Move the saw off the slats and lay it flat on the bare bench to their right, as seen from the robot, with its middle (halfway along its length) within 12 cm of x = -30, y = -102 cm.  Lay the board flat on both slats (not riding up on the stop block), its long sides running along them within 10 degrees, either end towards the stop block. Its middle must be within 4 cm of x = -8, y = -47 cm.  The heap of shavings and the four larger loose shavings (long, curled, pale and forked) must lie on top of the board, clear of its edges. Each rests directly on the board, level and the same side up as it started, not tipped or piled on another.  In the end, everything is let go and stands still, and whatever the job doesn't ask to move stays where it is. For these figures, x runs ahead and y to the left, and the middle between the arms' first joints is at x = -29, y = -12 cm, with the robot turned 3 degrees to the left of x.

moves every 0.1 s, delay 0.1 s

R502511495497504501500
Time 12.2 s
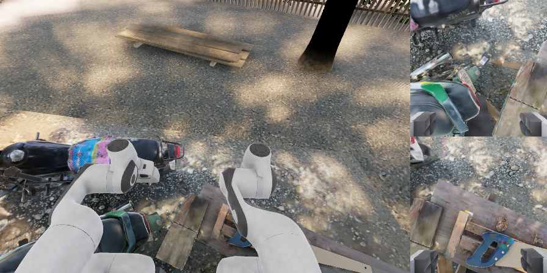C550 R546711352500600503600500497077e543627235 L428711354499600501600501500079e428627237

R503522491495508502500
R504529489493509502492
R504528491494509502492
R504527490494510502500
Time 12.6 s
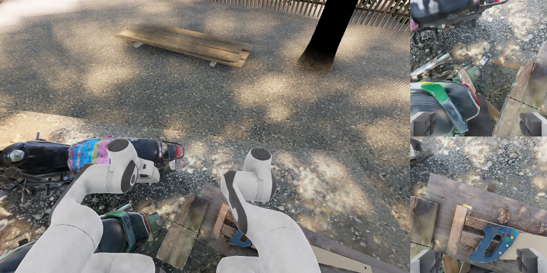C550 R547719348497600495599502487068e543626238 L428711354499600501600501500079e428627237

R504528490494510502500
R504529490494510502492
R503528491494510503492
R504528490494510503500
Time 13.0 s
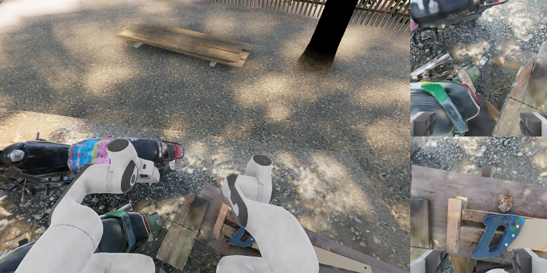C550 R549731343493599487596503472060e542624244 L428711354499600501600501500079e428627237

R504528489494510502500
R504528490494509502491
R504529490494509502491
R504528490494510502500
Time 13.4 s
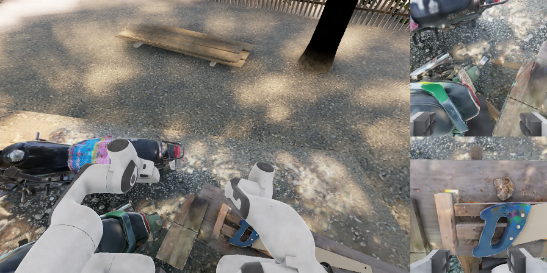C550 R550742338487597479591503458050e543622253 L428711354499600501600501500079e428627237

R504529490494510502500
R503528490494510503492
R504528490494510503492
R503517495496506501500
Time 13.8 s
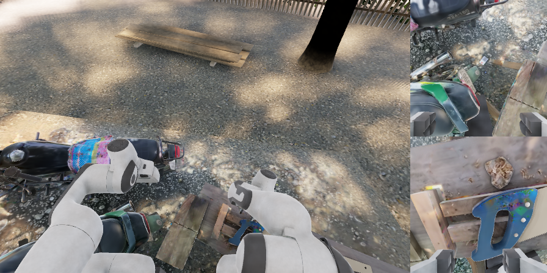C550 R551754333479594473583502445042e545620265 L428711354499600501600501500079e428627237

R501515496497504501500
R500514496497504501500
R501519493497505501500
R501512497
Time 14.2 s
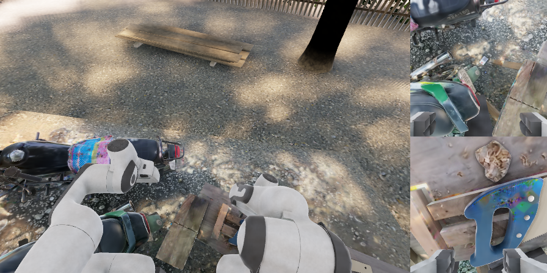C550 R552761331476592470579500439045e546620274 L428711354499600501600501500079e428627237

R499508498
R498507498
R498510497499501500500
R498509497
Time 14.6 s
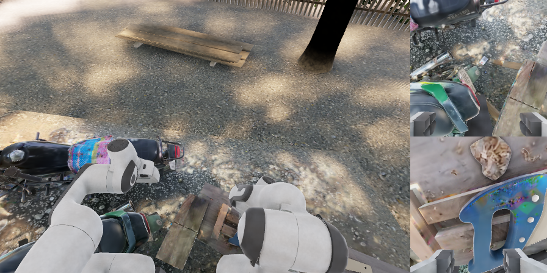C550 R552764329475592469578500437045e547621278 L428711354499600501600501500079e428627237

R498507499
R498507499
R499508498
R499507498
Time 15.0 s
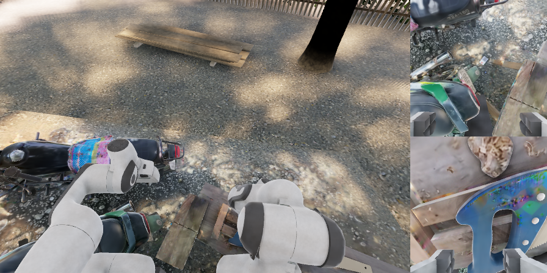C550 R551767329475592469578500437045e547621282 L428711354499600501600501500079e428627237

R499503500
hold
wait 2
R498505497498498502500
R496510493497494503500
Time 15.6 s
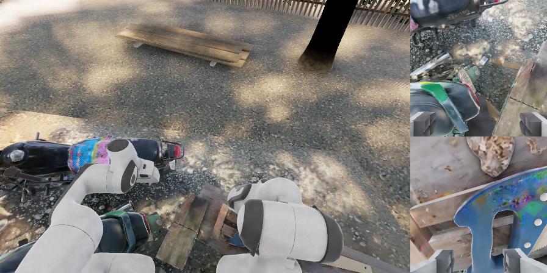C550 R551768328475592469578500437045e547622284 L428711354499600501600501500079e428627237

R495515492497495502500
R496515494498498501500
R496513495499498501500
R498507497
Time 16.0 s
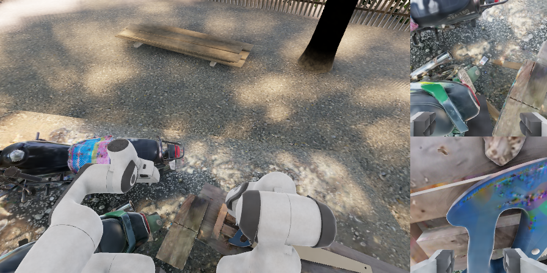C550 R549774325474590464581500442045e547623291 L428711354499600501600501500079e428627237

R499506499
R498506498
R498508497
R498508497
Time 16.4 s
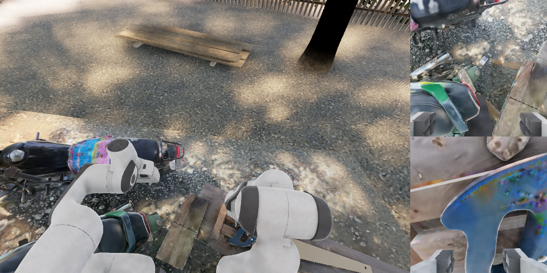C550 R548776324474589463582500443045e547624294 L428711354499600501600501500079e428627237

R498507498
R498507497
R499505498500500500460
R500502499500500500460
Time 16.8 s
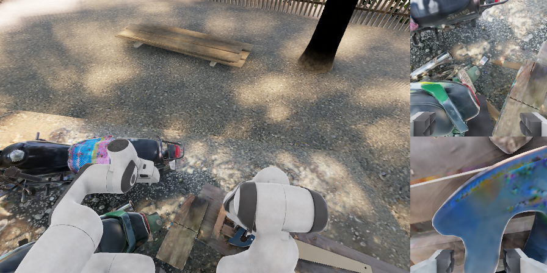C550 R547779323474589463582500443037e547626298 L428711354499600501600501500079e428627237

R500500500500500500471
R500500500500500500471
R500500500500500500471
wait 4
R508494496
R515488492500501501490
R525488487
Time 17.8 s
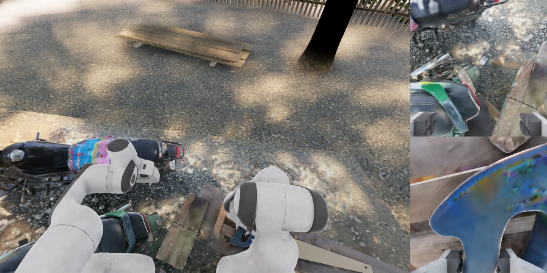C550 R549778322474589463582500443029e548625297 L428711354499600501600501500079e428627237

R528494485500502501490
R529500484
R529501485500502499490
R529500485
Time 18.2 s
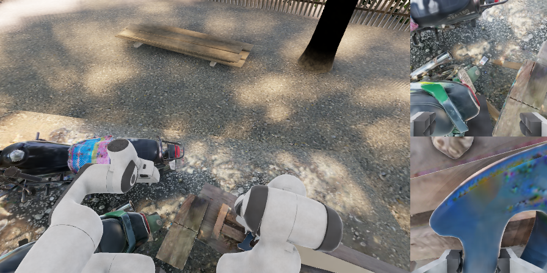C550 R560776316472589464580502440029e552624291 L428711354499600501600501500079e428627237

R529499485
R529499485500501500490
R529499486
R529499485500502500490
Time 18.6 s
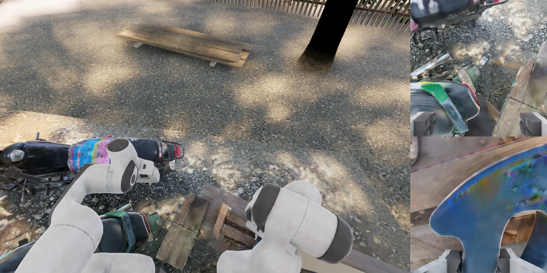C550 R571776309472589465579501439029e556624289 L428711354499600501600501500079e428627237

R529499485
R529500485499501500490
R529500485499501500490
R529500485500502500490
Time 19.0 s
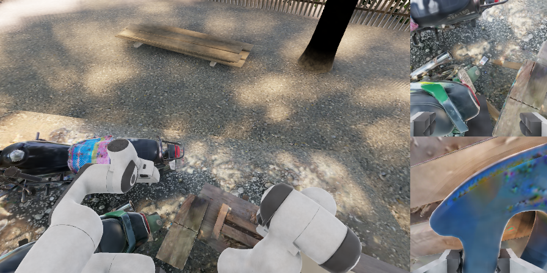C550 R582776303471589466577501437029e560624287 L428711354499600501600501500079e428627237

R530499485
R529499485
R529500485499501500490
R529500485
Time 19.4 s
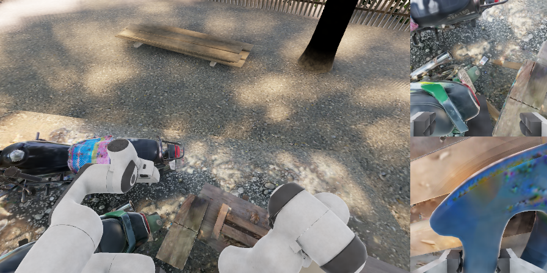C550 R594776296470590467576502435029e564625287 L428711354499600501600501500079e428627237

R530500484499502500490
R530499485
R529499485499501500490
R529500485499501499490
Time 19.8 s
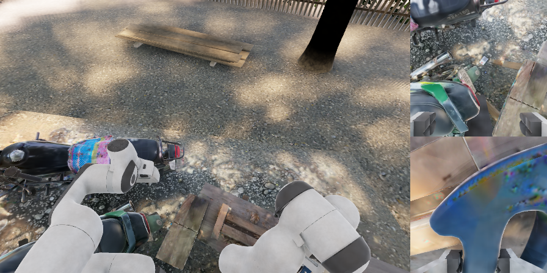C550 R605776290469589468574502433029e569627288 L428711354499600501600501500079e428627237

R529500484499502500490
R529500484
R530499485500501500490
R530499486500502500490
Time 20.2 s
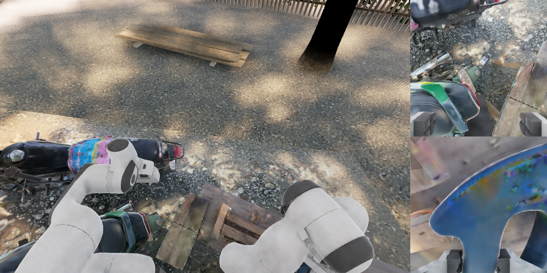C550 R616776283469589468573501432029e574629290 L428711354499600501600501500079e428627237

R528499486
R529501485500502500490
R530502486
R528506485500501499490
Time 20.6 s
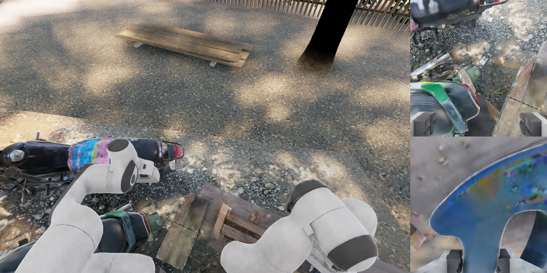C550 R628776277468589469572501430029e579632292 L428711354499600501600501500079e428627237

R526508487500501498490
R516506493
R513507495
R512507495501500498490
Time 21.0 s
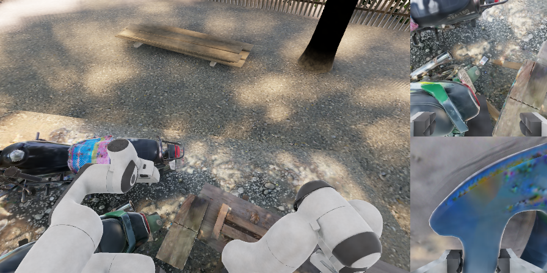C550 R636779272469590469571500429029e585636294 L428711354499600501600501500079e428627237

R514508493
R510507494
R507504498500500499490
R507504499
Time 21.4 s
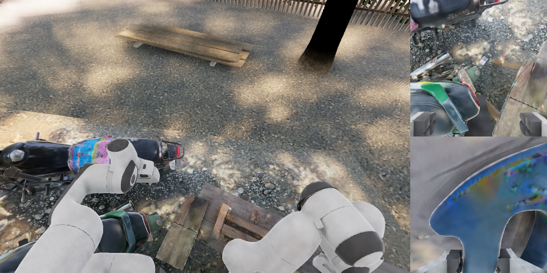C550 R640782269471591470571499430029e589639295 L428711354499600501600501500079e428627237

R506505497
R505506497500500499490
R506506498
R504505499501500499490
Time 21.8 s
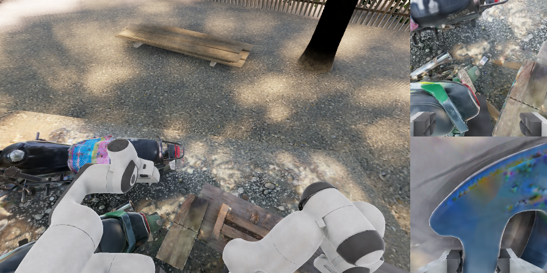C550 R642784268472591469571498430029e591640295 L428711354499600501600501500079e428627237

R503502499501501499514
R502500499500500500513
R501500499500500500513
hold
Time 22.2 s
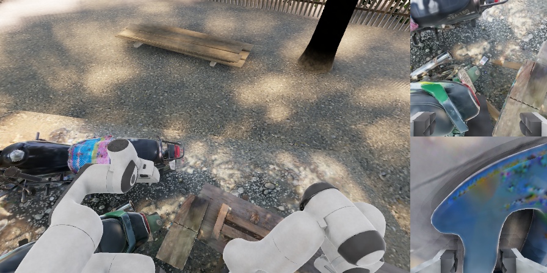C550 R643785268473591470571498429041e592641296 L428711354499600501600501500079e428627237

hold
hold
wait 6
R504485505 L495489498
R508470510 L491478495
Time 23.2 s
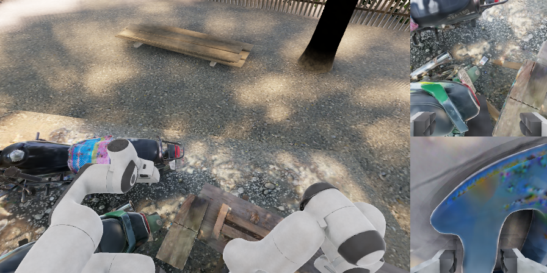C550 R643785268473591470571498430040e590640295 L428710354499600501600501500079e428628236

R504461519499500499500 L487470493
R496466523498499498500 L487471493499501500500
R485482524497498496506 L488474494
R480490524498498495506 L487473495
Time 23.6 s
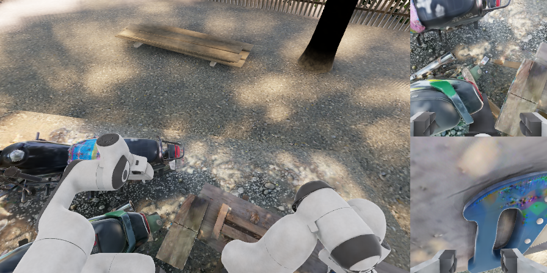C550 R644772276475591468572496431041e582633292 L424699351499600501600501500079e428630232

R479492522498498495506 L487472494499501500500
R480491522498499495500 L487473493
R480491523498499495505 L488473494
R479492523498498495500 L488472494500501500500
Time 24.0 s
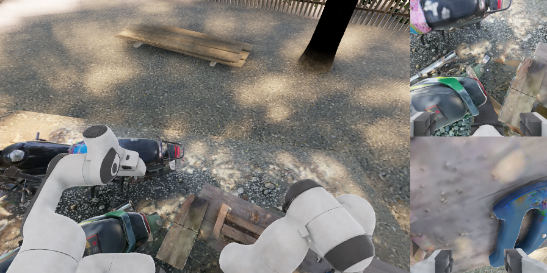C550 R636768286482592465573488433047e574629290 L418688349500600501600500499079e428631229

R479492523498498495505 L488472493
R480491523498498495500 L488473493
R480491522498498496505 L488474494499501500500
R480491522498498496500 L488474495
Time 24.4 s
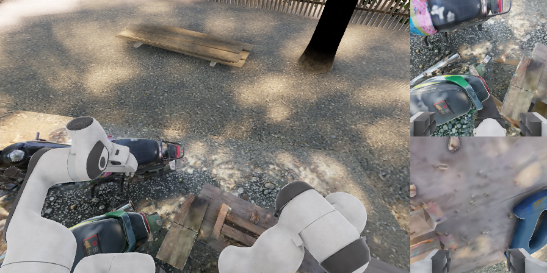C550 R629765296489592461574482436052e567626287 L414677347500600501600500498079e428632228

R480492523498498495505 L492484497
R479492524497498495500 L497495499
R479492523497499495505 L500503501
R480491523498499495500 L500502501
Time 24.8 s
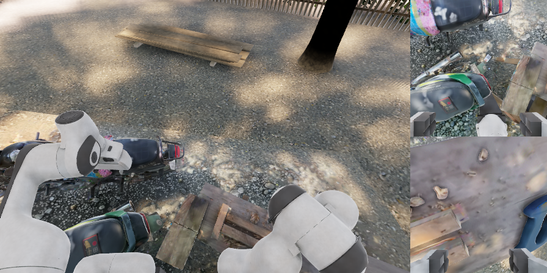C550 R621762306496590458575474439056e562624284 L411671346500600500600500497079e428632228

R480491522498498495505
R478492522498498496500
R478493522498498496505
R478493522498498495500
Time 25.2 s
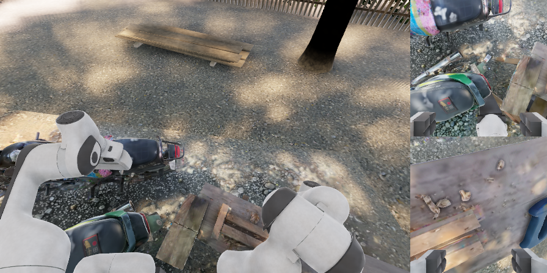C550 R613759316503589455575468442061e559623283 L411671346500600500600500497079e428632228

R478492521498498495505
R477492520498498495500
R476493519498499496505
R475493518497499496500
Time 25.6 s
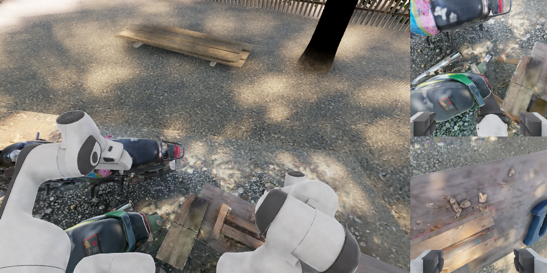C550 R604757325511587452574461445065e556622283 L411671346500600500600500497079e428632228

R474493518497498496505
R473493518498498495500
R473495516499499495500
R472495515498499496500
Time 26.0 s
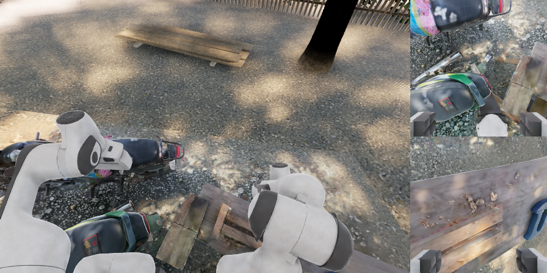C550 R594754333518584450573454449069e553622285 L411671346500600500600500497079e428632228

R472495513498499496500
R471495514498499496500
R470497512498498496505
R470498511497499496505
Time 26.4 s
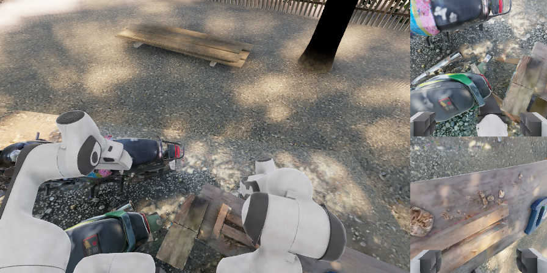C550 R583752339524582448572449453070e550622286 L411671346500600500600500497079e428632228

R469498509498499496505
R469498509498499496500
R469498507498499496500
R469499506498499497500
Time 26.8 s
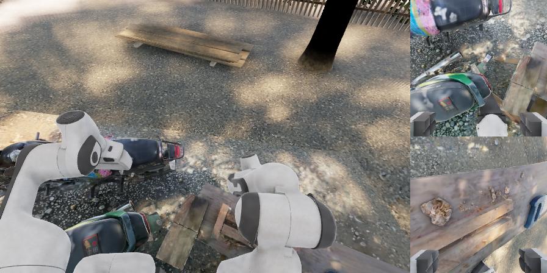C550 R570752343530579446569443456074e546623289 L411671346500600500600500497079e428632228

R467500505498499497500
R465500504498499496500
R468500503498499496500
R468501502498499497500
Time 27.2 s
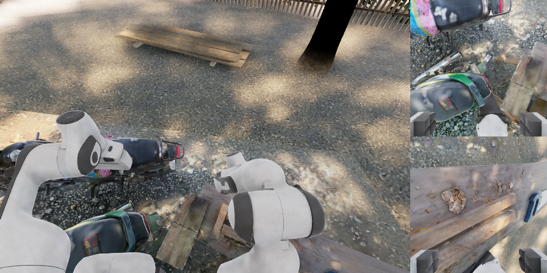C550 R557752345535575445567438459074e543624293 L411671346500600500600500497079e428632228

R468501500498499497500
R469501500499499497500
R467501499499499497500
R468501498498500497500
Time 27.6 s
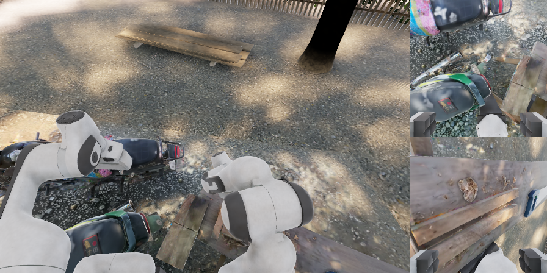C550 R544752346540572444566435462074e538625296 L411671346500600500600500497079e428632228

R469501498498500497500
R467502498498499497500
R467502497499499497500
R469502497
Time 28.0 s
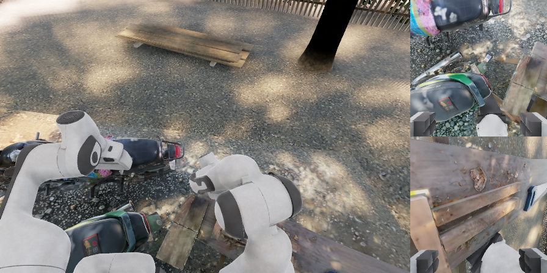C550 R531753346544569443564431465074e534627300 L411671346500600500600500497079e428632228

R470502497499499498500
R472502497498499497500
R468502497498499497500
R466502497498499497500
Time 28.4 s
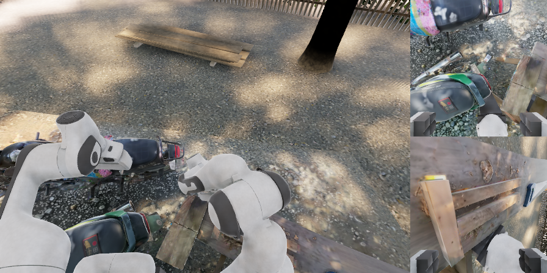C550 R519754345547567443562428468074e529629303 L411671346500600500600500497079e428632228

R468501497499500497500
R469501498499500497500
R467502497498499497500
R468502497498499497500
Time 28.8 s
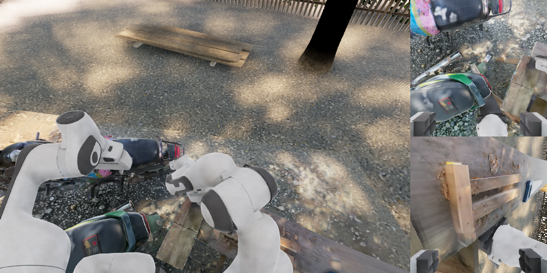C550 R505755344551564442559425470074e524633307 L411671346500600500600500497079e428632228

R468502498499500497500
R469501497499500497500
R468501497498499497500
R467502497498499497500
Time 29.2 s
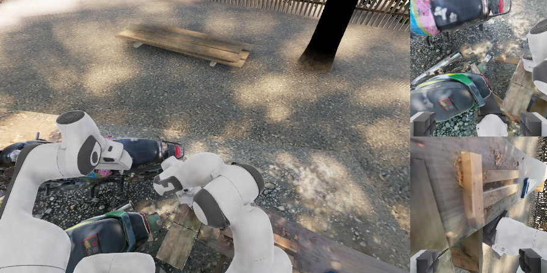C550 R493756343554560442557422472074e518637311 L411671346500600500600500497079e428632228

R467502498498499497500
R468501497499499497500
R468501497499499497500
R468502497498499497500
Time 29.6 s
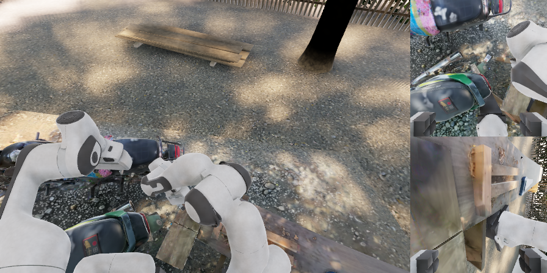C550 R479757342558557442554420475074e511643315 L411671346500600500600500497079e428632228

R469505497498500496500
R469508498498500495500
R471513497498499494500
R473517497497499494500
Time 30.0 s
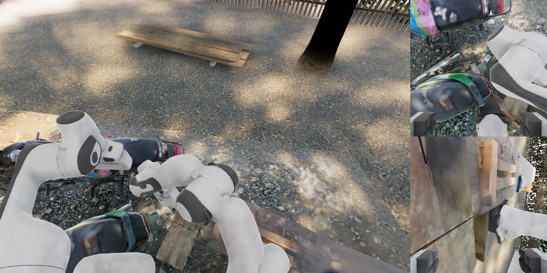C550 R467760341562552441550416478074e503652319 L411671346500600500600500497079e428632228

R480523497497499493500
R486526498497500492500
R493515499498500495500
R497513500499500496500
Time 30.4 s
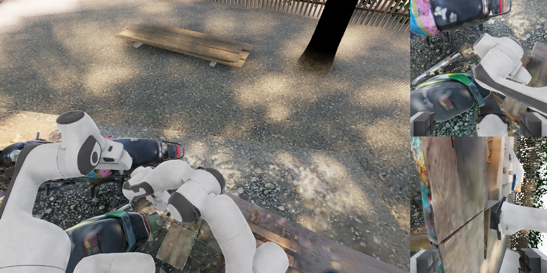C550 R460769340567543439542411483074e495666323 L411671346500600500600500497079e428632228

R499512500499500496500
R500518499498499495500
R499515499499499496500
R499507501500500497500
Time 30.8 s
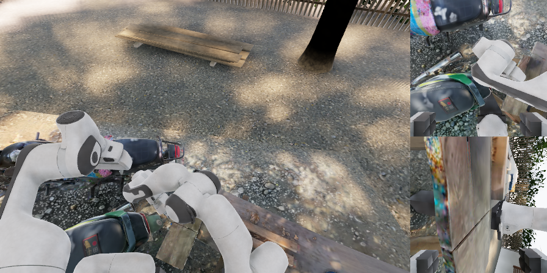C550 R460776339569537438537408486074e492673325 L411671346500600500600500497079e428632228

R499503501
R501507500499500498500
R501510498
R500507500500500498500
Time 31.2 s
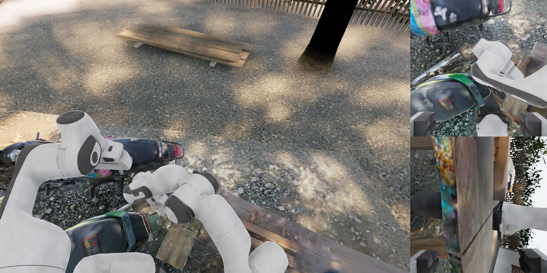C550 R460779339570535438534407486074e491677325 L411671346500600500600500497079e428632228

R500505500500500498500
R500506500499499497500
R500505500
R499502501
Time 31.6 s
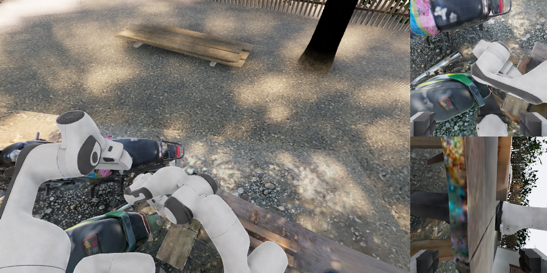C550 R461782339571532438532406487074e490680326 L411671346500600500600500497079e428632228

R499498501
R500498501
hold
hold
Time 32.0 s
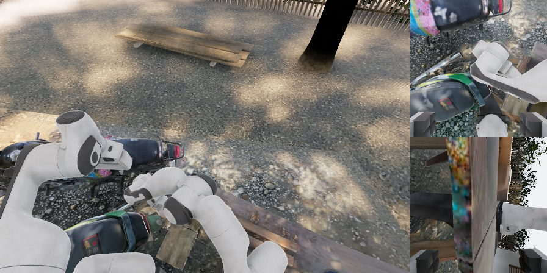C550 R461782339571532438532406487074e489682326 L411671346500600500600500497079e428632228

R503501498498500495496
R507503496496500489500
R507508496495500486488
R505509497496500488495
R503504498497501491495
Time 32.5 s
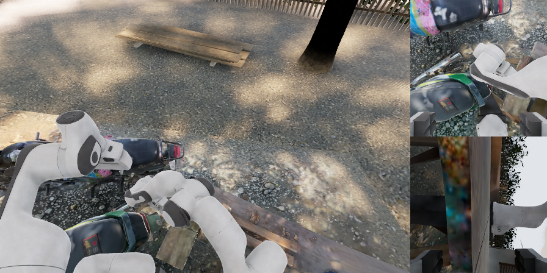C550 R464784337575518437517402493060e487689326 L411671346500600500600500497079e428632228

R502501499498501493507
R502502499498501493493
R503504497497500491493
R503505497497500491500
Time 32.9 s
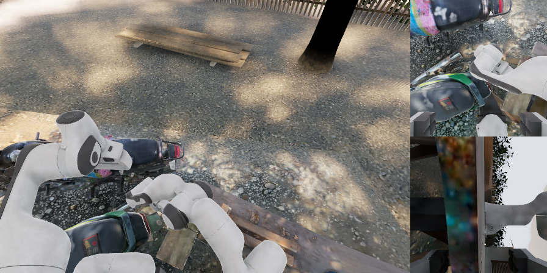C550 R466784337576506436506400497052e486696326 L411671346500600500600500497079e428632228

R501504498498500495505
R499501500500501499460
R498498501500501500460
R499499500500501500461
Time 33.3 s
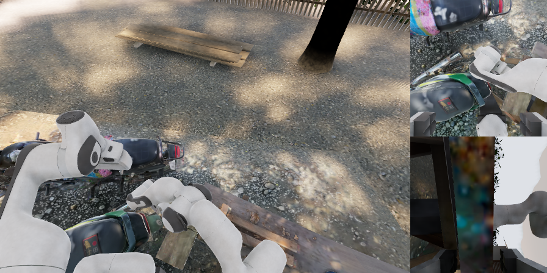C550 R466785336577500436500400500029e485702325 L411671346500600500600500497079e428632228

R500500499500501500482
R500499499500501500482
R499498500500500500482
hold
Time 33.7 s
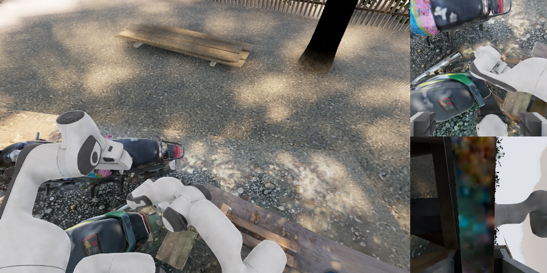C550 R466786336576500435500400500019e485701325 L411671346500600500600500497079e428632228

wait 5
R506485500500502500490
R511470500501504500490
R516456499502506501490
R517455498503507502490
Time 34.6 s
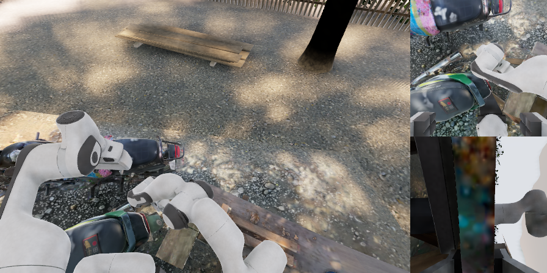C550 R469777336574500433500400499019e487693326 L411671346500600500600500497079e428632228

R521462495503507501490
R524468496503508501490
R529474497503510502490
R531478499504512502490
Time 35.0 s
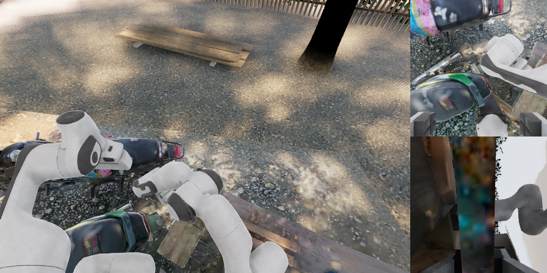C550 R477761336567504426501400495019e495671326 L411671346500600500600500497079e428632228

R532485499504512502490
R532490498504511502490
R530494498504510502490
R530496498504511502490
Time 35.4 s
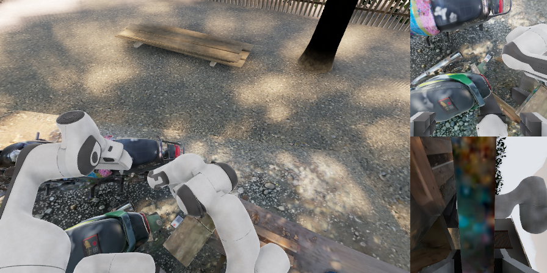C550 R491755336554510416502401489019e505658325 L411671346500600500600500497079e428632228

R530496500504511502490
R531497500504511502490
R530496500504511502490
R529496500504511502490
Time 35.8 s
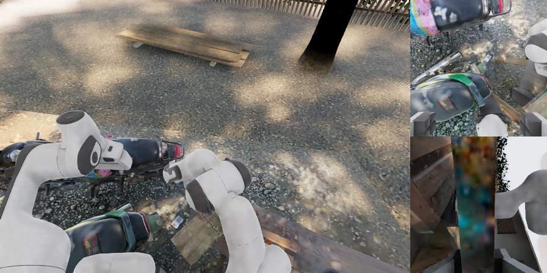C550 R504753336540516410502401484019e513650324 L411671346500600500600500497079e428632228

R530497500504511502490
R530498500504511502490
R530498499504511503490
R529497499504510502490
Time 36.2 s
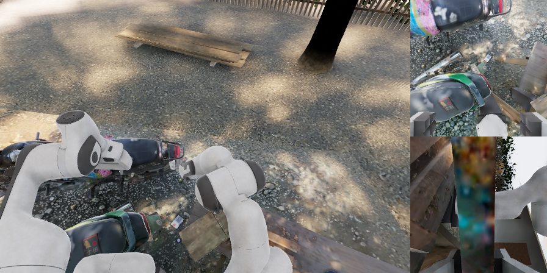C550 R516751335524521405501402478019e522644322 L411671346500600500600500497079e428632228

R530498499505511502490
R530499500505511502490
R530500499504511502490
R530499498504511502490
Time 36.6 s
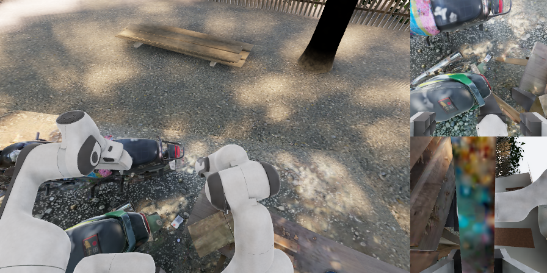C550 R529750335509528404499404472019e530639319 L411671346500600500600500497079e428632228

R529501499504511502490
R530500499505511502490
R530501498504511502490
R530502498504511502490
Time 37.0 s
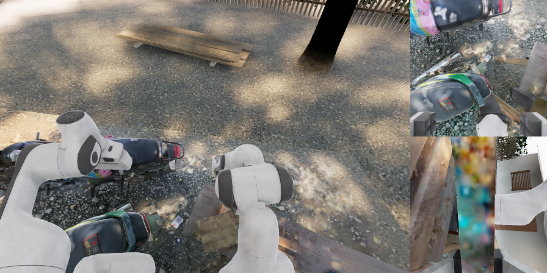C550 R542750334493533406497406467019e537636317 L411671346500600500600500497079e428632228

R530502497504511502490
R530503498505511502490
R529503497505512501490
R529503497504512501490
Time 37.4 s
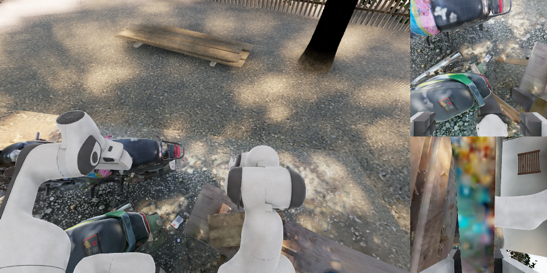C550 R555751332477538410493407463019e544635315 L411671346500600500600500497079e428632228

R530504497504511502490
R530505497505511502490
R530506497505511502490
R530506496504511502490
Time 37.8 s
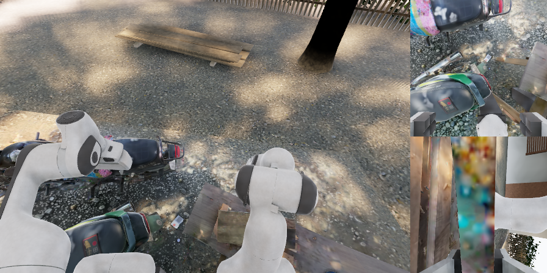C550 R567753330461542418489410459019e550634314 L411671346500600500600500497079e428632228

R530506497504511501490
R531506499504511501490
R530505499504511502490
R528505498503510502490
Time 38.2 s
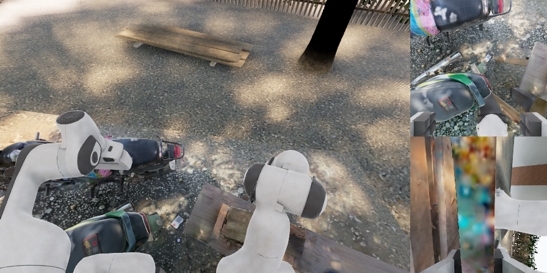C550 R579755328448546428483412456019e556635314 L411671346500600500600500497079e428632228

R518504499502507501490
R511507501501504500490
R507510502501503500490
R510513501501503500490
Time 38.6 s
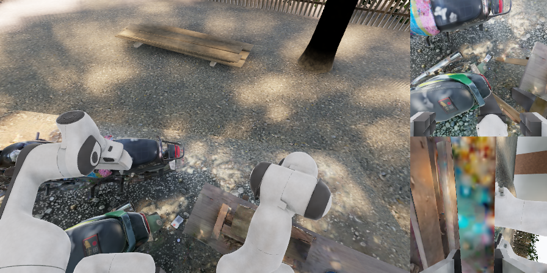C550 R586757327440547435480413455019e561637316 L411671346500600500600500497079e428632228

R510511499502503501490
R507507501
R503506502
R502508502
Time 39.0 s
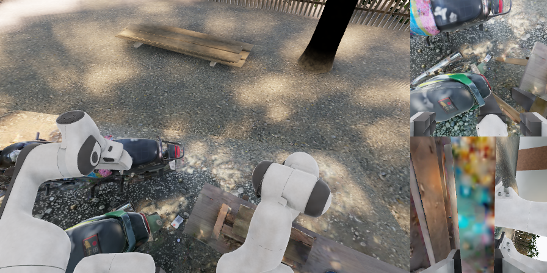C550 R589760326438547438480413454019e563640318 L411671346500600500600500497079e428632228

R501509501
R502509501
R502506502
R502503502
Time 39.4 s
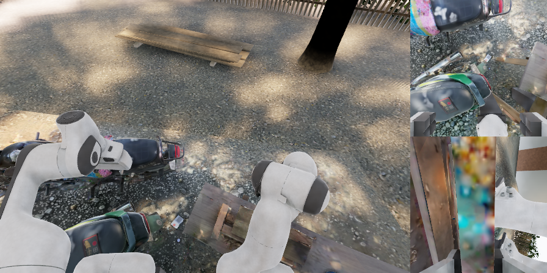C550 R589763326438547437480413454019e563641320 L411671346500600500600500497079e428632228

R501501502
hold
hold
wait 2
R501501500500501499540
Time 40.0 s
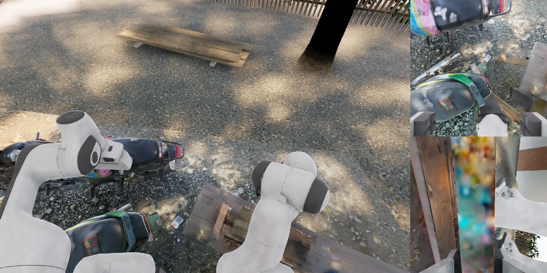C550 R589763327438547438480413454019e563642321 L411671346500600500600500497079e428632228

R501501500500501499540
R500500500500500500540
R500500500500500500534
R500500500500500500516
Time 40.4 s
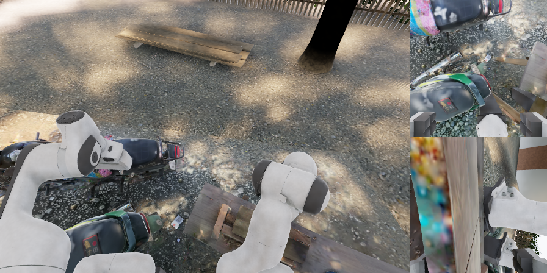C550 R589764327438548438479413454066e563642320 L411671346500600500600500497079e428632228

R500500500500500500509
hold
hold
hold
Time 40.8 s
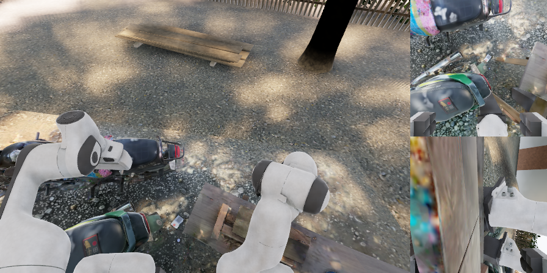C550 R589763327438548438479413454077e563642320 L411671346500600500600500497079e428632228

hold
hold
R500505499503497496500
R501509499505495493500
R500512498508492489500
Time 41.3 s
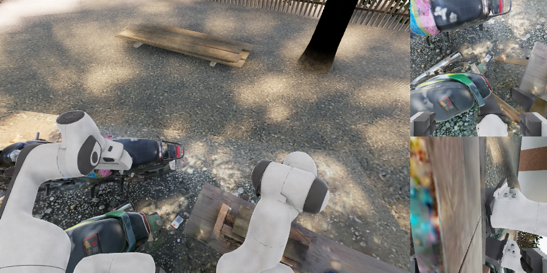C550 R590765327441551438478415452077e562641320 L411671346500600500600500497079e428632228

R499512497509491488500
R500513496510490487500
R499513496509490487500
R500512497508492488500
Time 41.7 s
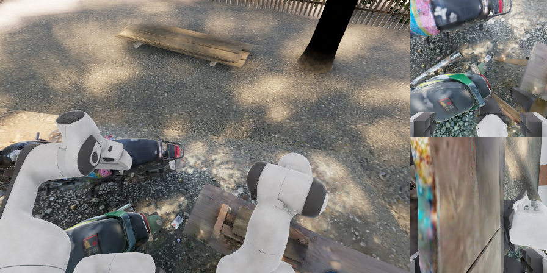C550 R590770326460568438471427439077e558637316 L411671346500600500600500497079e428632228

R500511499508493490500
R505506508505496494500
R508503517502498498500
R500500510
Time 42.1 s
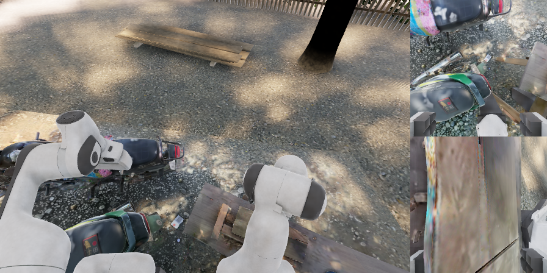C550 R591774328474577442468436430077e555634313 L411671346500600500600500497079e428632228

R488500497
R484500484
R490499485
R495500485
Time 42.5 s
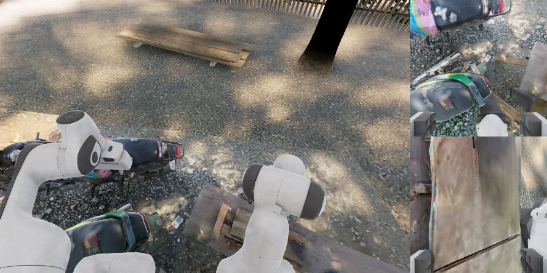C550 R587774327473577442469436430077e554634313 L411671346500600500600500497079e428632228

R498501490
R497501492
R497500493
R496500491
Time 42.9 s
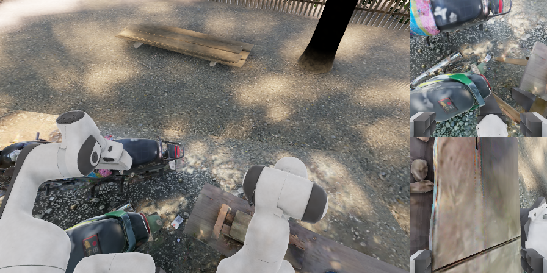C550 R586774324473577442469436430077e554632310 L411671346500600500600500497079e428632228

R496500491
R497500491
R497500492
R498500494
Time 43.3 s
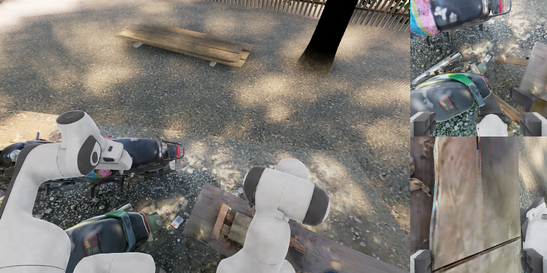C550 R585774321473577442469436430077e554631309 L411671346500600500600500497079e428632228

R499500497
hold
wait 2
R504491504501499499500
R509481510502498499500
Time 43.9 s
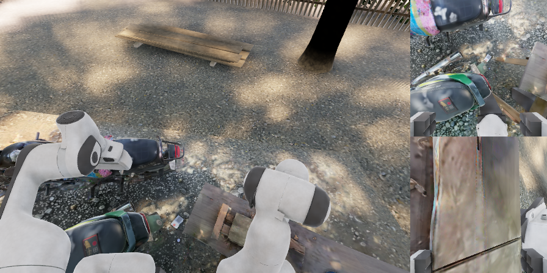C550 R585774320474577442469436430077e554631307 L411671346500600500600500497079e428632228

R520484508506494500494
R529496502509491501494
R533507496510489500494
R533506498511489500500
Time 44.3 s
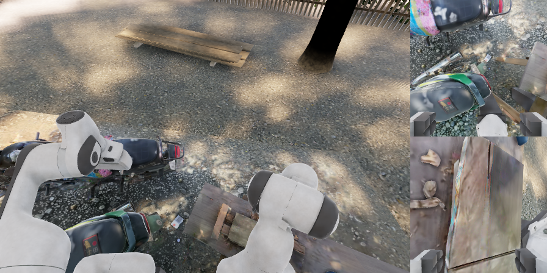C550 R593770322479582447476443421069e556628302 L411671346500600500600500497079e428632228

R531503501511488500492
R532503499511489500500
R532504497511489500493
R532504498511489500500
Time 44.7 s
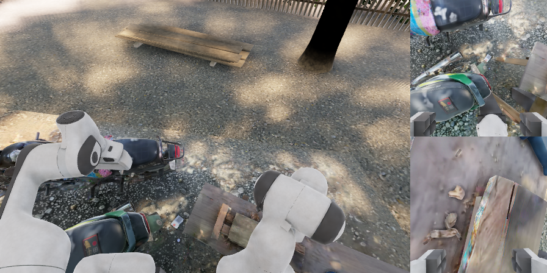C550 R607771321488590458490457410060e559628300 L411671346500600500600500497079e428632228

R532504499511489500493
R532505499511488500500
R531505500511488500492
R532505500511489500500
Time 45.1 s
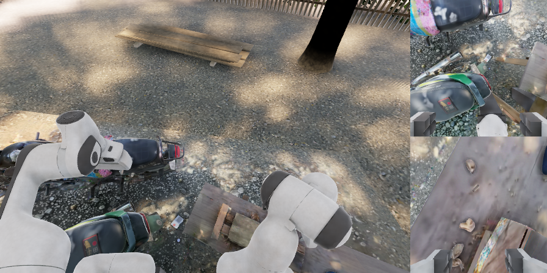C550 R620772320495596471506472404049e564629299 L411671346500600500600500497079e428632228

R532505500511489500493
R531505500510489500500
R519504501506494500500
R516504502506495501496
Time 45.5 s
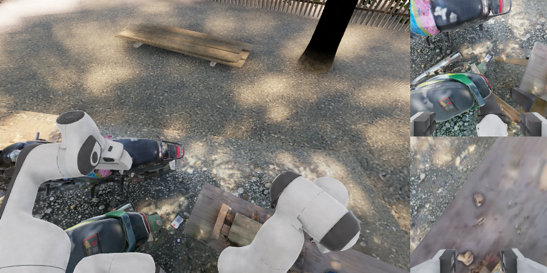C550 R632774318499599485521485403040e570631299 L411671346500600500600500497079e428632228

R516503504506493501500
R521503500507494500500
R514503499504496500505
R509503503504497500500
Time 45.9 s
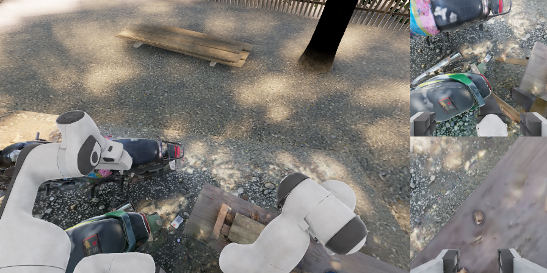C550 R638774318499600492529493404035e574632298 L411671346500600500600500497079e428632228

R508503503503497500500
R511502501504497500500
R509502500503497500500
R508502502503497500500
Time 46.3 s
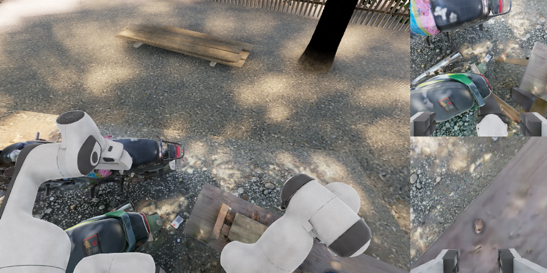C550 R642775318500600497533497406035e577633297 L411671346500600500600500497079e428632228

R508503502503498500500
R508503501503498500500
R505502500
R501501502
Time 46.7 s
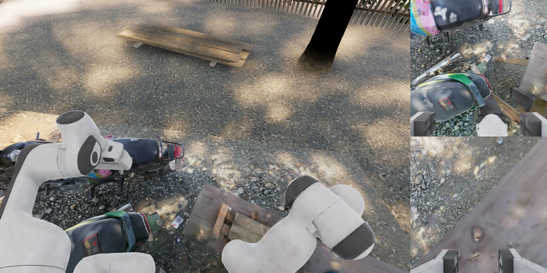C550 R644775318500600500536500407035e579633296 L411671346500600500600500497079e428632228

R500501503
R501501502
hold
hold
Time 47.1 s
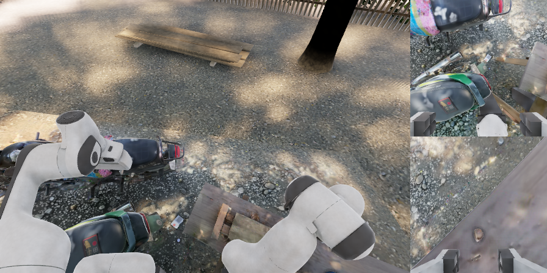C550 R644775318500600500536500407035e579634296 L411671346500600500600500497079e428632228

hold
hold
R501510501
R502520501
R503518501
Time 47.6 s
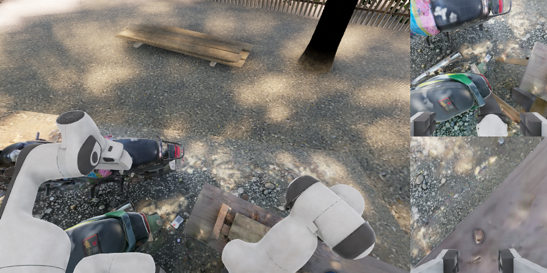C550 R644777318500600501536501407035e580635297 L411671346500600500600500497079e428632228

R502514501
R501509502
R499513500
R501512499
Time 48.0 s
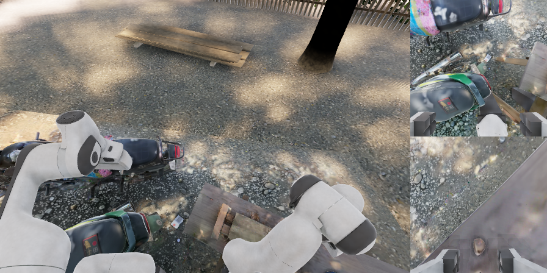C550 R645784318500600500536500407035e585639300 L411671346500600500600500497079e428632228

R501507501
R501505501
R500506500
R500506500
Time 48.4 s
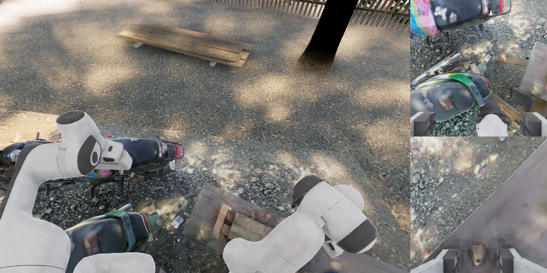C550 R645787318500600500536500407035e588641301 L411671346500600500600500497079e428632228

R500502500
R500501501
R500501500
R500502500
R501502500
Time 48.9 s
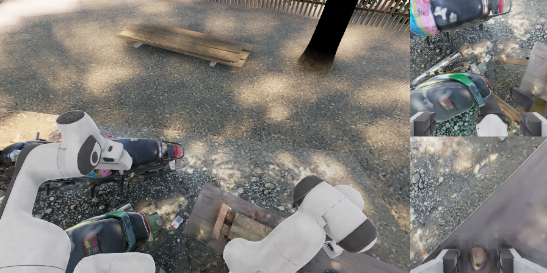C550 R645788318500600500536500407035e589642302 L411671346500600500600500497079e428632228

hold
R501502500
R501503500
R501503500
R501503500
R501503500
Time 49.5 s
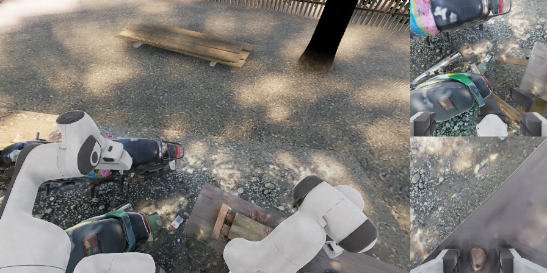C550 R645789318500600501536501407035e589642302 L411671346500600500600500497079e428632228

R501503500
R501503500
R501503500
R501503500
R501503500
R501503500
R501503500
R501503500
R501503500
R501503500
R501503500
R501501500
R501499500
R501499500499500500495
R501499500499500500495
R500499500500500500495
R499499500500500500495
R500499500500500500495
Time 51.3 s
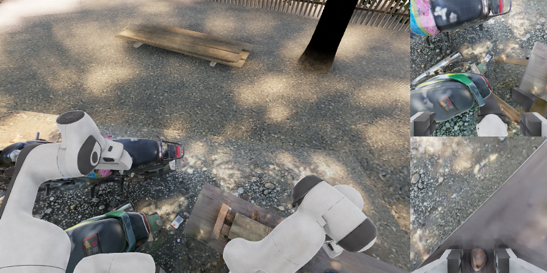C550 R645788319500600500536500407025e589642302 L411671346500600500600500497079e428632228

R500499500500500500495
R500499500500500500495
R500499500500500500495
R499500500500500500495
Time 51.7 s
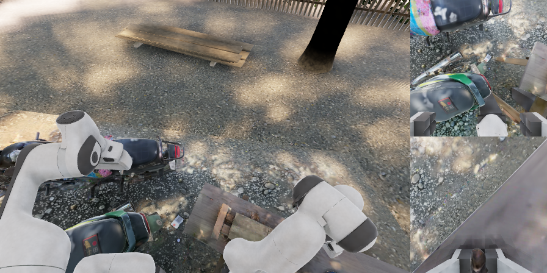C550 R645788319500600500536500407012e589642302 L411671346500600500600500497079e428632228

R499500500500500500495
R500500500500500500495
R500500500500500500495
R500500500500500500495
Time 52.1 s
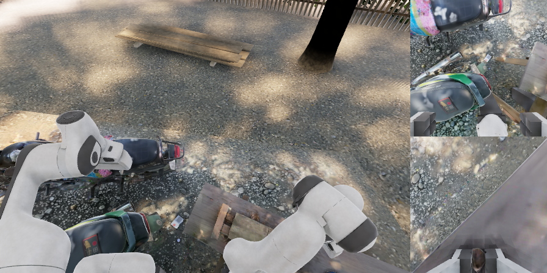C550 R645788318500600500536500407011e589642302 L411671346500600500600500497079e428632228

R500500500500500500509
hold
hold
hold
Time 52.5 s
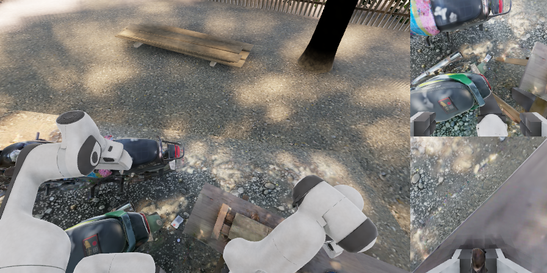C550 R645788318500600500536500407011e588642301 L411671346500600500600500497079e428632228

R499485500
R499469499
R491460494499500501500
R484464488
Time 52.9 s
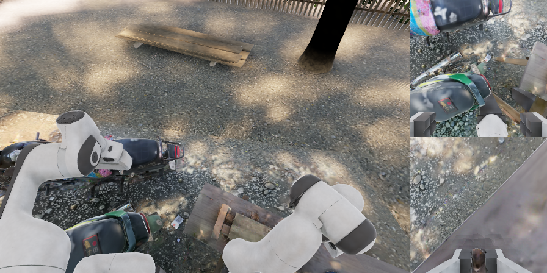C550 R645780318500600501536500407011e584638299 L411671346500600500600500497079e428632228

R477481482498500502500
R474490481498500502500
R474498481498500502500
R475500482498500501500
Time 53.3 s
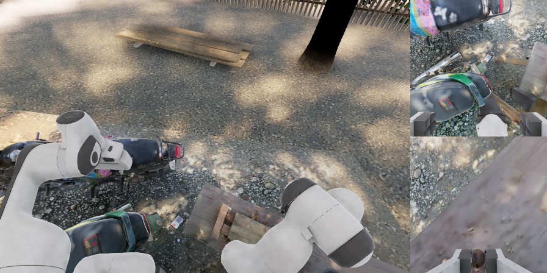C550 R635773312497600498536499407011e574629292 L411671346500600500600500497079e428632228

R476501482499500501500
R476501482499500502500
R476500482499500502500
R476501482
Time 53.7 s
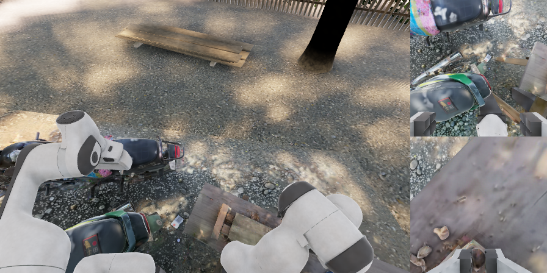C550 R624773305494600496536499407011e570627287 L411671346500600500600500497079e428632228

R476501483498500501500
R478501484
R486500490
R490500491500500500500
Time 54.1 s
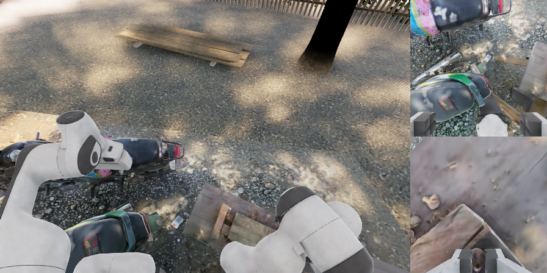C550 R615774298492600494536497407011e567625283 L411671346500600500600500497079e428632228

R490501492
R490500492499500501500
R492500494
R494500495
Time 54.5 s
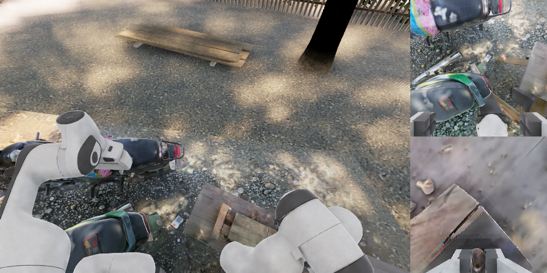C550 R610774295491599493536497407011e565624280 L411671346500600500600500497079e428632228

R496500497
R498503499
R500506500
R501508500
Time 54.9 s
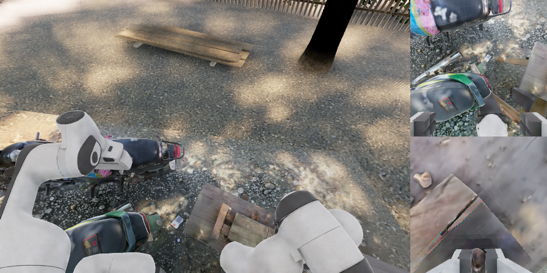C550 R608775294491599493536497407011e565624280 L411671346500600500600500497079e428632228

R502507500
R502503500500500500514
R502501499500500500513
R501501499500500500508
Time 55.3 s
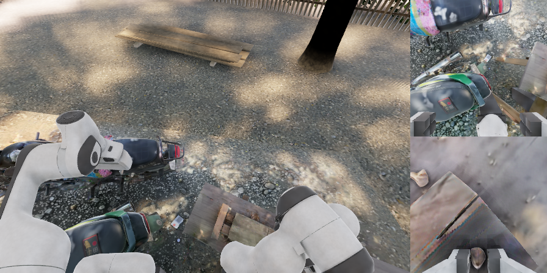C550 R609777294491599493536497407021e567625283 L411671346500600500600500497079e428632228

hold
hold
hold
hold
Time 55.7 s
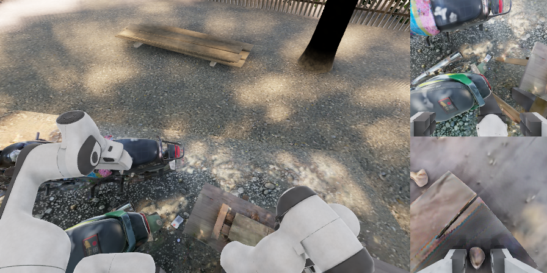C550 R609777294491599493536497407022e567625283 L411671346500600500600500497079e428632228

hold
hold
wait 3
R503491506500498500500
R505481511501497499500
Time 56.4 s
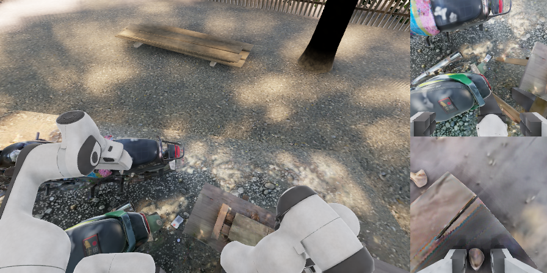C550 R609777294491599493537497407022e567625283 L411671346500600500600500497079e428632228

R508485522502495499507
R509497526503493499507
R512508529502492498508
R513507531502492497505
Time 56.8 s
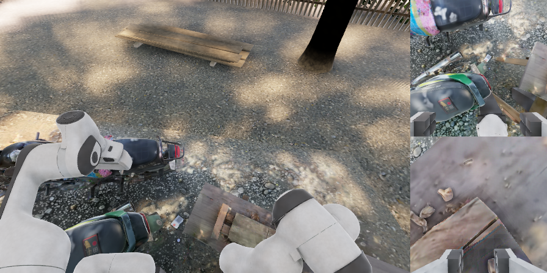C550 R613773303494600496544499410029e564624281 L411671346500600500600500497079e428632228

R508501516502496499500
R507501513501497499505
R507502514501495499505
R508503520502495498500
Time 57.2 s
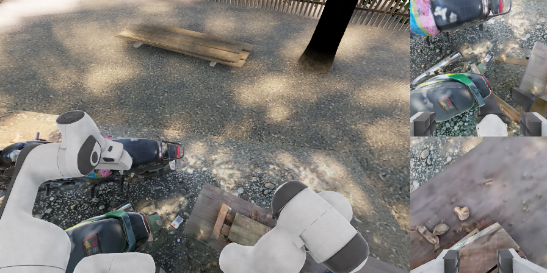C550 R617774311497600497551499414035e567626289 L411671346500600500600500497079e428632228

R504503511
R504501506501498500505
R503500507500497500505
R504500510501498499500
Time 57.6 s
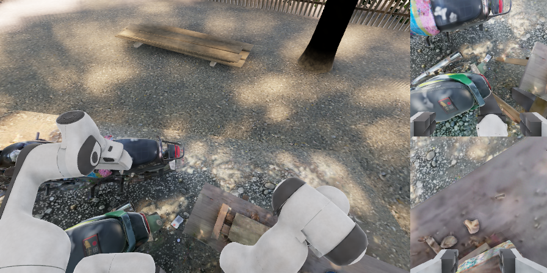C550 R619775316499600499555500417039e568628292 L411671346500600500600500497079e428632228

R503502507
R503501506501498499500
R504501506
R504500507501498500500
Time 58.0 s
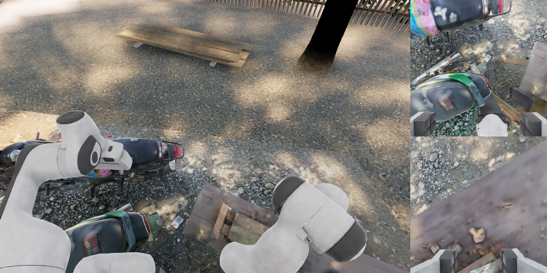C550 R621775319500600500558500418040e569629294 L411671346500600500600500497079e428632228

R502501505
R501500502
hold
hold
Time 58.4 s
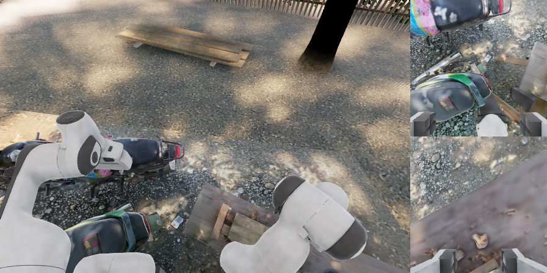C550 R622776321500600501559501419040e571630295 L411671346500600500600500497079e428632228

hold
R500510500
R501518499
R501518499
R501514500
R500509502
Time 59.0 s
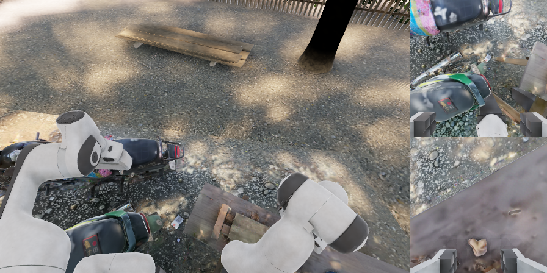C550 R622782320499600500559500419040e575633299 L411671346500600500600500497079e428632228

R501511501
R501510500
R501507501
R500503500
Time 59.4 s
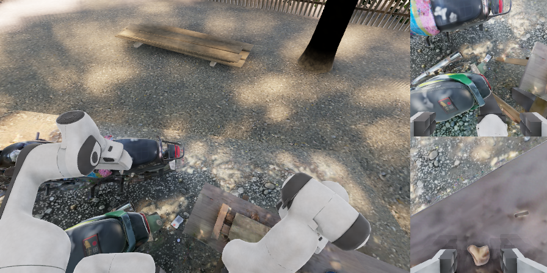C550 R622785320499600500559501419040e579635301 L411671346500600500600500497079e428632228

R501505500
R500506501
R500508501
R501505500500500499495
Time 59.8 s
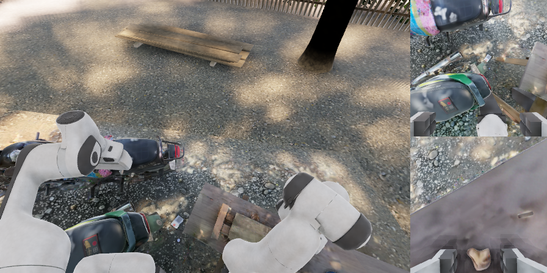C550 R621788320499600500559501419040e581637301 L411671346500600500600500497079e428632228

R501501500500500499495
R500499500500500500495
R500499500500500500495
R500499500500500500495
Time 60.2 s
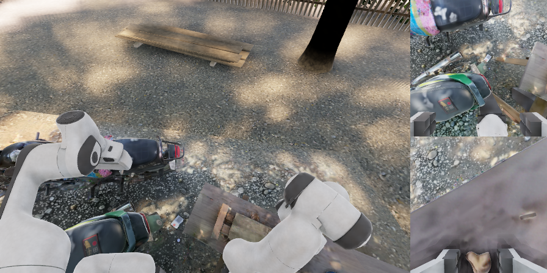C550 R622789320500600500559500419029e582638302 L411671346500600500600500497079e428632228

R500499500500500500495
R500499500500500500495
R500499500500500500495
R500499500500500500495
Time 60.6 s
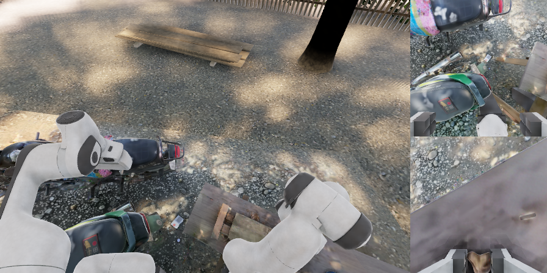C550 R622788320500600500559500419021e582638302 L411671346500600500600500497079e428632228

R499500500500500500495
R499500500500500500495
R500500500500500500509
hold
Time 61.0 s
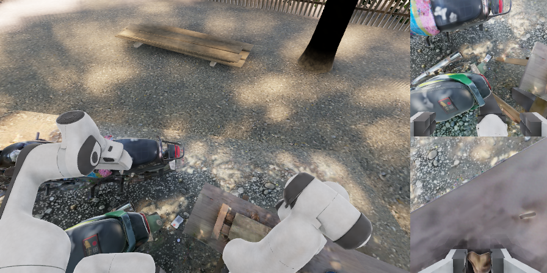C550 R622788320500600500559500419021e582638302 L411671346500600500600500497079e428632228

hold
hold
R500486500
R500471500
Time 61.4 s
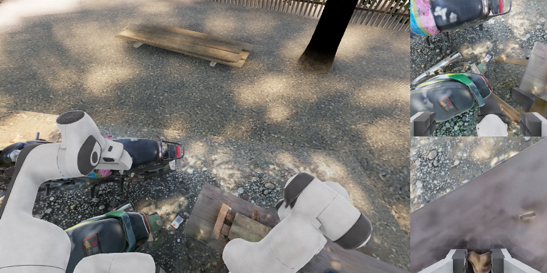C550 R622788320500600500559500419021e580636301 L411671346500600500600500497079e428632228

R497460498500498500500
R494460494499497501500
R491480481498491501500
R489494475497486501500
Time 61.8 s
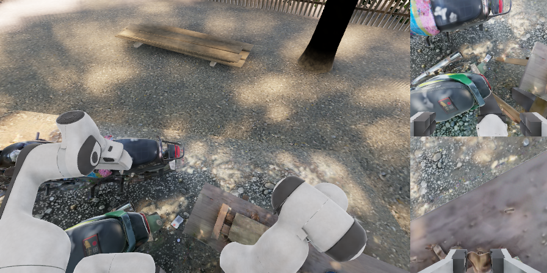C550 R621774319500600501563501422021e569628293 L411671346500600500600500497079e428632228

R488504472497486500500
R490502478498488500500
R492499485500490501500
R494501487500492501500
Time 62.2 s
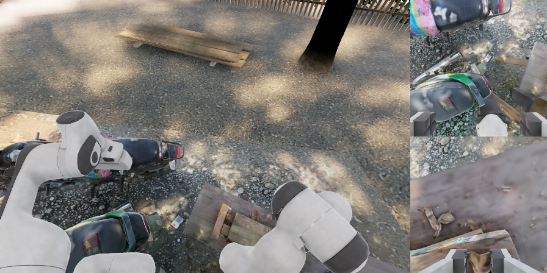C550 R616774310498600497576499435021e566626288 L411671346500600500600500497079e428632228

R496503488499493500500
R496503491499494500500
R497503492499496500500
R499502494500497500500
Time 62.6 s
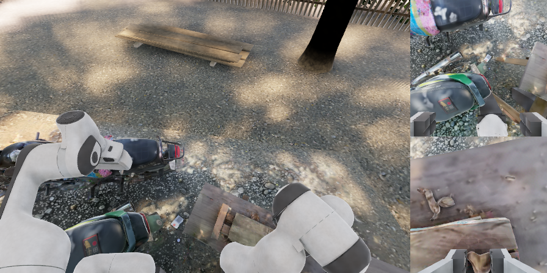C550 R613774306498600496582500442021e566625286 L411671346500600500600500497079e428632228

R499504496
R499507499
R500509500
R501507500
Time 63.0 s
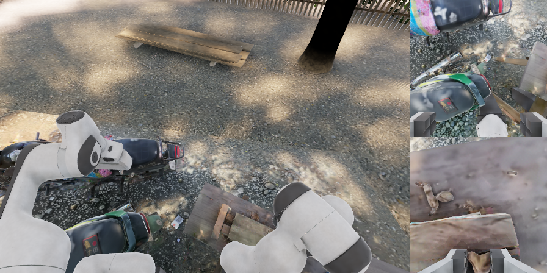C550 R613776305498600496583500444021e567626287 L411671346500600500600500497079e428632228

R502503500500500499514
R501501500500500499513
R500501500500500500508
hold
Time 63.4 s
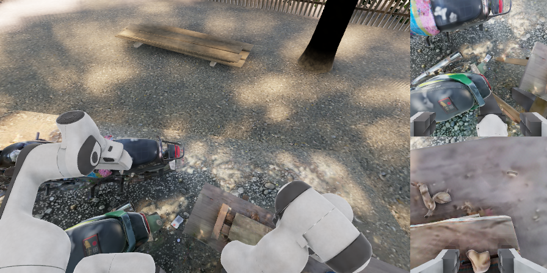C550 R613777305498600496583499444035e569627289 L411671346500600500600500497079e428632228

hold
hold
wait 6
R499490505500498500500
R498481509500496500500
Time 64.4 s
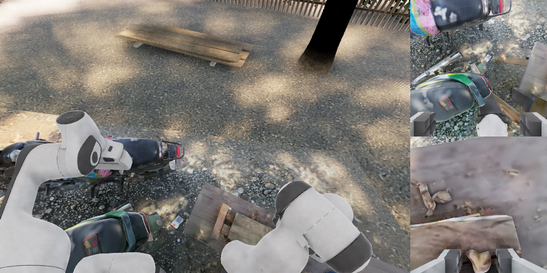C550 R613777305498600496583499445032e568627288 L411671346500600500600500497079e428632228

R493485520501493500500
R491496524501491500500
R491507527501490500500
R493506529501490500500
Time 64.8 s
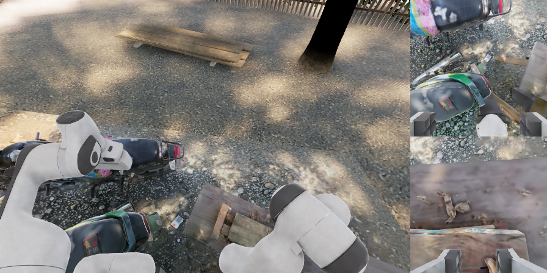C550 R611773313499600497589500454032e564625286 L411671346500600500600500497079e428632228

R496501516501494500500
R498501512501495499500
R497501513501494500500
R495502518501494500500
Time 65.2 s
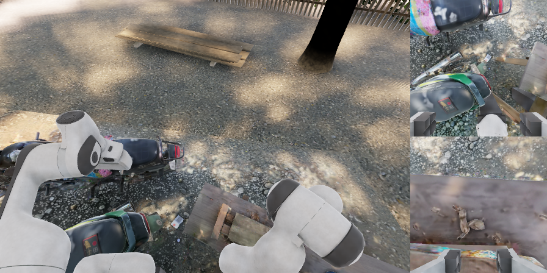C550 R610774321500600499593500464032e565626291 L411671346500600500600500497079e428632228

R497502511500496500500
R499501506500497500500
R498501507500497500500
R498501509501497500500
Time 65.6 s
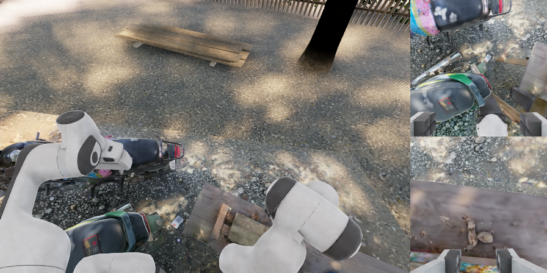C550 R609775325500600499595500470032e565627293 L411671346500600500600500497079e428632228

R498501508500497500500
R499501506500497500500
R498501507500497500500
R498501506
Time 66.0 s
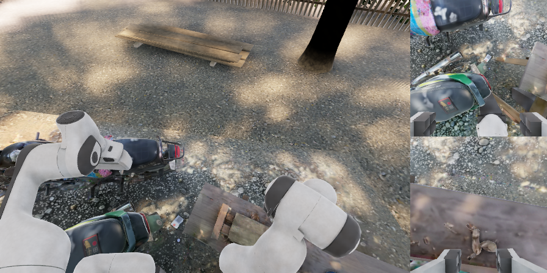C550 R608775329500600500597500474032e565627295 L411671346500600500600500497079e428632228

R499500503
hold
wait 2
R499510500
R499519501
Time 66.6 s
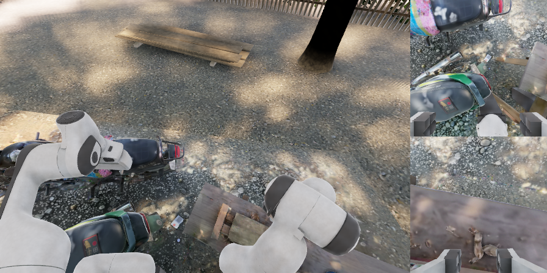C550 R608776330500600500597500475032e566628296 L411671346500600500600500497079e428632228

R500518502
R501514502
R500510502
R500513500
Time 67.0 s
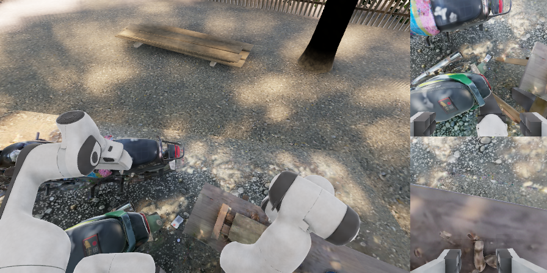C550 R607782330499600500597500475032e571632301 L411671346500600500600500497079e428632228

R501513500
R501505502
R500503502
R500505501
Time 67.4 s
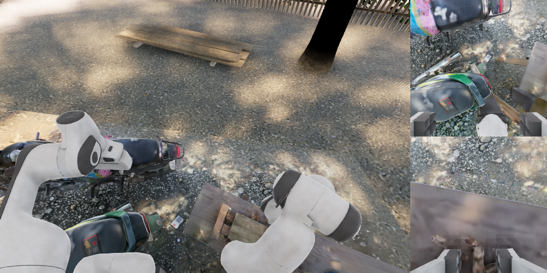C550 R607786330499600500597500475032e575635304 L411671346500600500600500497079e428632228

R500507500
R501506500
R501503501
hold
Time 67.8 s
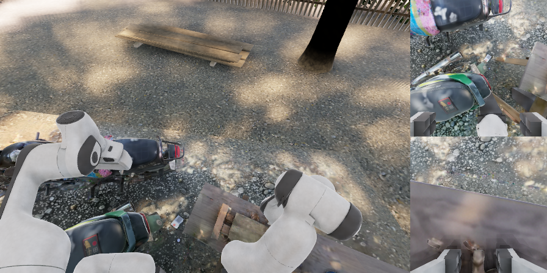C550 R607788330499600500597500475032e576636305 L411671346500600500600500497079e428632228

R500501501
R500502501
R500502501
R501502500
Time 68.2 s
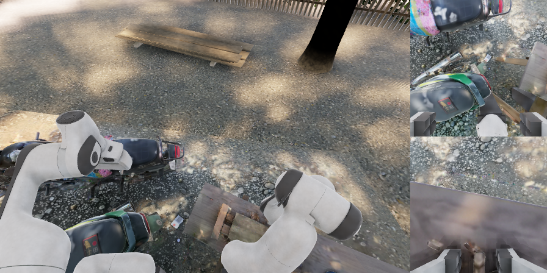C550 R607789330500600500597500475032e577637305 L411671346500600500600500497079e428632228

R501502500
R501502500
R501502500
R501502500
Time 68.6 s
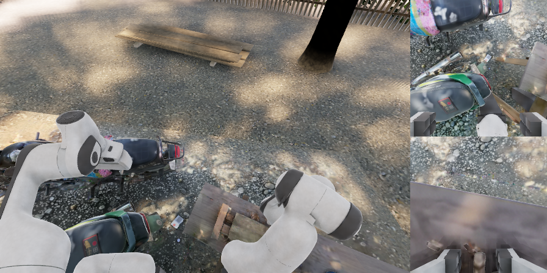C550 R607789330499600500597500475032e577637305 L411671346500600500600500497079e428632228

R501502500
R501502500
R501502500
R501502500
R501502500
R501502500
R501502500
R501502500
R501502500
R501502500
R501500500
R501498500
R501498500500499500495
R501498500500499500495
R500499500500500500495
R500499500500500500495
R500499500500500500495
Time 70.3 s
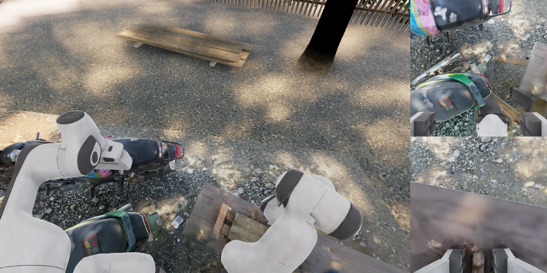C550 R607788330500600500597500476022e577637305 L411671346500600500600500497079e428632228

R500499500500500500495
R499499500500500500495
R499500500500500500495
R499500500500500500495
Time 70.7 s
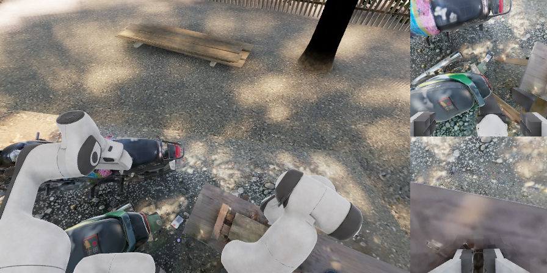C550 R607788330500600500597500476009e577637305 L411671346500600500600500497079e428632228

R500500500500500500495
R500500500500500500495
R500500500500500500495
R500500500500500500495
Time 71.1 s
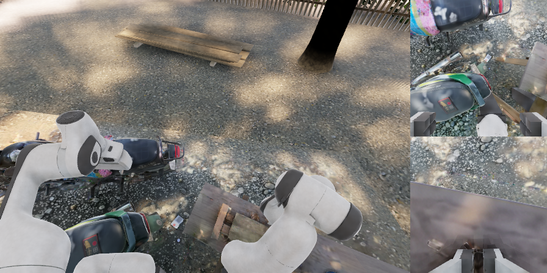C550 R607788330500600500597500476008e577637305 L411671346500600500600500497079e428632228

R500500500500500500509
hold
hold
hold
R500483500
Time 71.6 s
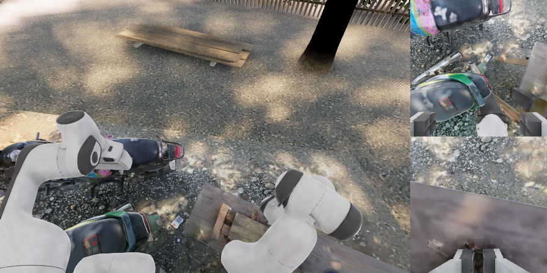C550 R607788330500600500597500476008e575636304 L411671346500600500600500497079e428632228

R500467500
R496458497500503500500
R492464493499506501500
R488485484496511501500
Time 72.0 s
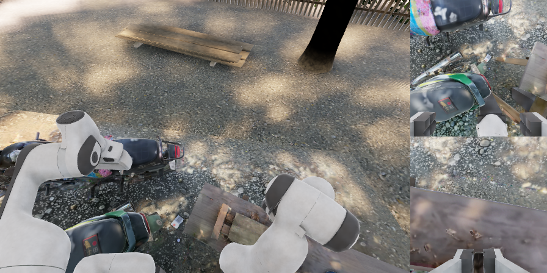C550 R607776330500600500596501473008e566628296 L411671346500600500600500497079e428632228

R485497480495516502500
R483503479494517502500
R485501482496516502500
R490498489497511501500
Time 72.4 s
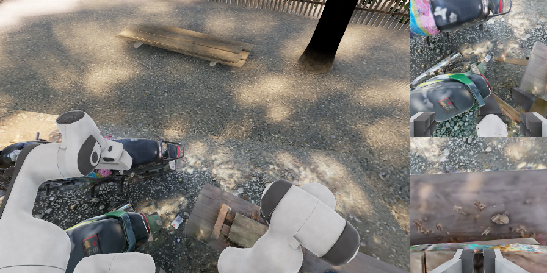C550 R600774322496600494587501452008e561625290 L411671346500600500600500497079e428632228

R492500490498508501500
R493502491498508501500
R494502492498507501500
R495501494499506501500
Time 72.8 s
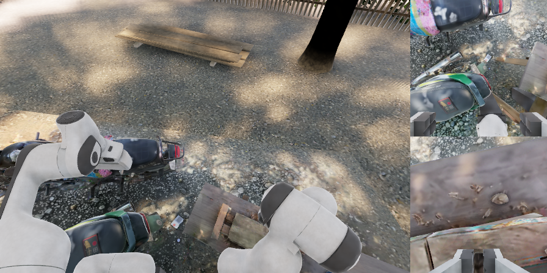C550 R597774318493599491580500440008e560624287 L411671346500600500600500497079e428632228

R497501498
R499503500
R500506501
R500509500
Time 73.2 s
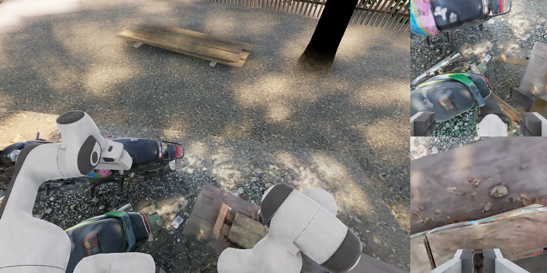C550 R595775317492599491578501437008e560624288 L411671346500600500600500497079e428632228

R501509500
R502505501500500500514
R502502501500500500513
R501500501500500500508
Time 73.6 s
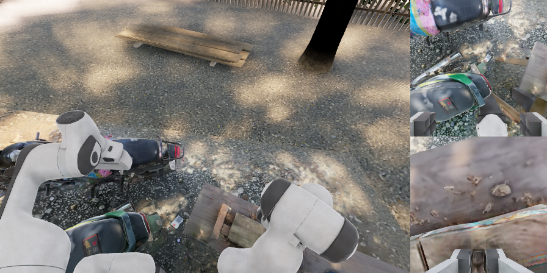C550 R595777316492599491578500437018e561625292 L411671346500600500600500497079e428632228

hold
hold
hold
hold
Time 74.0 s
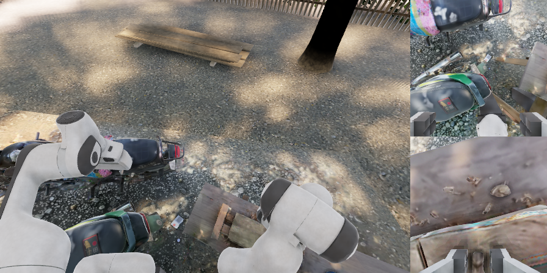C550 R595777317492599491578500437020e561625291 L411671346500600500600500497079e428632228

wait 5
R503491501
R506482503501500499500
R514486507503500498510
R518497508504500497510
R513506505502500498506
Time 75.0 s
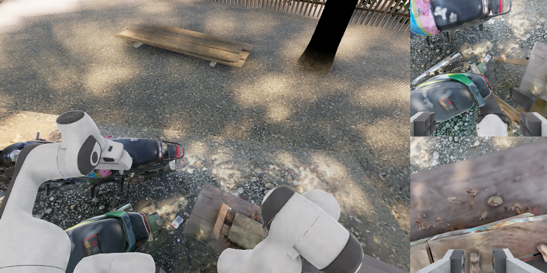C550 R600772319494600494578501437027e560624285 L411671346500600500600500497079e428632228

R511505507502500498508
R512501507503500499507
R515502506503500498505
R509503503
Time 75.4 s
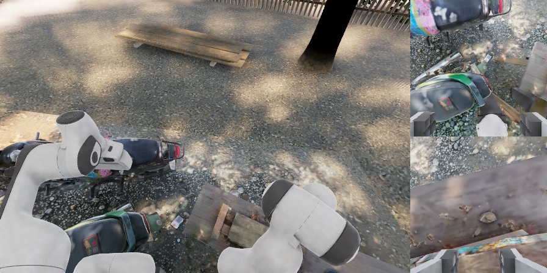C550 R605774321497600497578500437037e562625291 L411671346500600500600500497079e428632228

R505502503501500499507
R506501503502500499507
R509501503502500499505
R507502502501501499500
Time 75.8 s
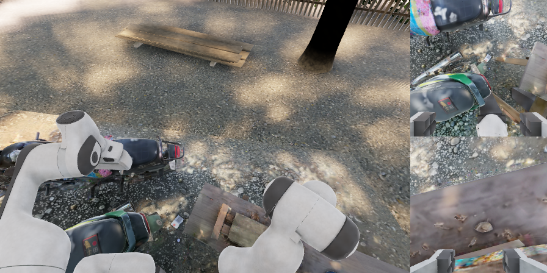C550 R608775323498600498578500438044e563627293 L411671346500600500600500497079e428632228

R506501503501501499500
R506501504502500498500
R505501502
R503501500
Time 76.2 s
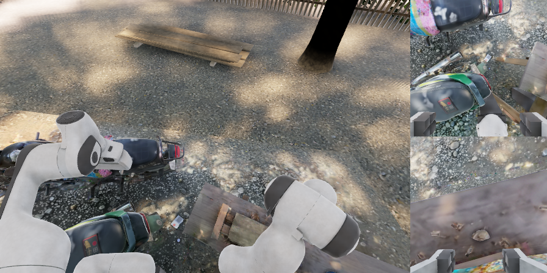C550 R610775324500600500578500437044e565627295 L411671346500600500600500497079e428632228

hold
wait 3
R500510499
R500519499
R501519500
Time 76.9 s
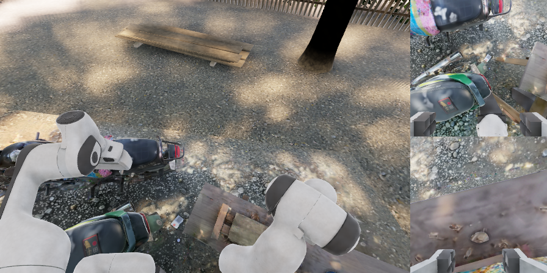C550 R611778324500600500578500437044e566629296 L411671346500600500600500497079e428632228

R502514501
R501508502
R501510500
R501510500
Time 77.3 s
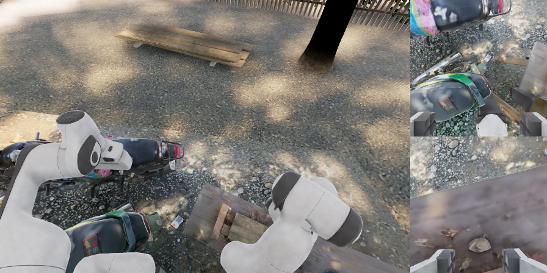C550 R611783324500600500578500437044e573633301 L411671346500600500600500497079e428632228

R501508501
R500504500
R501504500
R501505501
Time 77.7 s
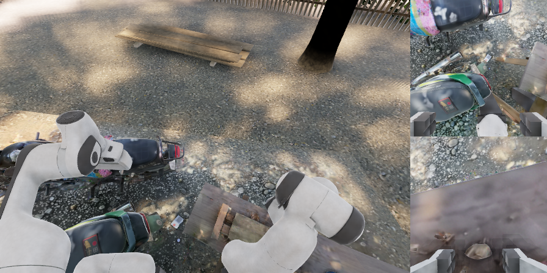C550 R611786324500600500578500437044e576635303 L411671346500600500600500497079e428632228

R501507501
R501505500500500500495
R501501500500500500495
R501499500500500500495
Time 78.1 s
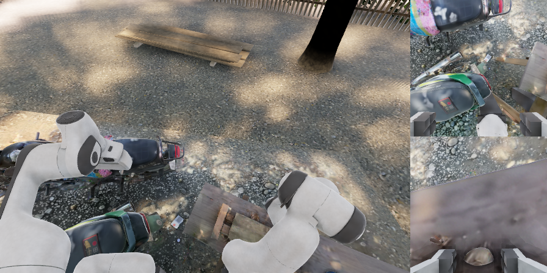C550 R611789324500600500578500437038e579637304 L411671346500600500600500497079e428632228

R500499500500500500495
R500499500500500500495
R500499500500500500495
R500499500500500500495
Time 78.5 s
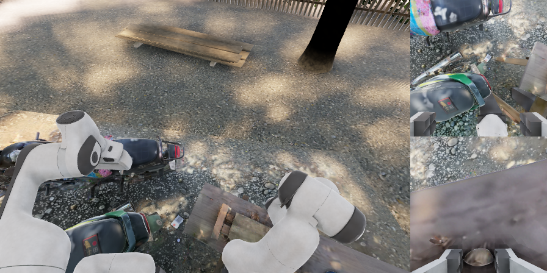C550 R611789324500600500578500437028e579637304 L411671346500600500600500497079e428632228

R500499500500500500495
R500499500500500500495
R500500500500500500495
R500500500500500500495
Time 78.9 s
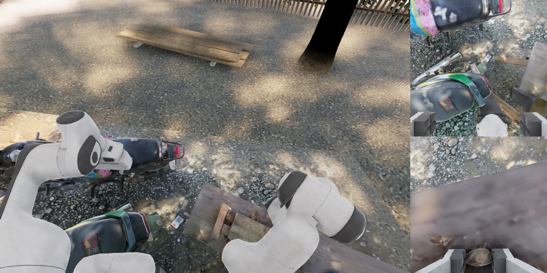C550 R611788324500600500578500437024e578637304 L411671346500600500600500497079e428632228

R500500500500500500509
hold
hold
hold
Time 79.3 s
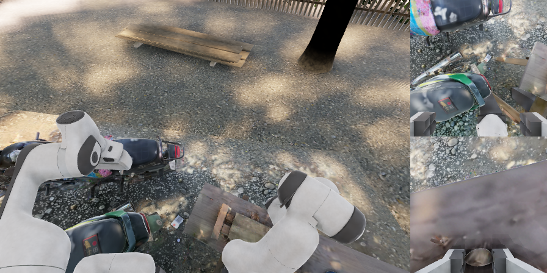C550 R611788324500600500578500437024e577636303 L411671346500600500600500497079e428632228

R500485500
R500470500
R497459498500502500500
R495461495499504501500
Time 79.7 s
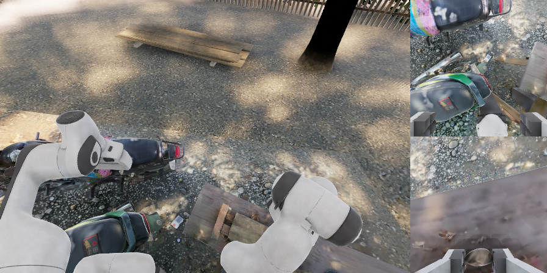C550 R611780324500600501577500437024e571632300 L411671346500600500600500497079e428632228

R495481486497510501500
R494494483497516501500
R493503480497517500500
R492502482497517500500
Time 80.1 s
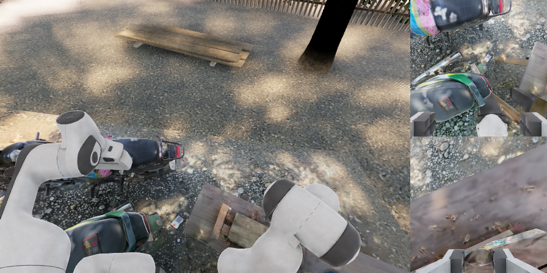C550 R609773318498600498565500424024e562625290 L411671346500600500600500497079e428632228

R492501483497517500500
R493500484498515501500
R495500490499510500500
R496501492499508500500
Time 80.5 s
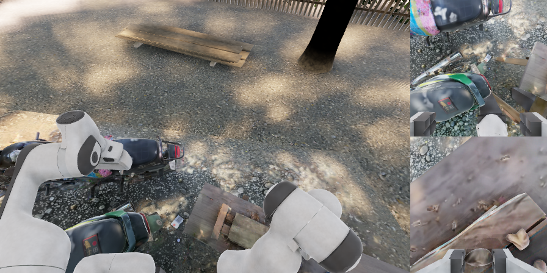C550 R605774312496600495546497411024e562624288 L411671346500600500600500497079e428632228

R497503493498507500500
R497504493499506500500
R499502495499505500500
R500504498
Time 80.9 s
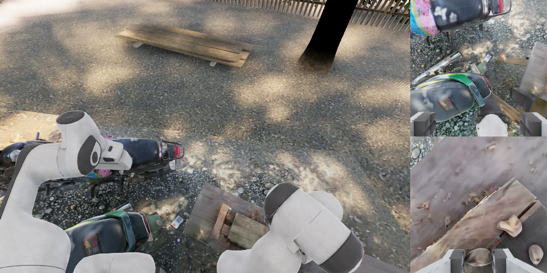C550 R604775309495600494537497407024e562624287 L411671346500600500600500497079e428632228

R501507500
R502509500
R502507500
R501503500500500499514
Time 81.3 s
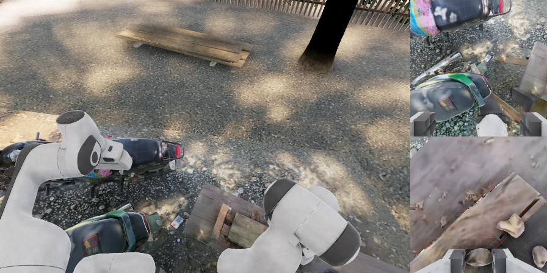C550 R603777309495600494536496407024e563626291 L411671346500600500600500497079e428632228

R501501501500500499513
R501501500500499500508
hold
hold
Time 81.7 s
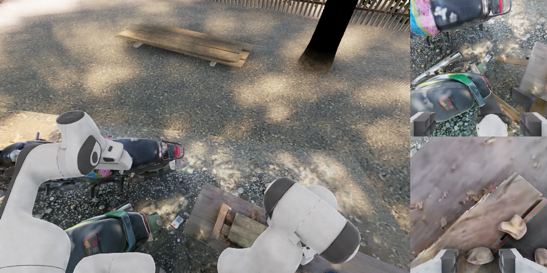C550 R603777309495600494536496407036e563626292 L411671346500600500600500497079e428632228

hold
hold
hold
hold
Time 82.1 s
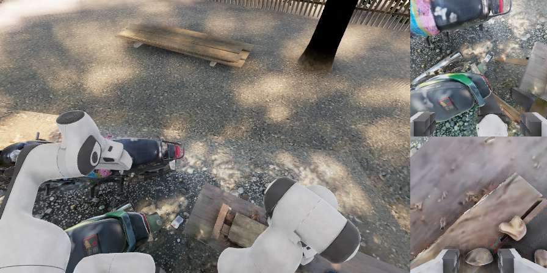C550 R604777309495600494536496407035e563626292 L411671346500600500600500497079e428632228

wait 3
R501487499
R503474499
R513464494501501500517e493485422
R523462487501501500517e494490419
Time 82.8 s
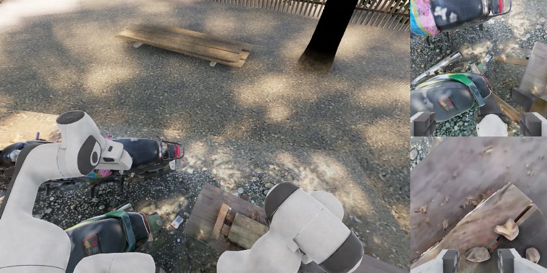C550 R605773309495600494537496407040e561624284 L411671346500600500600500497079e428632228

R536463480499500500523e492495433
R537467482499500500513
R526478491499499501519
R522483493499499500510
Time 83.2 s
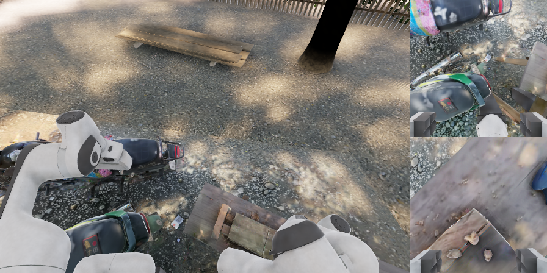C550 R618759302495600494536496407070e557622260 L411671346500600500600500497079e428632228

R512489494500500500507
R503495497
R496501500
R498501501
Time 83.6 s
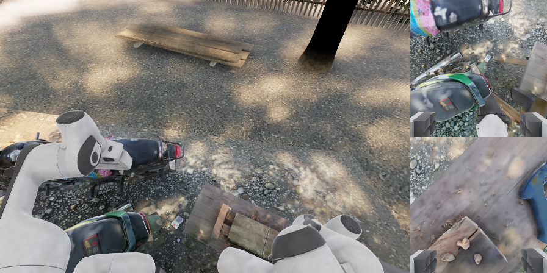C550 R623755300495600494536496407078e556622257 L411671346500600500600500497079e428632228

hold
hold
hold
hold
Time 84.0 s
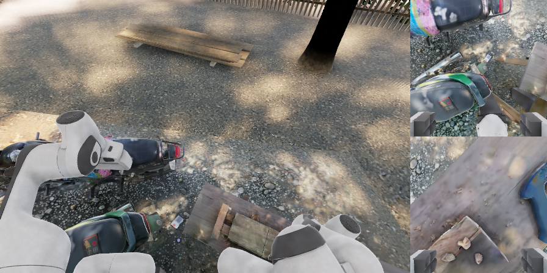C550 R622755300495600494536496407078e556622258 L411671346500600500600500497079e428631229

L501500503e499498503
L505502511499501502500e498495509
L511504523499501504500e496489519
L518507535499501506500e494484530
L525511543499502508500e495482538
L534516549499503509500e496482546
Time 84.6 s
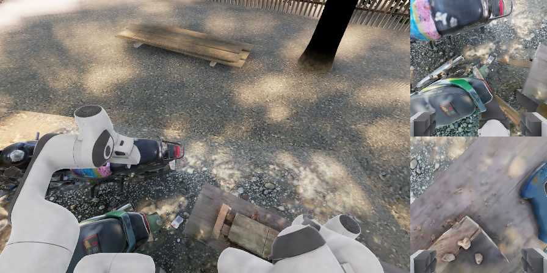C550 R622755300495600494536496407078e556622257 L417674356493600500600507495079e427627237

L546522555500505509500e499483554
L558529558501506508500e503485561
L569536557501507508500e508490565
L583544552502509507500e514495568
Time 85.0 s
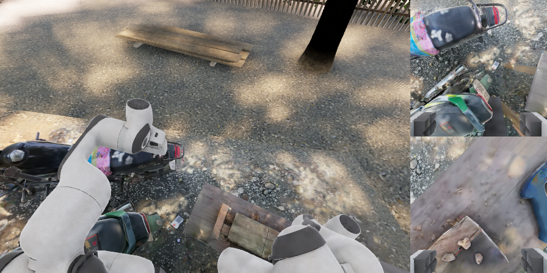C550 R622755300495600494536496407078e556622257 L439685377481598502597519487079e428621259

L595552544502511505500e520501569
L604560532503511503500e526508567
L611566518502511500500e531515564
L616570503502512498500e536521560
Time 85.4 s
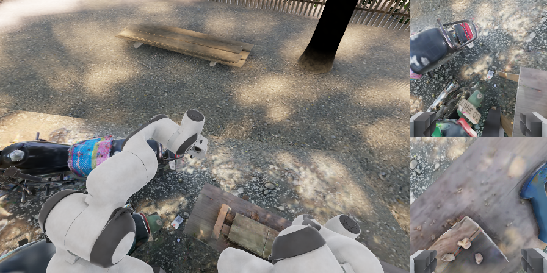C550 R622755300495600494536496407078e556622257 L481709391476597508592525471079e438623286

L615573487500511496500e540527553
L610572473499510494500e542531546
L603570461497509493500e541535539
L593566452497508493500e539536531
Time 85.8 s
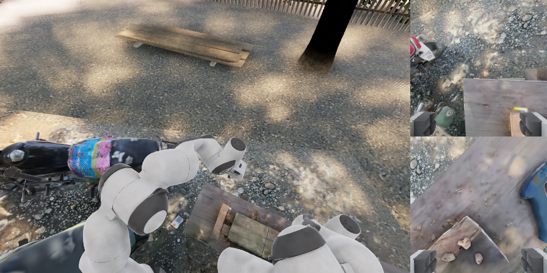C550 R622755300495600494536496407078e556622257 L528740381485598510588518455079e455634306

L582560446496506493500e537536524
L569552445495505493500e533534517
L554543449495504494500e527530512
L541533457496502495500e521525508
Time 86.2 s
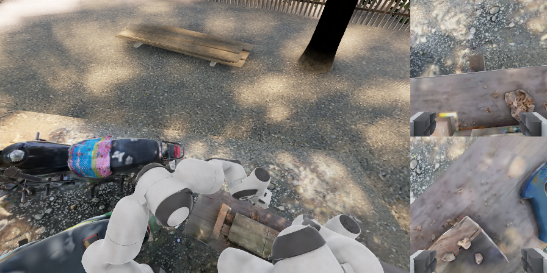C550 R622755300495600494536496407078e556622257 L560765356495600504584506446079e470648315

L529523468497501496500e515518505
L516512483498501498500e508511503
L505503496e502504502
hold
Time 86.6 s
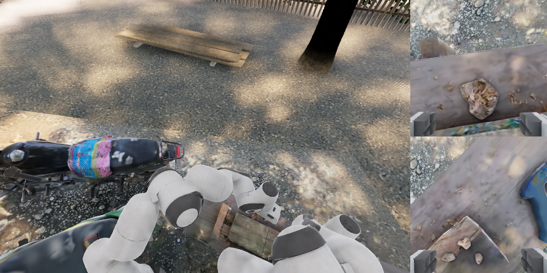C550 R622755300495600494536496407078e556622257 L570773343500600500583500444079e477655317

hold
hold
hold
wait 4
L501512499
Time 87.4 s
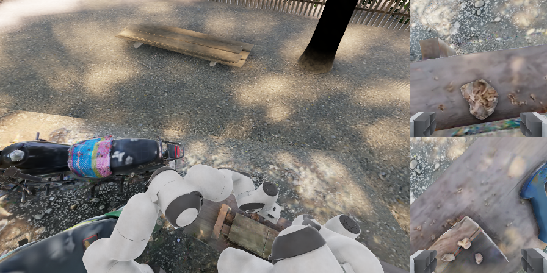C550 R622755300495600494536496407078e556622257 L570773344499600500583500444079e477656317

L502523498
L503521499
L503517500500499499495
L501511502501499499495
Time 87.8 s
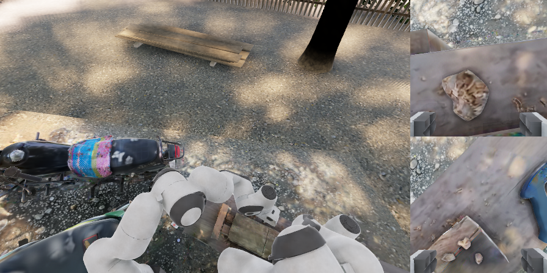C550 R622755300495600494536496407078e556622257 L570780343499600499583500444076e479660319

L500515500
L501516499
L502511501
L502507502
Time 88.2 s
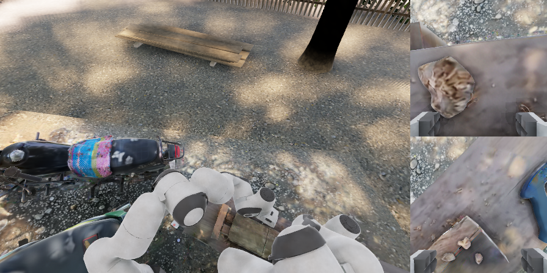C550 R622755300495600494536496407078e556622257 L570785343500600500583500445071e480662319

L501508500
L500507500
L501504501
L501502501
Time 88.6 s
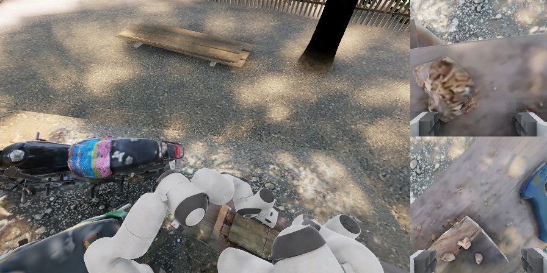C550 R622755300495600494536496407078e556622257 L570787343500600500583500445071e481664320

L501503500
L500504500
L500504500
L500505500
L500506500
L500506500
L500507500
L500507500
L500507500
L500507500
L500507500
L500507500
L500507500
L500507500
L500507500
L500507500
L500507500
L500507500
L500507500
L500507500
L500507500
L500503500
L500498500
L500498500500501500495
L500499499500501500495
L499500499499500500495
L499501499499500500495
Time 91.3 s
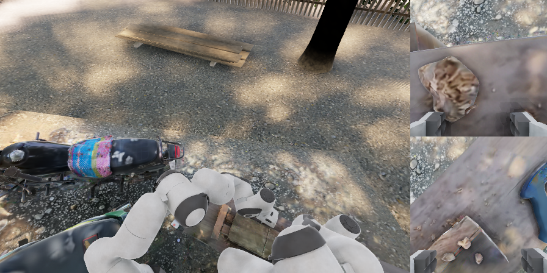C550 R622755300495600494536496407078e556622257 L571787343500600500583500444062e481664320

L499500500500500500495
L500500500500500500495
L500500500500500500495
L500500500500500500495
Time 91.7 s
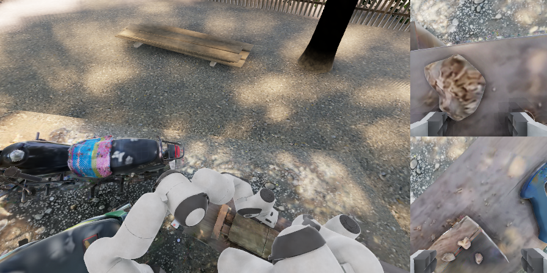C550 R622755300495600494536496407078e556622257 L570787343500600500583500444050e481664320

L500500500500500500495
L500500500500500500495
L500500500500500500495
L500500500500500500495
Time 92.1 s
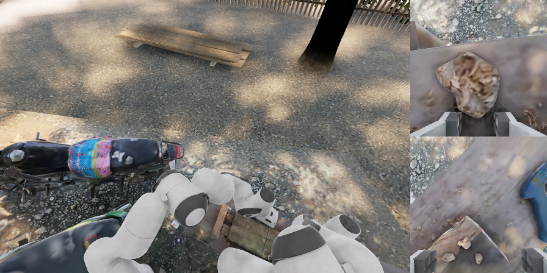C550 R622755300495600494536496407078e556622257 L570787343500600500583500444036e481664320

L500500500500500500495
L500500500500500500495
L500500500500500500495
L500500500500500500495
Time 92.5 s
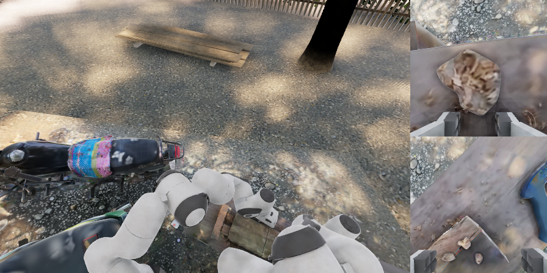C550 R622755300495600494536496407078e556622257 L570787343500600500583500444023e481664320

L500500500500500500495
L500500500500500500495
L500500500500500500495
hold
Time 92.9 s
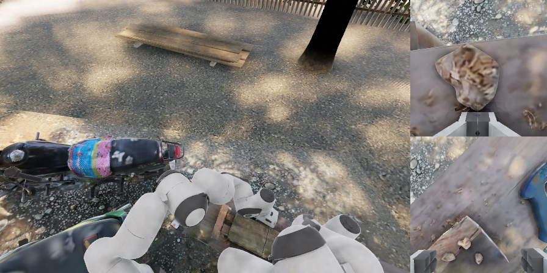C550 R622755300495600494536496407078e556622257 L570787343500600500583500444008e481664320

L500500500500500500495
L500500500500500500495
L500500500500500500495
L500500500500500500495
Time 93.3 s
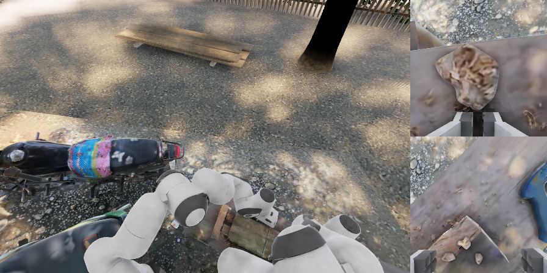C550 R622755300495600494536496407078e556622257 L570787343500600500583500444004e481664319

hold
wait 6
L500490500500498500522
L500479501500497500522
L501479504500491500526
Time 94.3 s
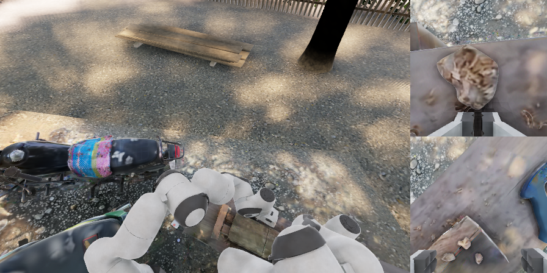C550 R622755300495600494536496407078e556622257 L571785343500600500584500446015e481663319

L502488507500485501509
L504499509499484500518
L506498509500484500512
L506494510500483500518
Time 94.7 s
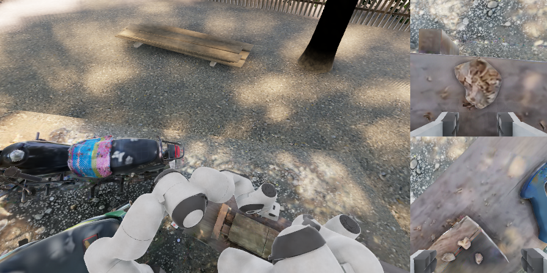C550 R622755300495600494536496407078e556622257 L572780346500600500593499464039e480660318

L505494509500484501511
L503497505500491501508
L503498504500492501512
L503498504500490500512
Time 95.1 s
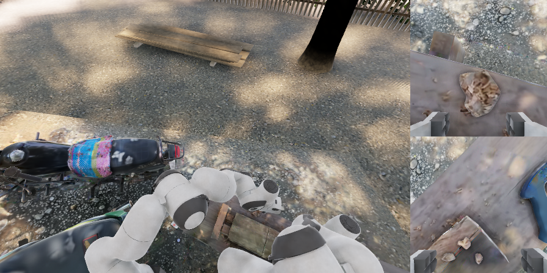C550 R622755300495600494536496407078e556622257 L574778349500600500598500482055e481660317

L504497507500490500507
L502498505500493501500
L502499504500493501507
L503498505500491500508
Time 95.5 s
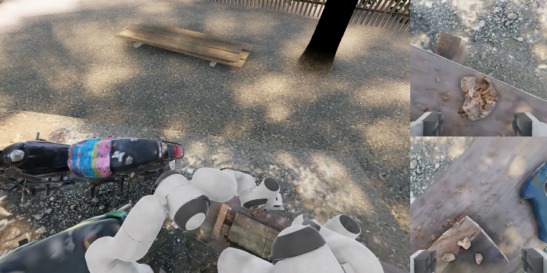C550 R622755300495600494536496407078e556622257 L575777351500600500600500495065e482661316

L503499505500493500506
L501500502
hold
hold
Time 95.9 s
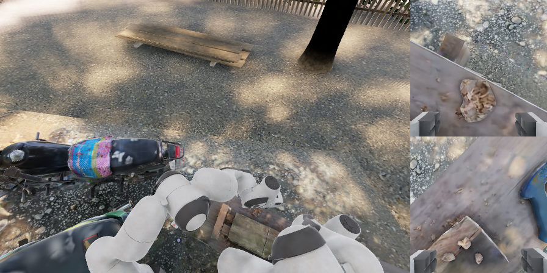C550 R622755300495600494536496407078e556622257 L575776352500600500600500502070e482661316

hold
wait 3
L501510500
L501519500
L501518500
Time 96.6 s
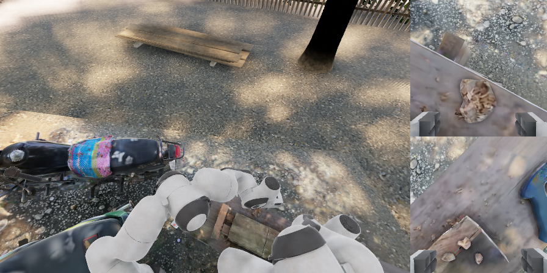C550 R622755300495600494536496407078e556622257 L575778352500600500600500502070e483662316

L501513501
L501508501
L500511501
L500512501
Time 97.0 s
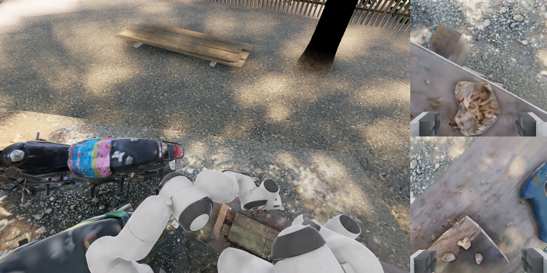C550 R622755300495600494536496407078e556622257 L575784352500600500600500502070e484666317

L500508502
L501505501
L501505500
L501505500
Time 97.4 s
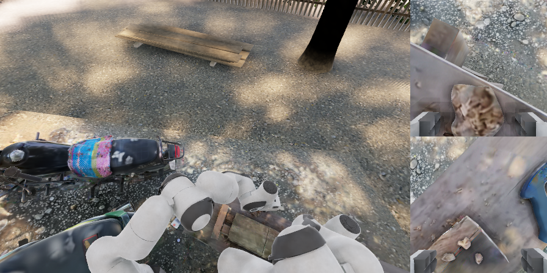C550 R622755300495600494536496407078e556622257 L575787352500600500600500502070e485668318

L500503501
hold
L500501501
L500502501
L500503501
L500503500
L500503500
L500504500
L500504500
L500504500
L500504500
L500504500
L500504500
L500504500
L500504500
L500504500
L500504500
L500504500
L500504500
L500504500
L500504500
L500504500
L500502500
L500499500
L500499500500500500495
L500499500500500500495
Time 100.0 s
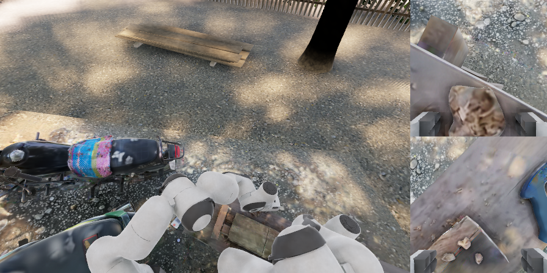C550 R622755300495600494536496407078e556622257 L575788352500600500600500502070e486669318

L500499500500500500495
L500499500500500500495
L500499500500500500495
L500499500500500500495
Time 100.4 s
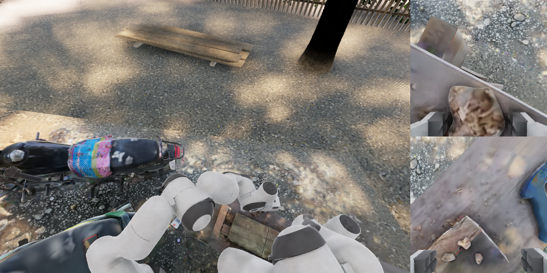C550 R622755300495600494536496407078e556622257 L576788352500600500600500502054e486669318

L500500500500500500495
L500500500500500500495
L500500500500500500495
L500500500500500500495
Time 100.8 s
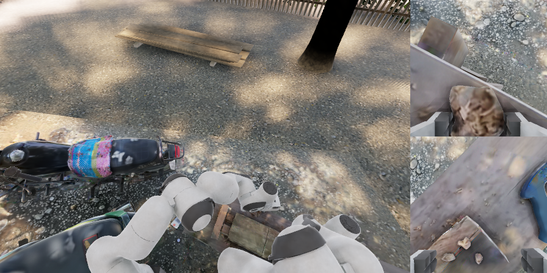C550 R622755300495600494536496407078e556622257 L576788352500600500600500502045e486669318

L500500500500500500495
L500500500500500500495
L500500500500500500495
L500500500500500500495
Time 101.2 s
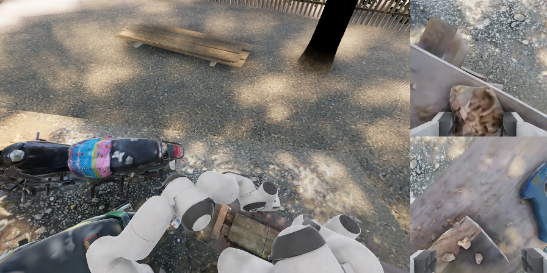C550 R622755300495600494536496407078e556622257 L576788352500600500600500502041e486669318

L500500500500500500509
hold
hold
hold
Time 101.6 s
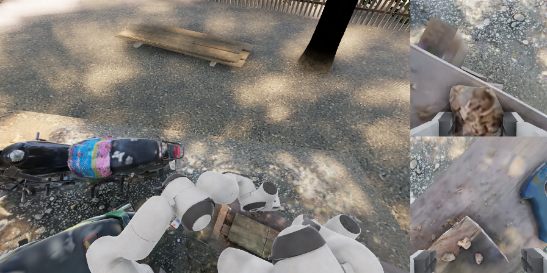C550 R622755300495600494536496407078e556622257 L576788352500600500600500502041e486668318

L500485500
L500470500
L494460493
L489463487
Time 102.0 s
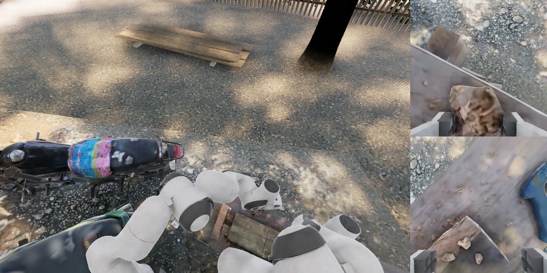C550 R622755300495600494536496407078e556622257 L576780352500600500600500503041e484664317

L483482479498501500500
L482494476
L481502475498500500500
L482502475
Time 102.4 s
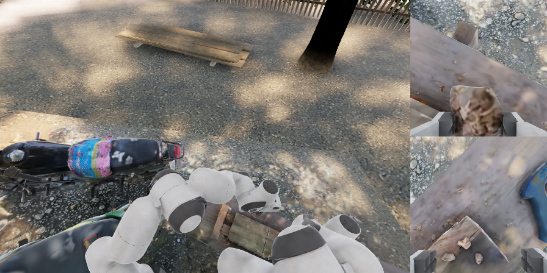C550 R622755300495600494536496407078e556622257 L569773344499600499600501502041e479654313

L482500476
L482500476499500500500
L481501476
L484501479
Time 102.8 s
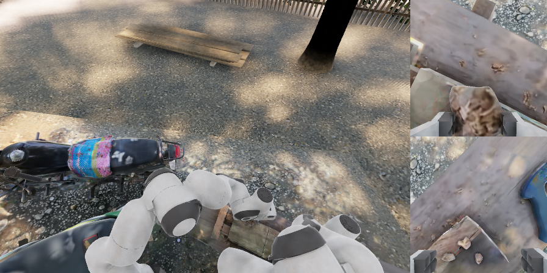C550 R622755300495600494536496407078e556622257 L561774334498600497600502502041e476648310

L489501486
L492501489
L493501490499500500500
L492501489
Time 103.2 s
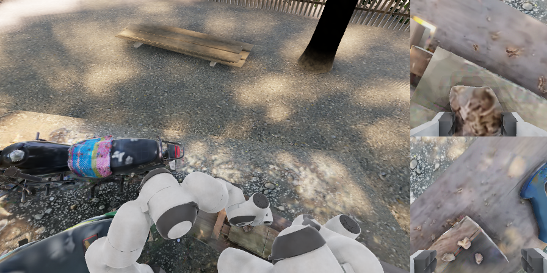C550 R622755300495600494536496407078e556622257 L557774328498600497600502502041e474645308

L494500491
L495500494
L497500496
L499503498
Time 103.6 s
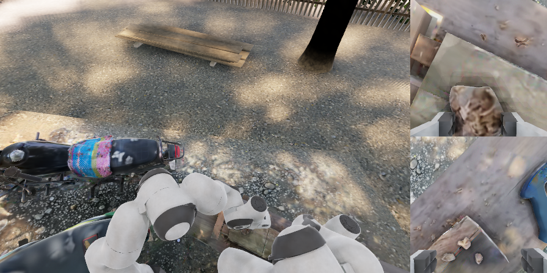C550 R622755300495600494536496407078e556622257 L554774325497600496600503502041e473644307

L500506500
L500508500
L501508500
L502503500500500499514
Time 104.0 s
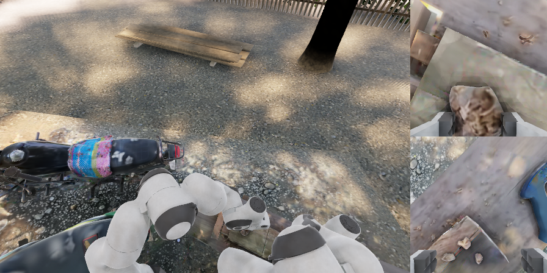C550 R622755300495600494536496407078e556622257 L553776325497600495600503502041e473644307

L502501501500500500513
L501500501500500500508
hold
hold
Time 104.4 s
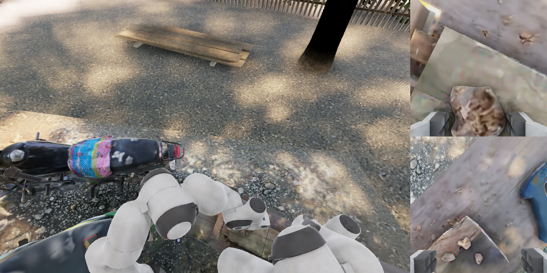C550 R622755300495600494536496407078e556622257 L554777325498600496600503502054e474645307

hold
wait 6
L500489500
L500477500
L498463500500500500514
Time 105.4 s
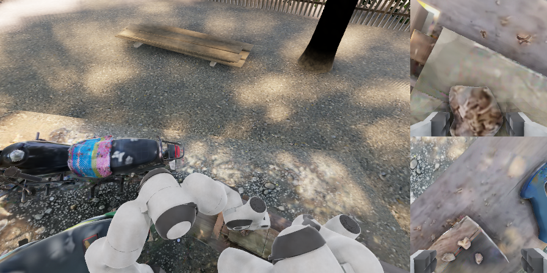C550 R622755300495600494536496407078e556622257 L554775325498600496600502502053e473644307

L497459499500500501514
L497465498499500501520
L498471498499500500511
L499485499499500500508
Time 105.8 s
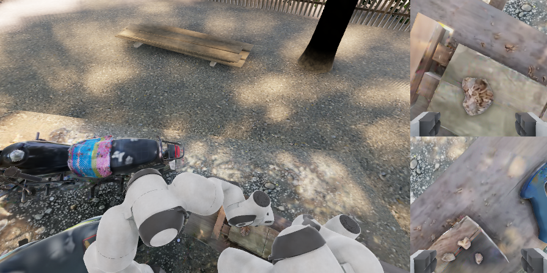C550 R622755300495600494536496407078e556622257 L554760325498600496600502502074e466637302

L498495499
L499502498
hold
hold
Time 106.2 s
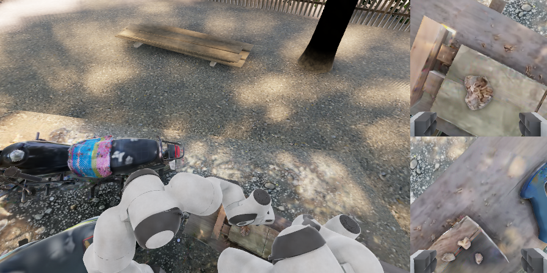C550 R622755300495600494536496407078e556622257 L554757325498600495600502502077e465635301

hold
hold
hold
hold
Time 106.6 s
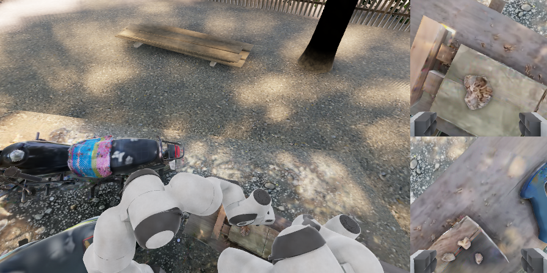C550 R622755300495600494536496407078e556622257 L554757325498600495600502502077e465635300

hold
hold
hold
hold
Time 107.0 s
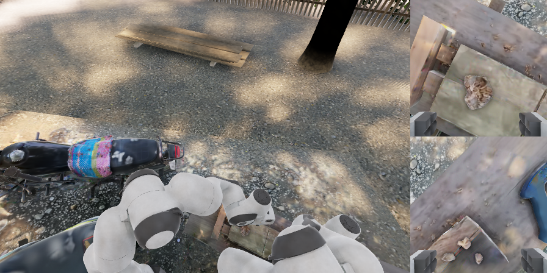C550 R622755300495600494536496407078e556622257 L554757325498600495600502502077e465635300

hold
hold
hold
hold
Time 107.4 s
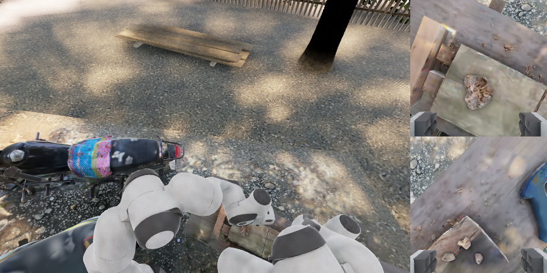C550 R622755300495600494536496407078e556622257 L554757325498600495600502502077e465635300

done
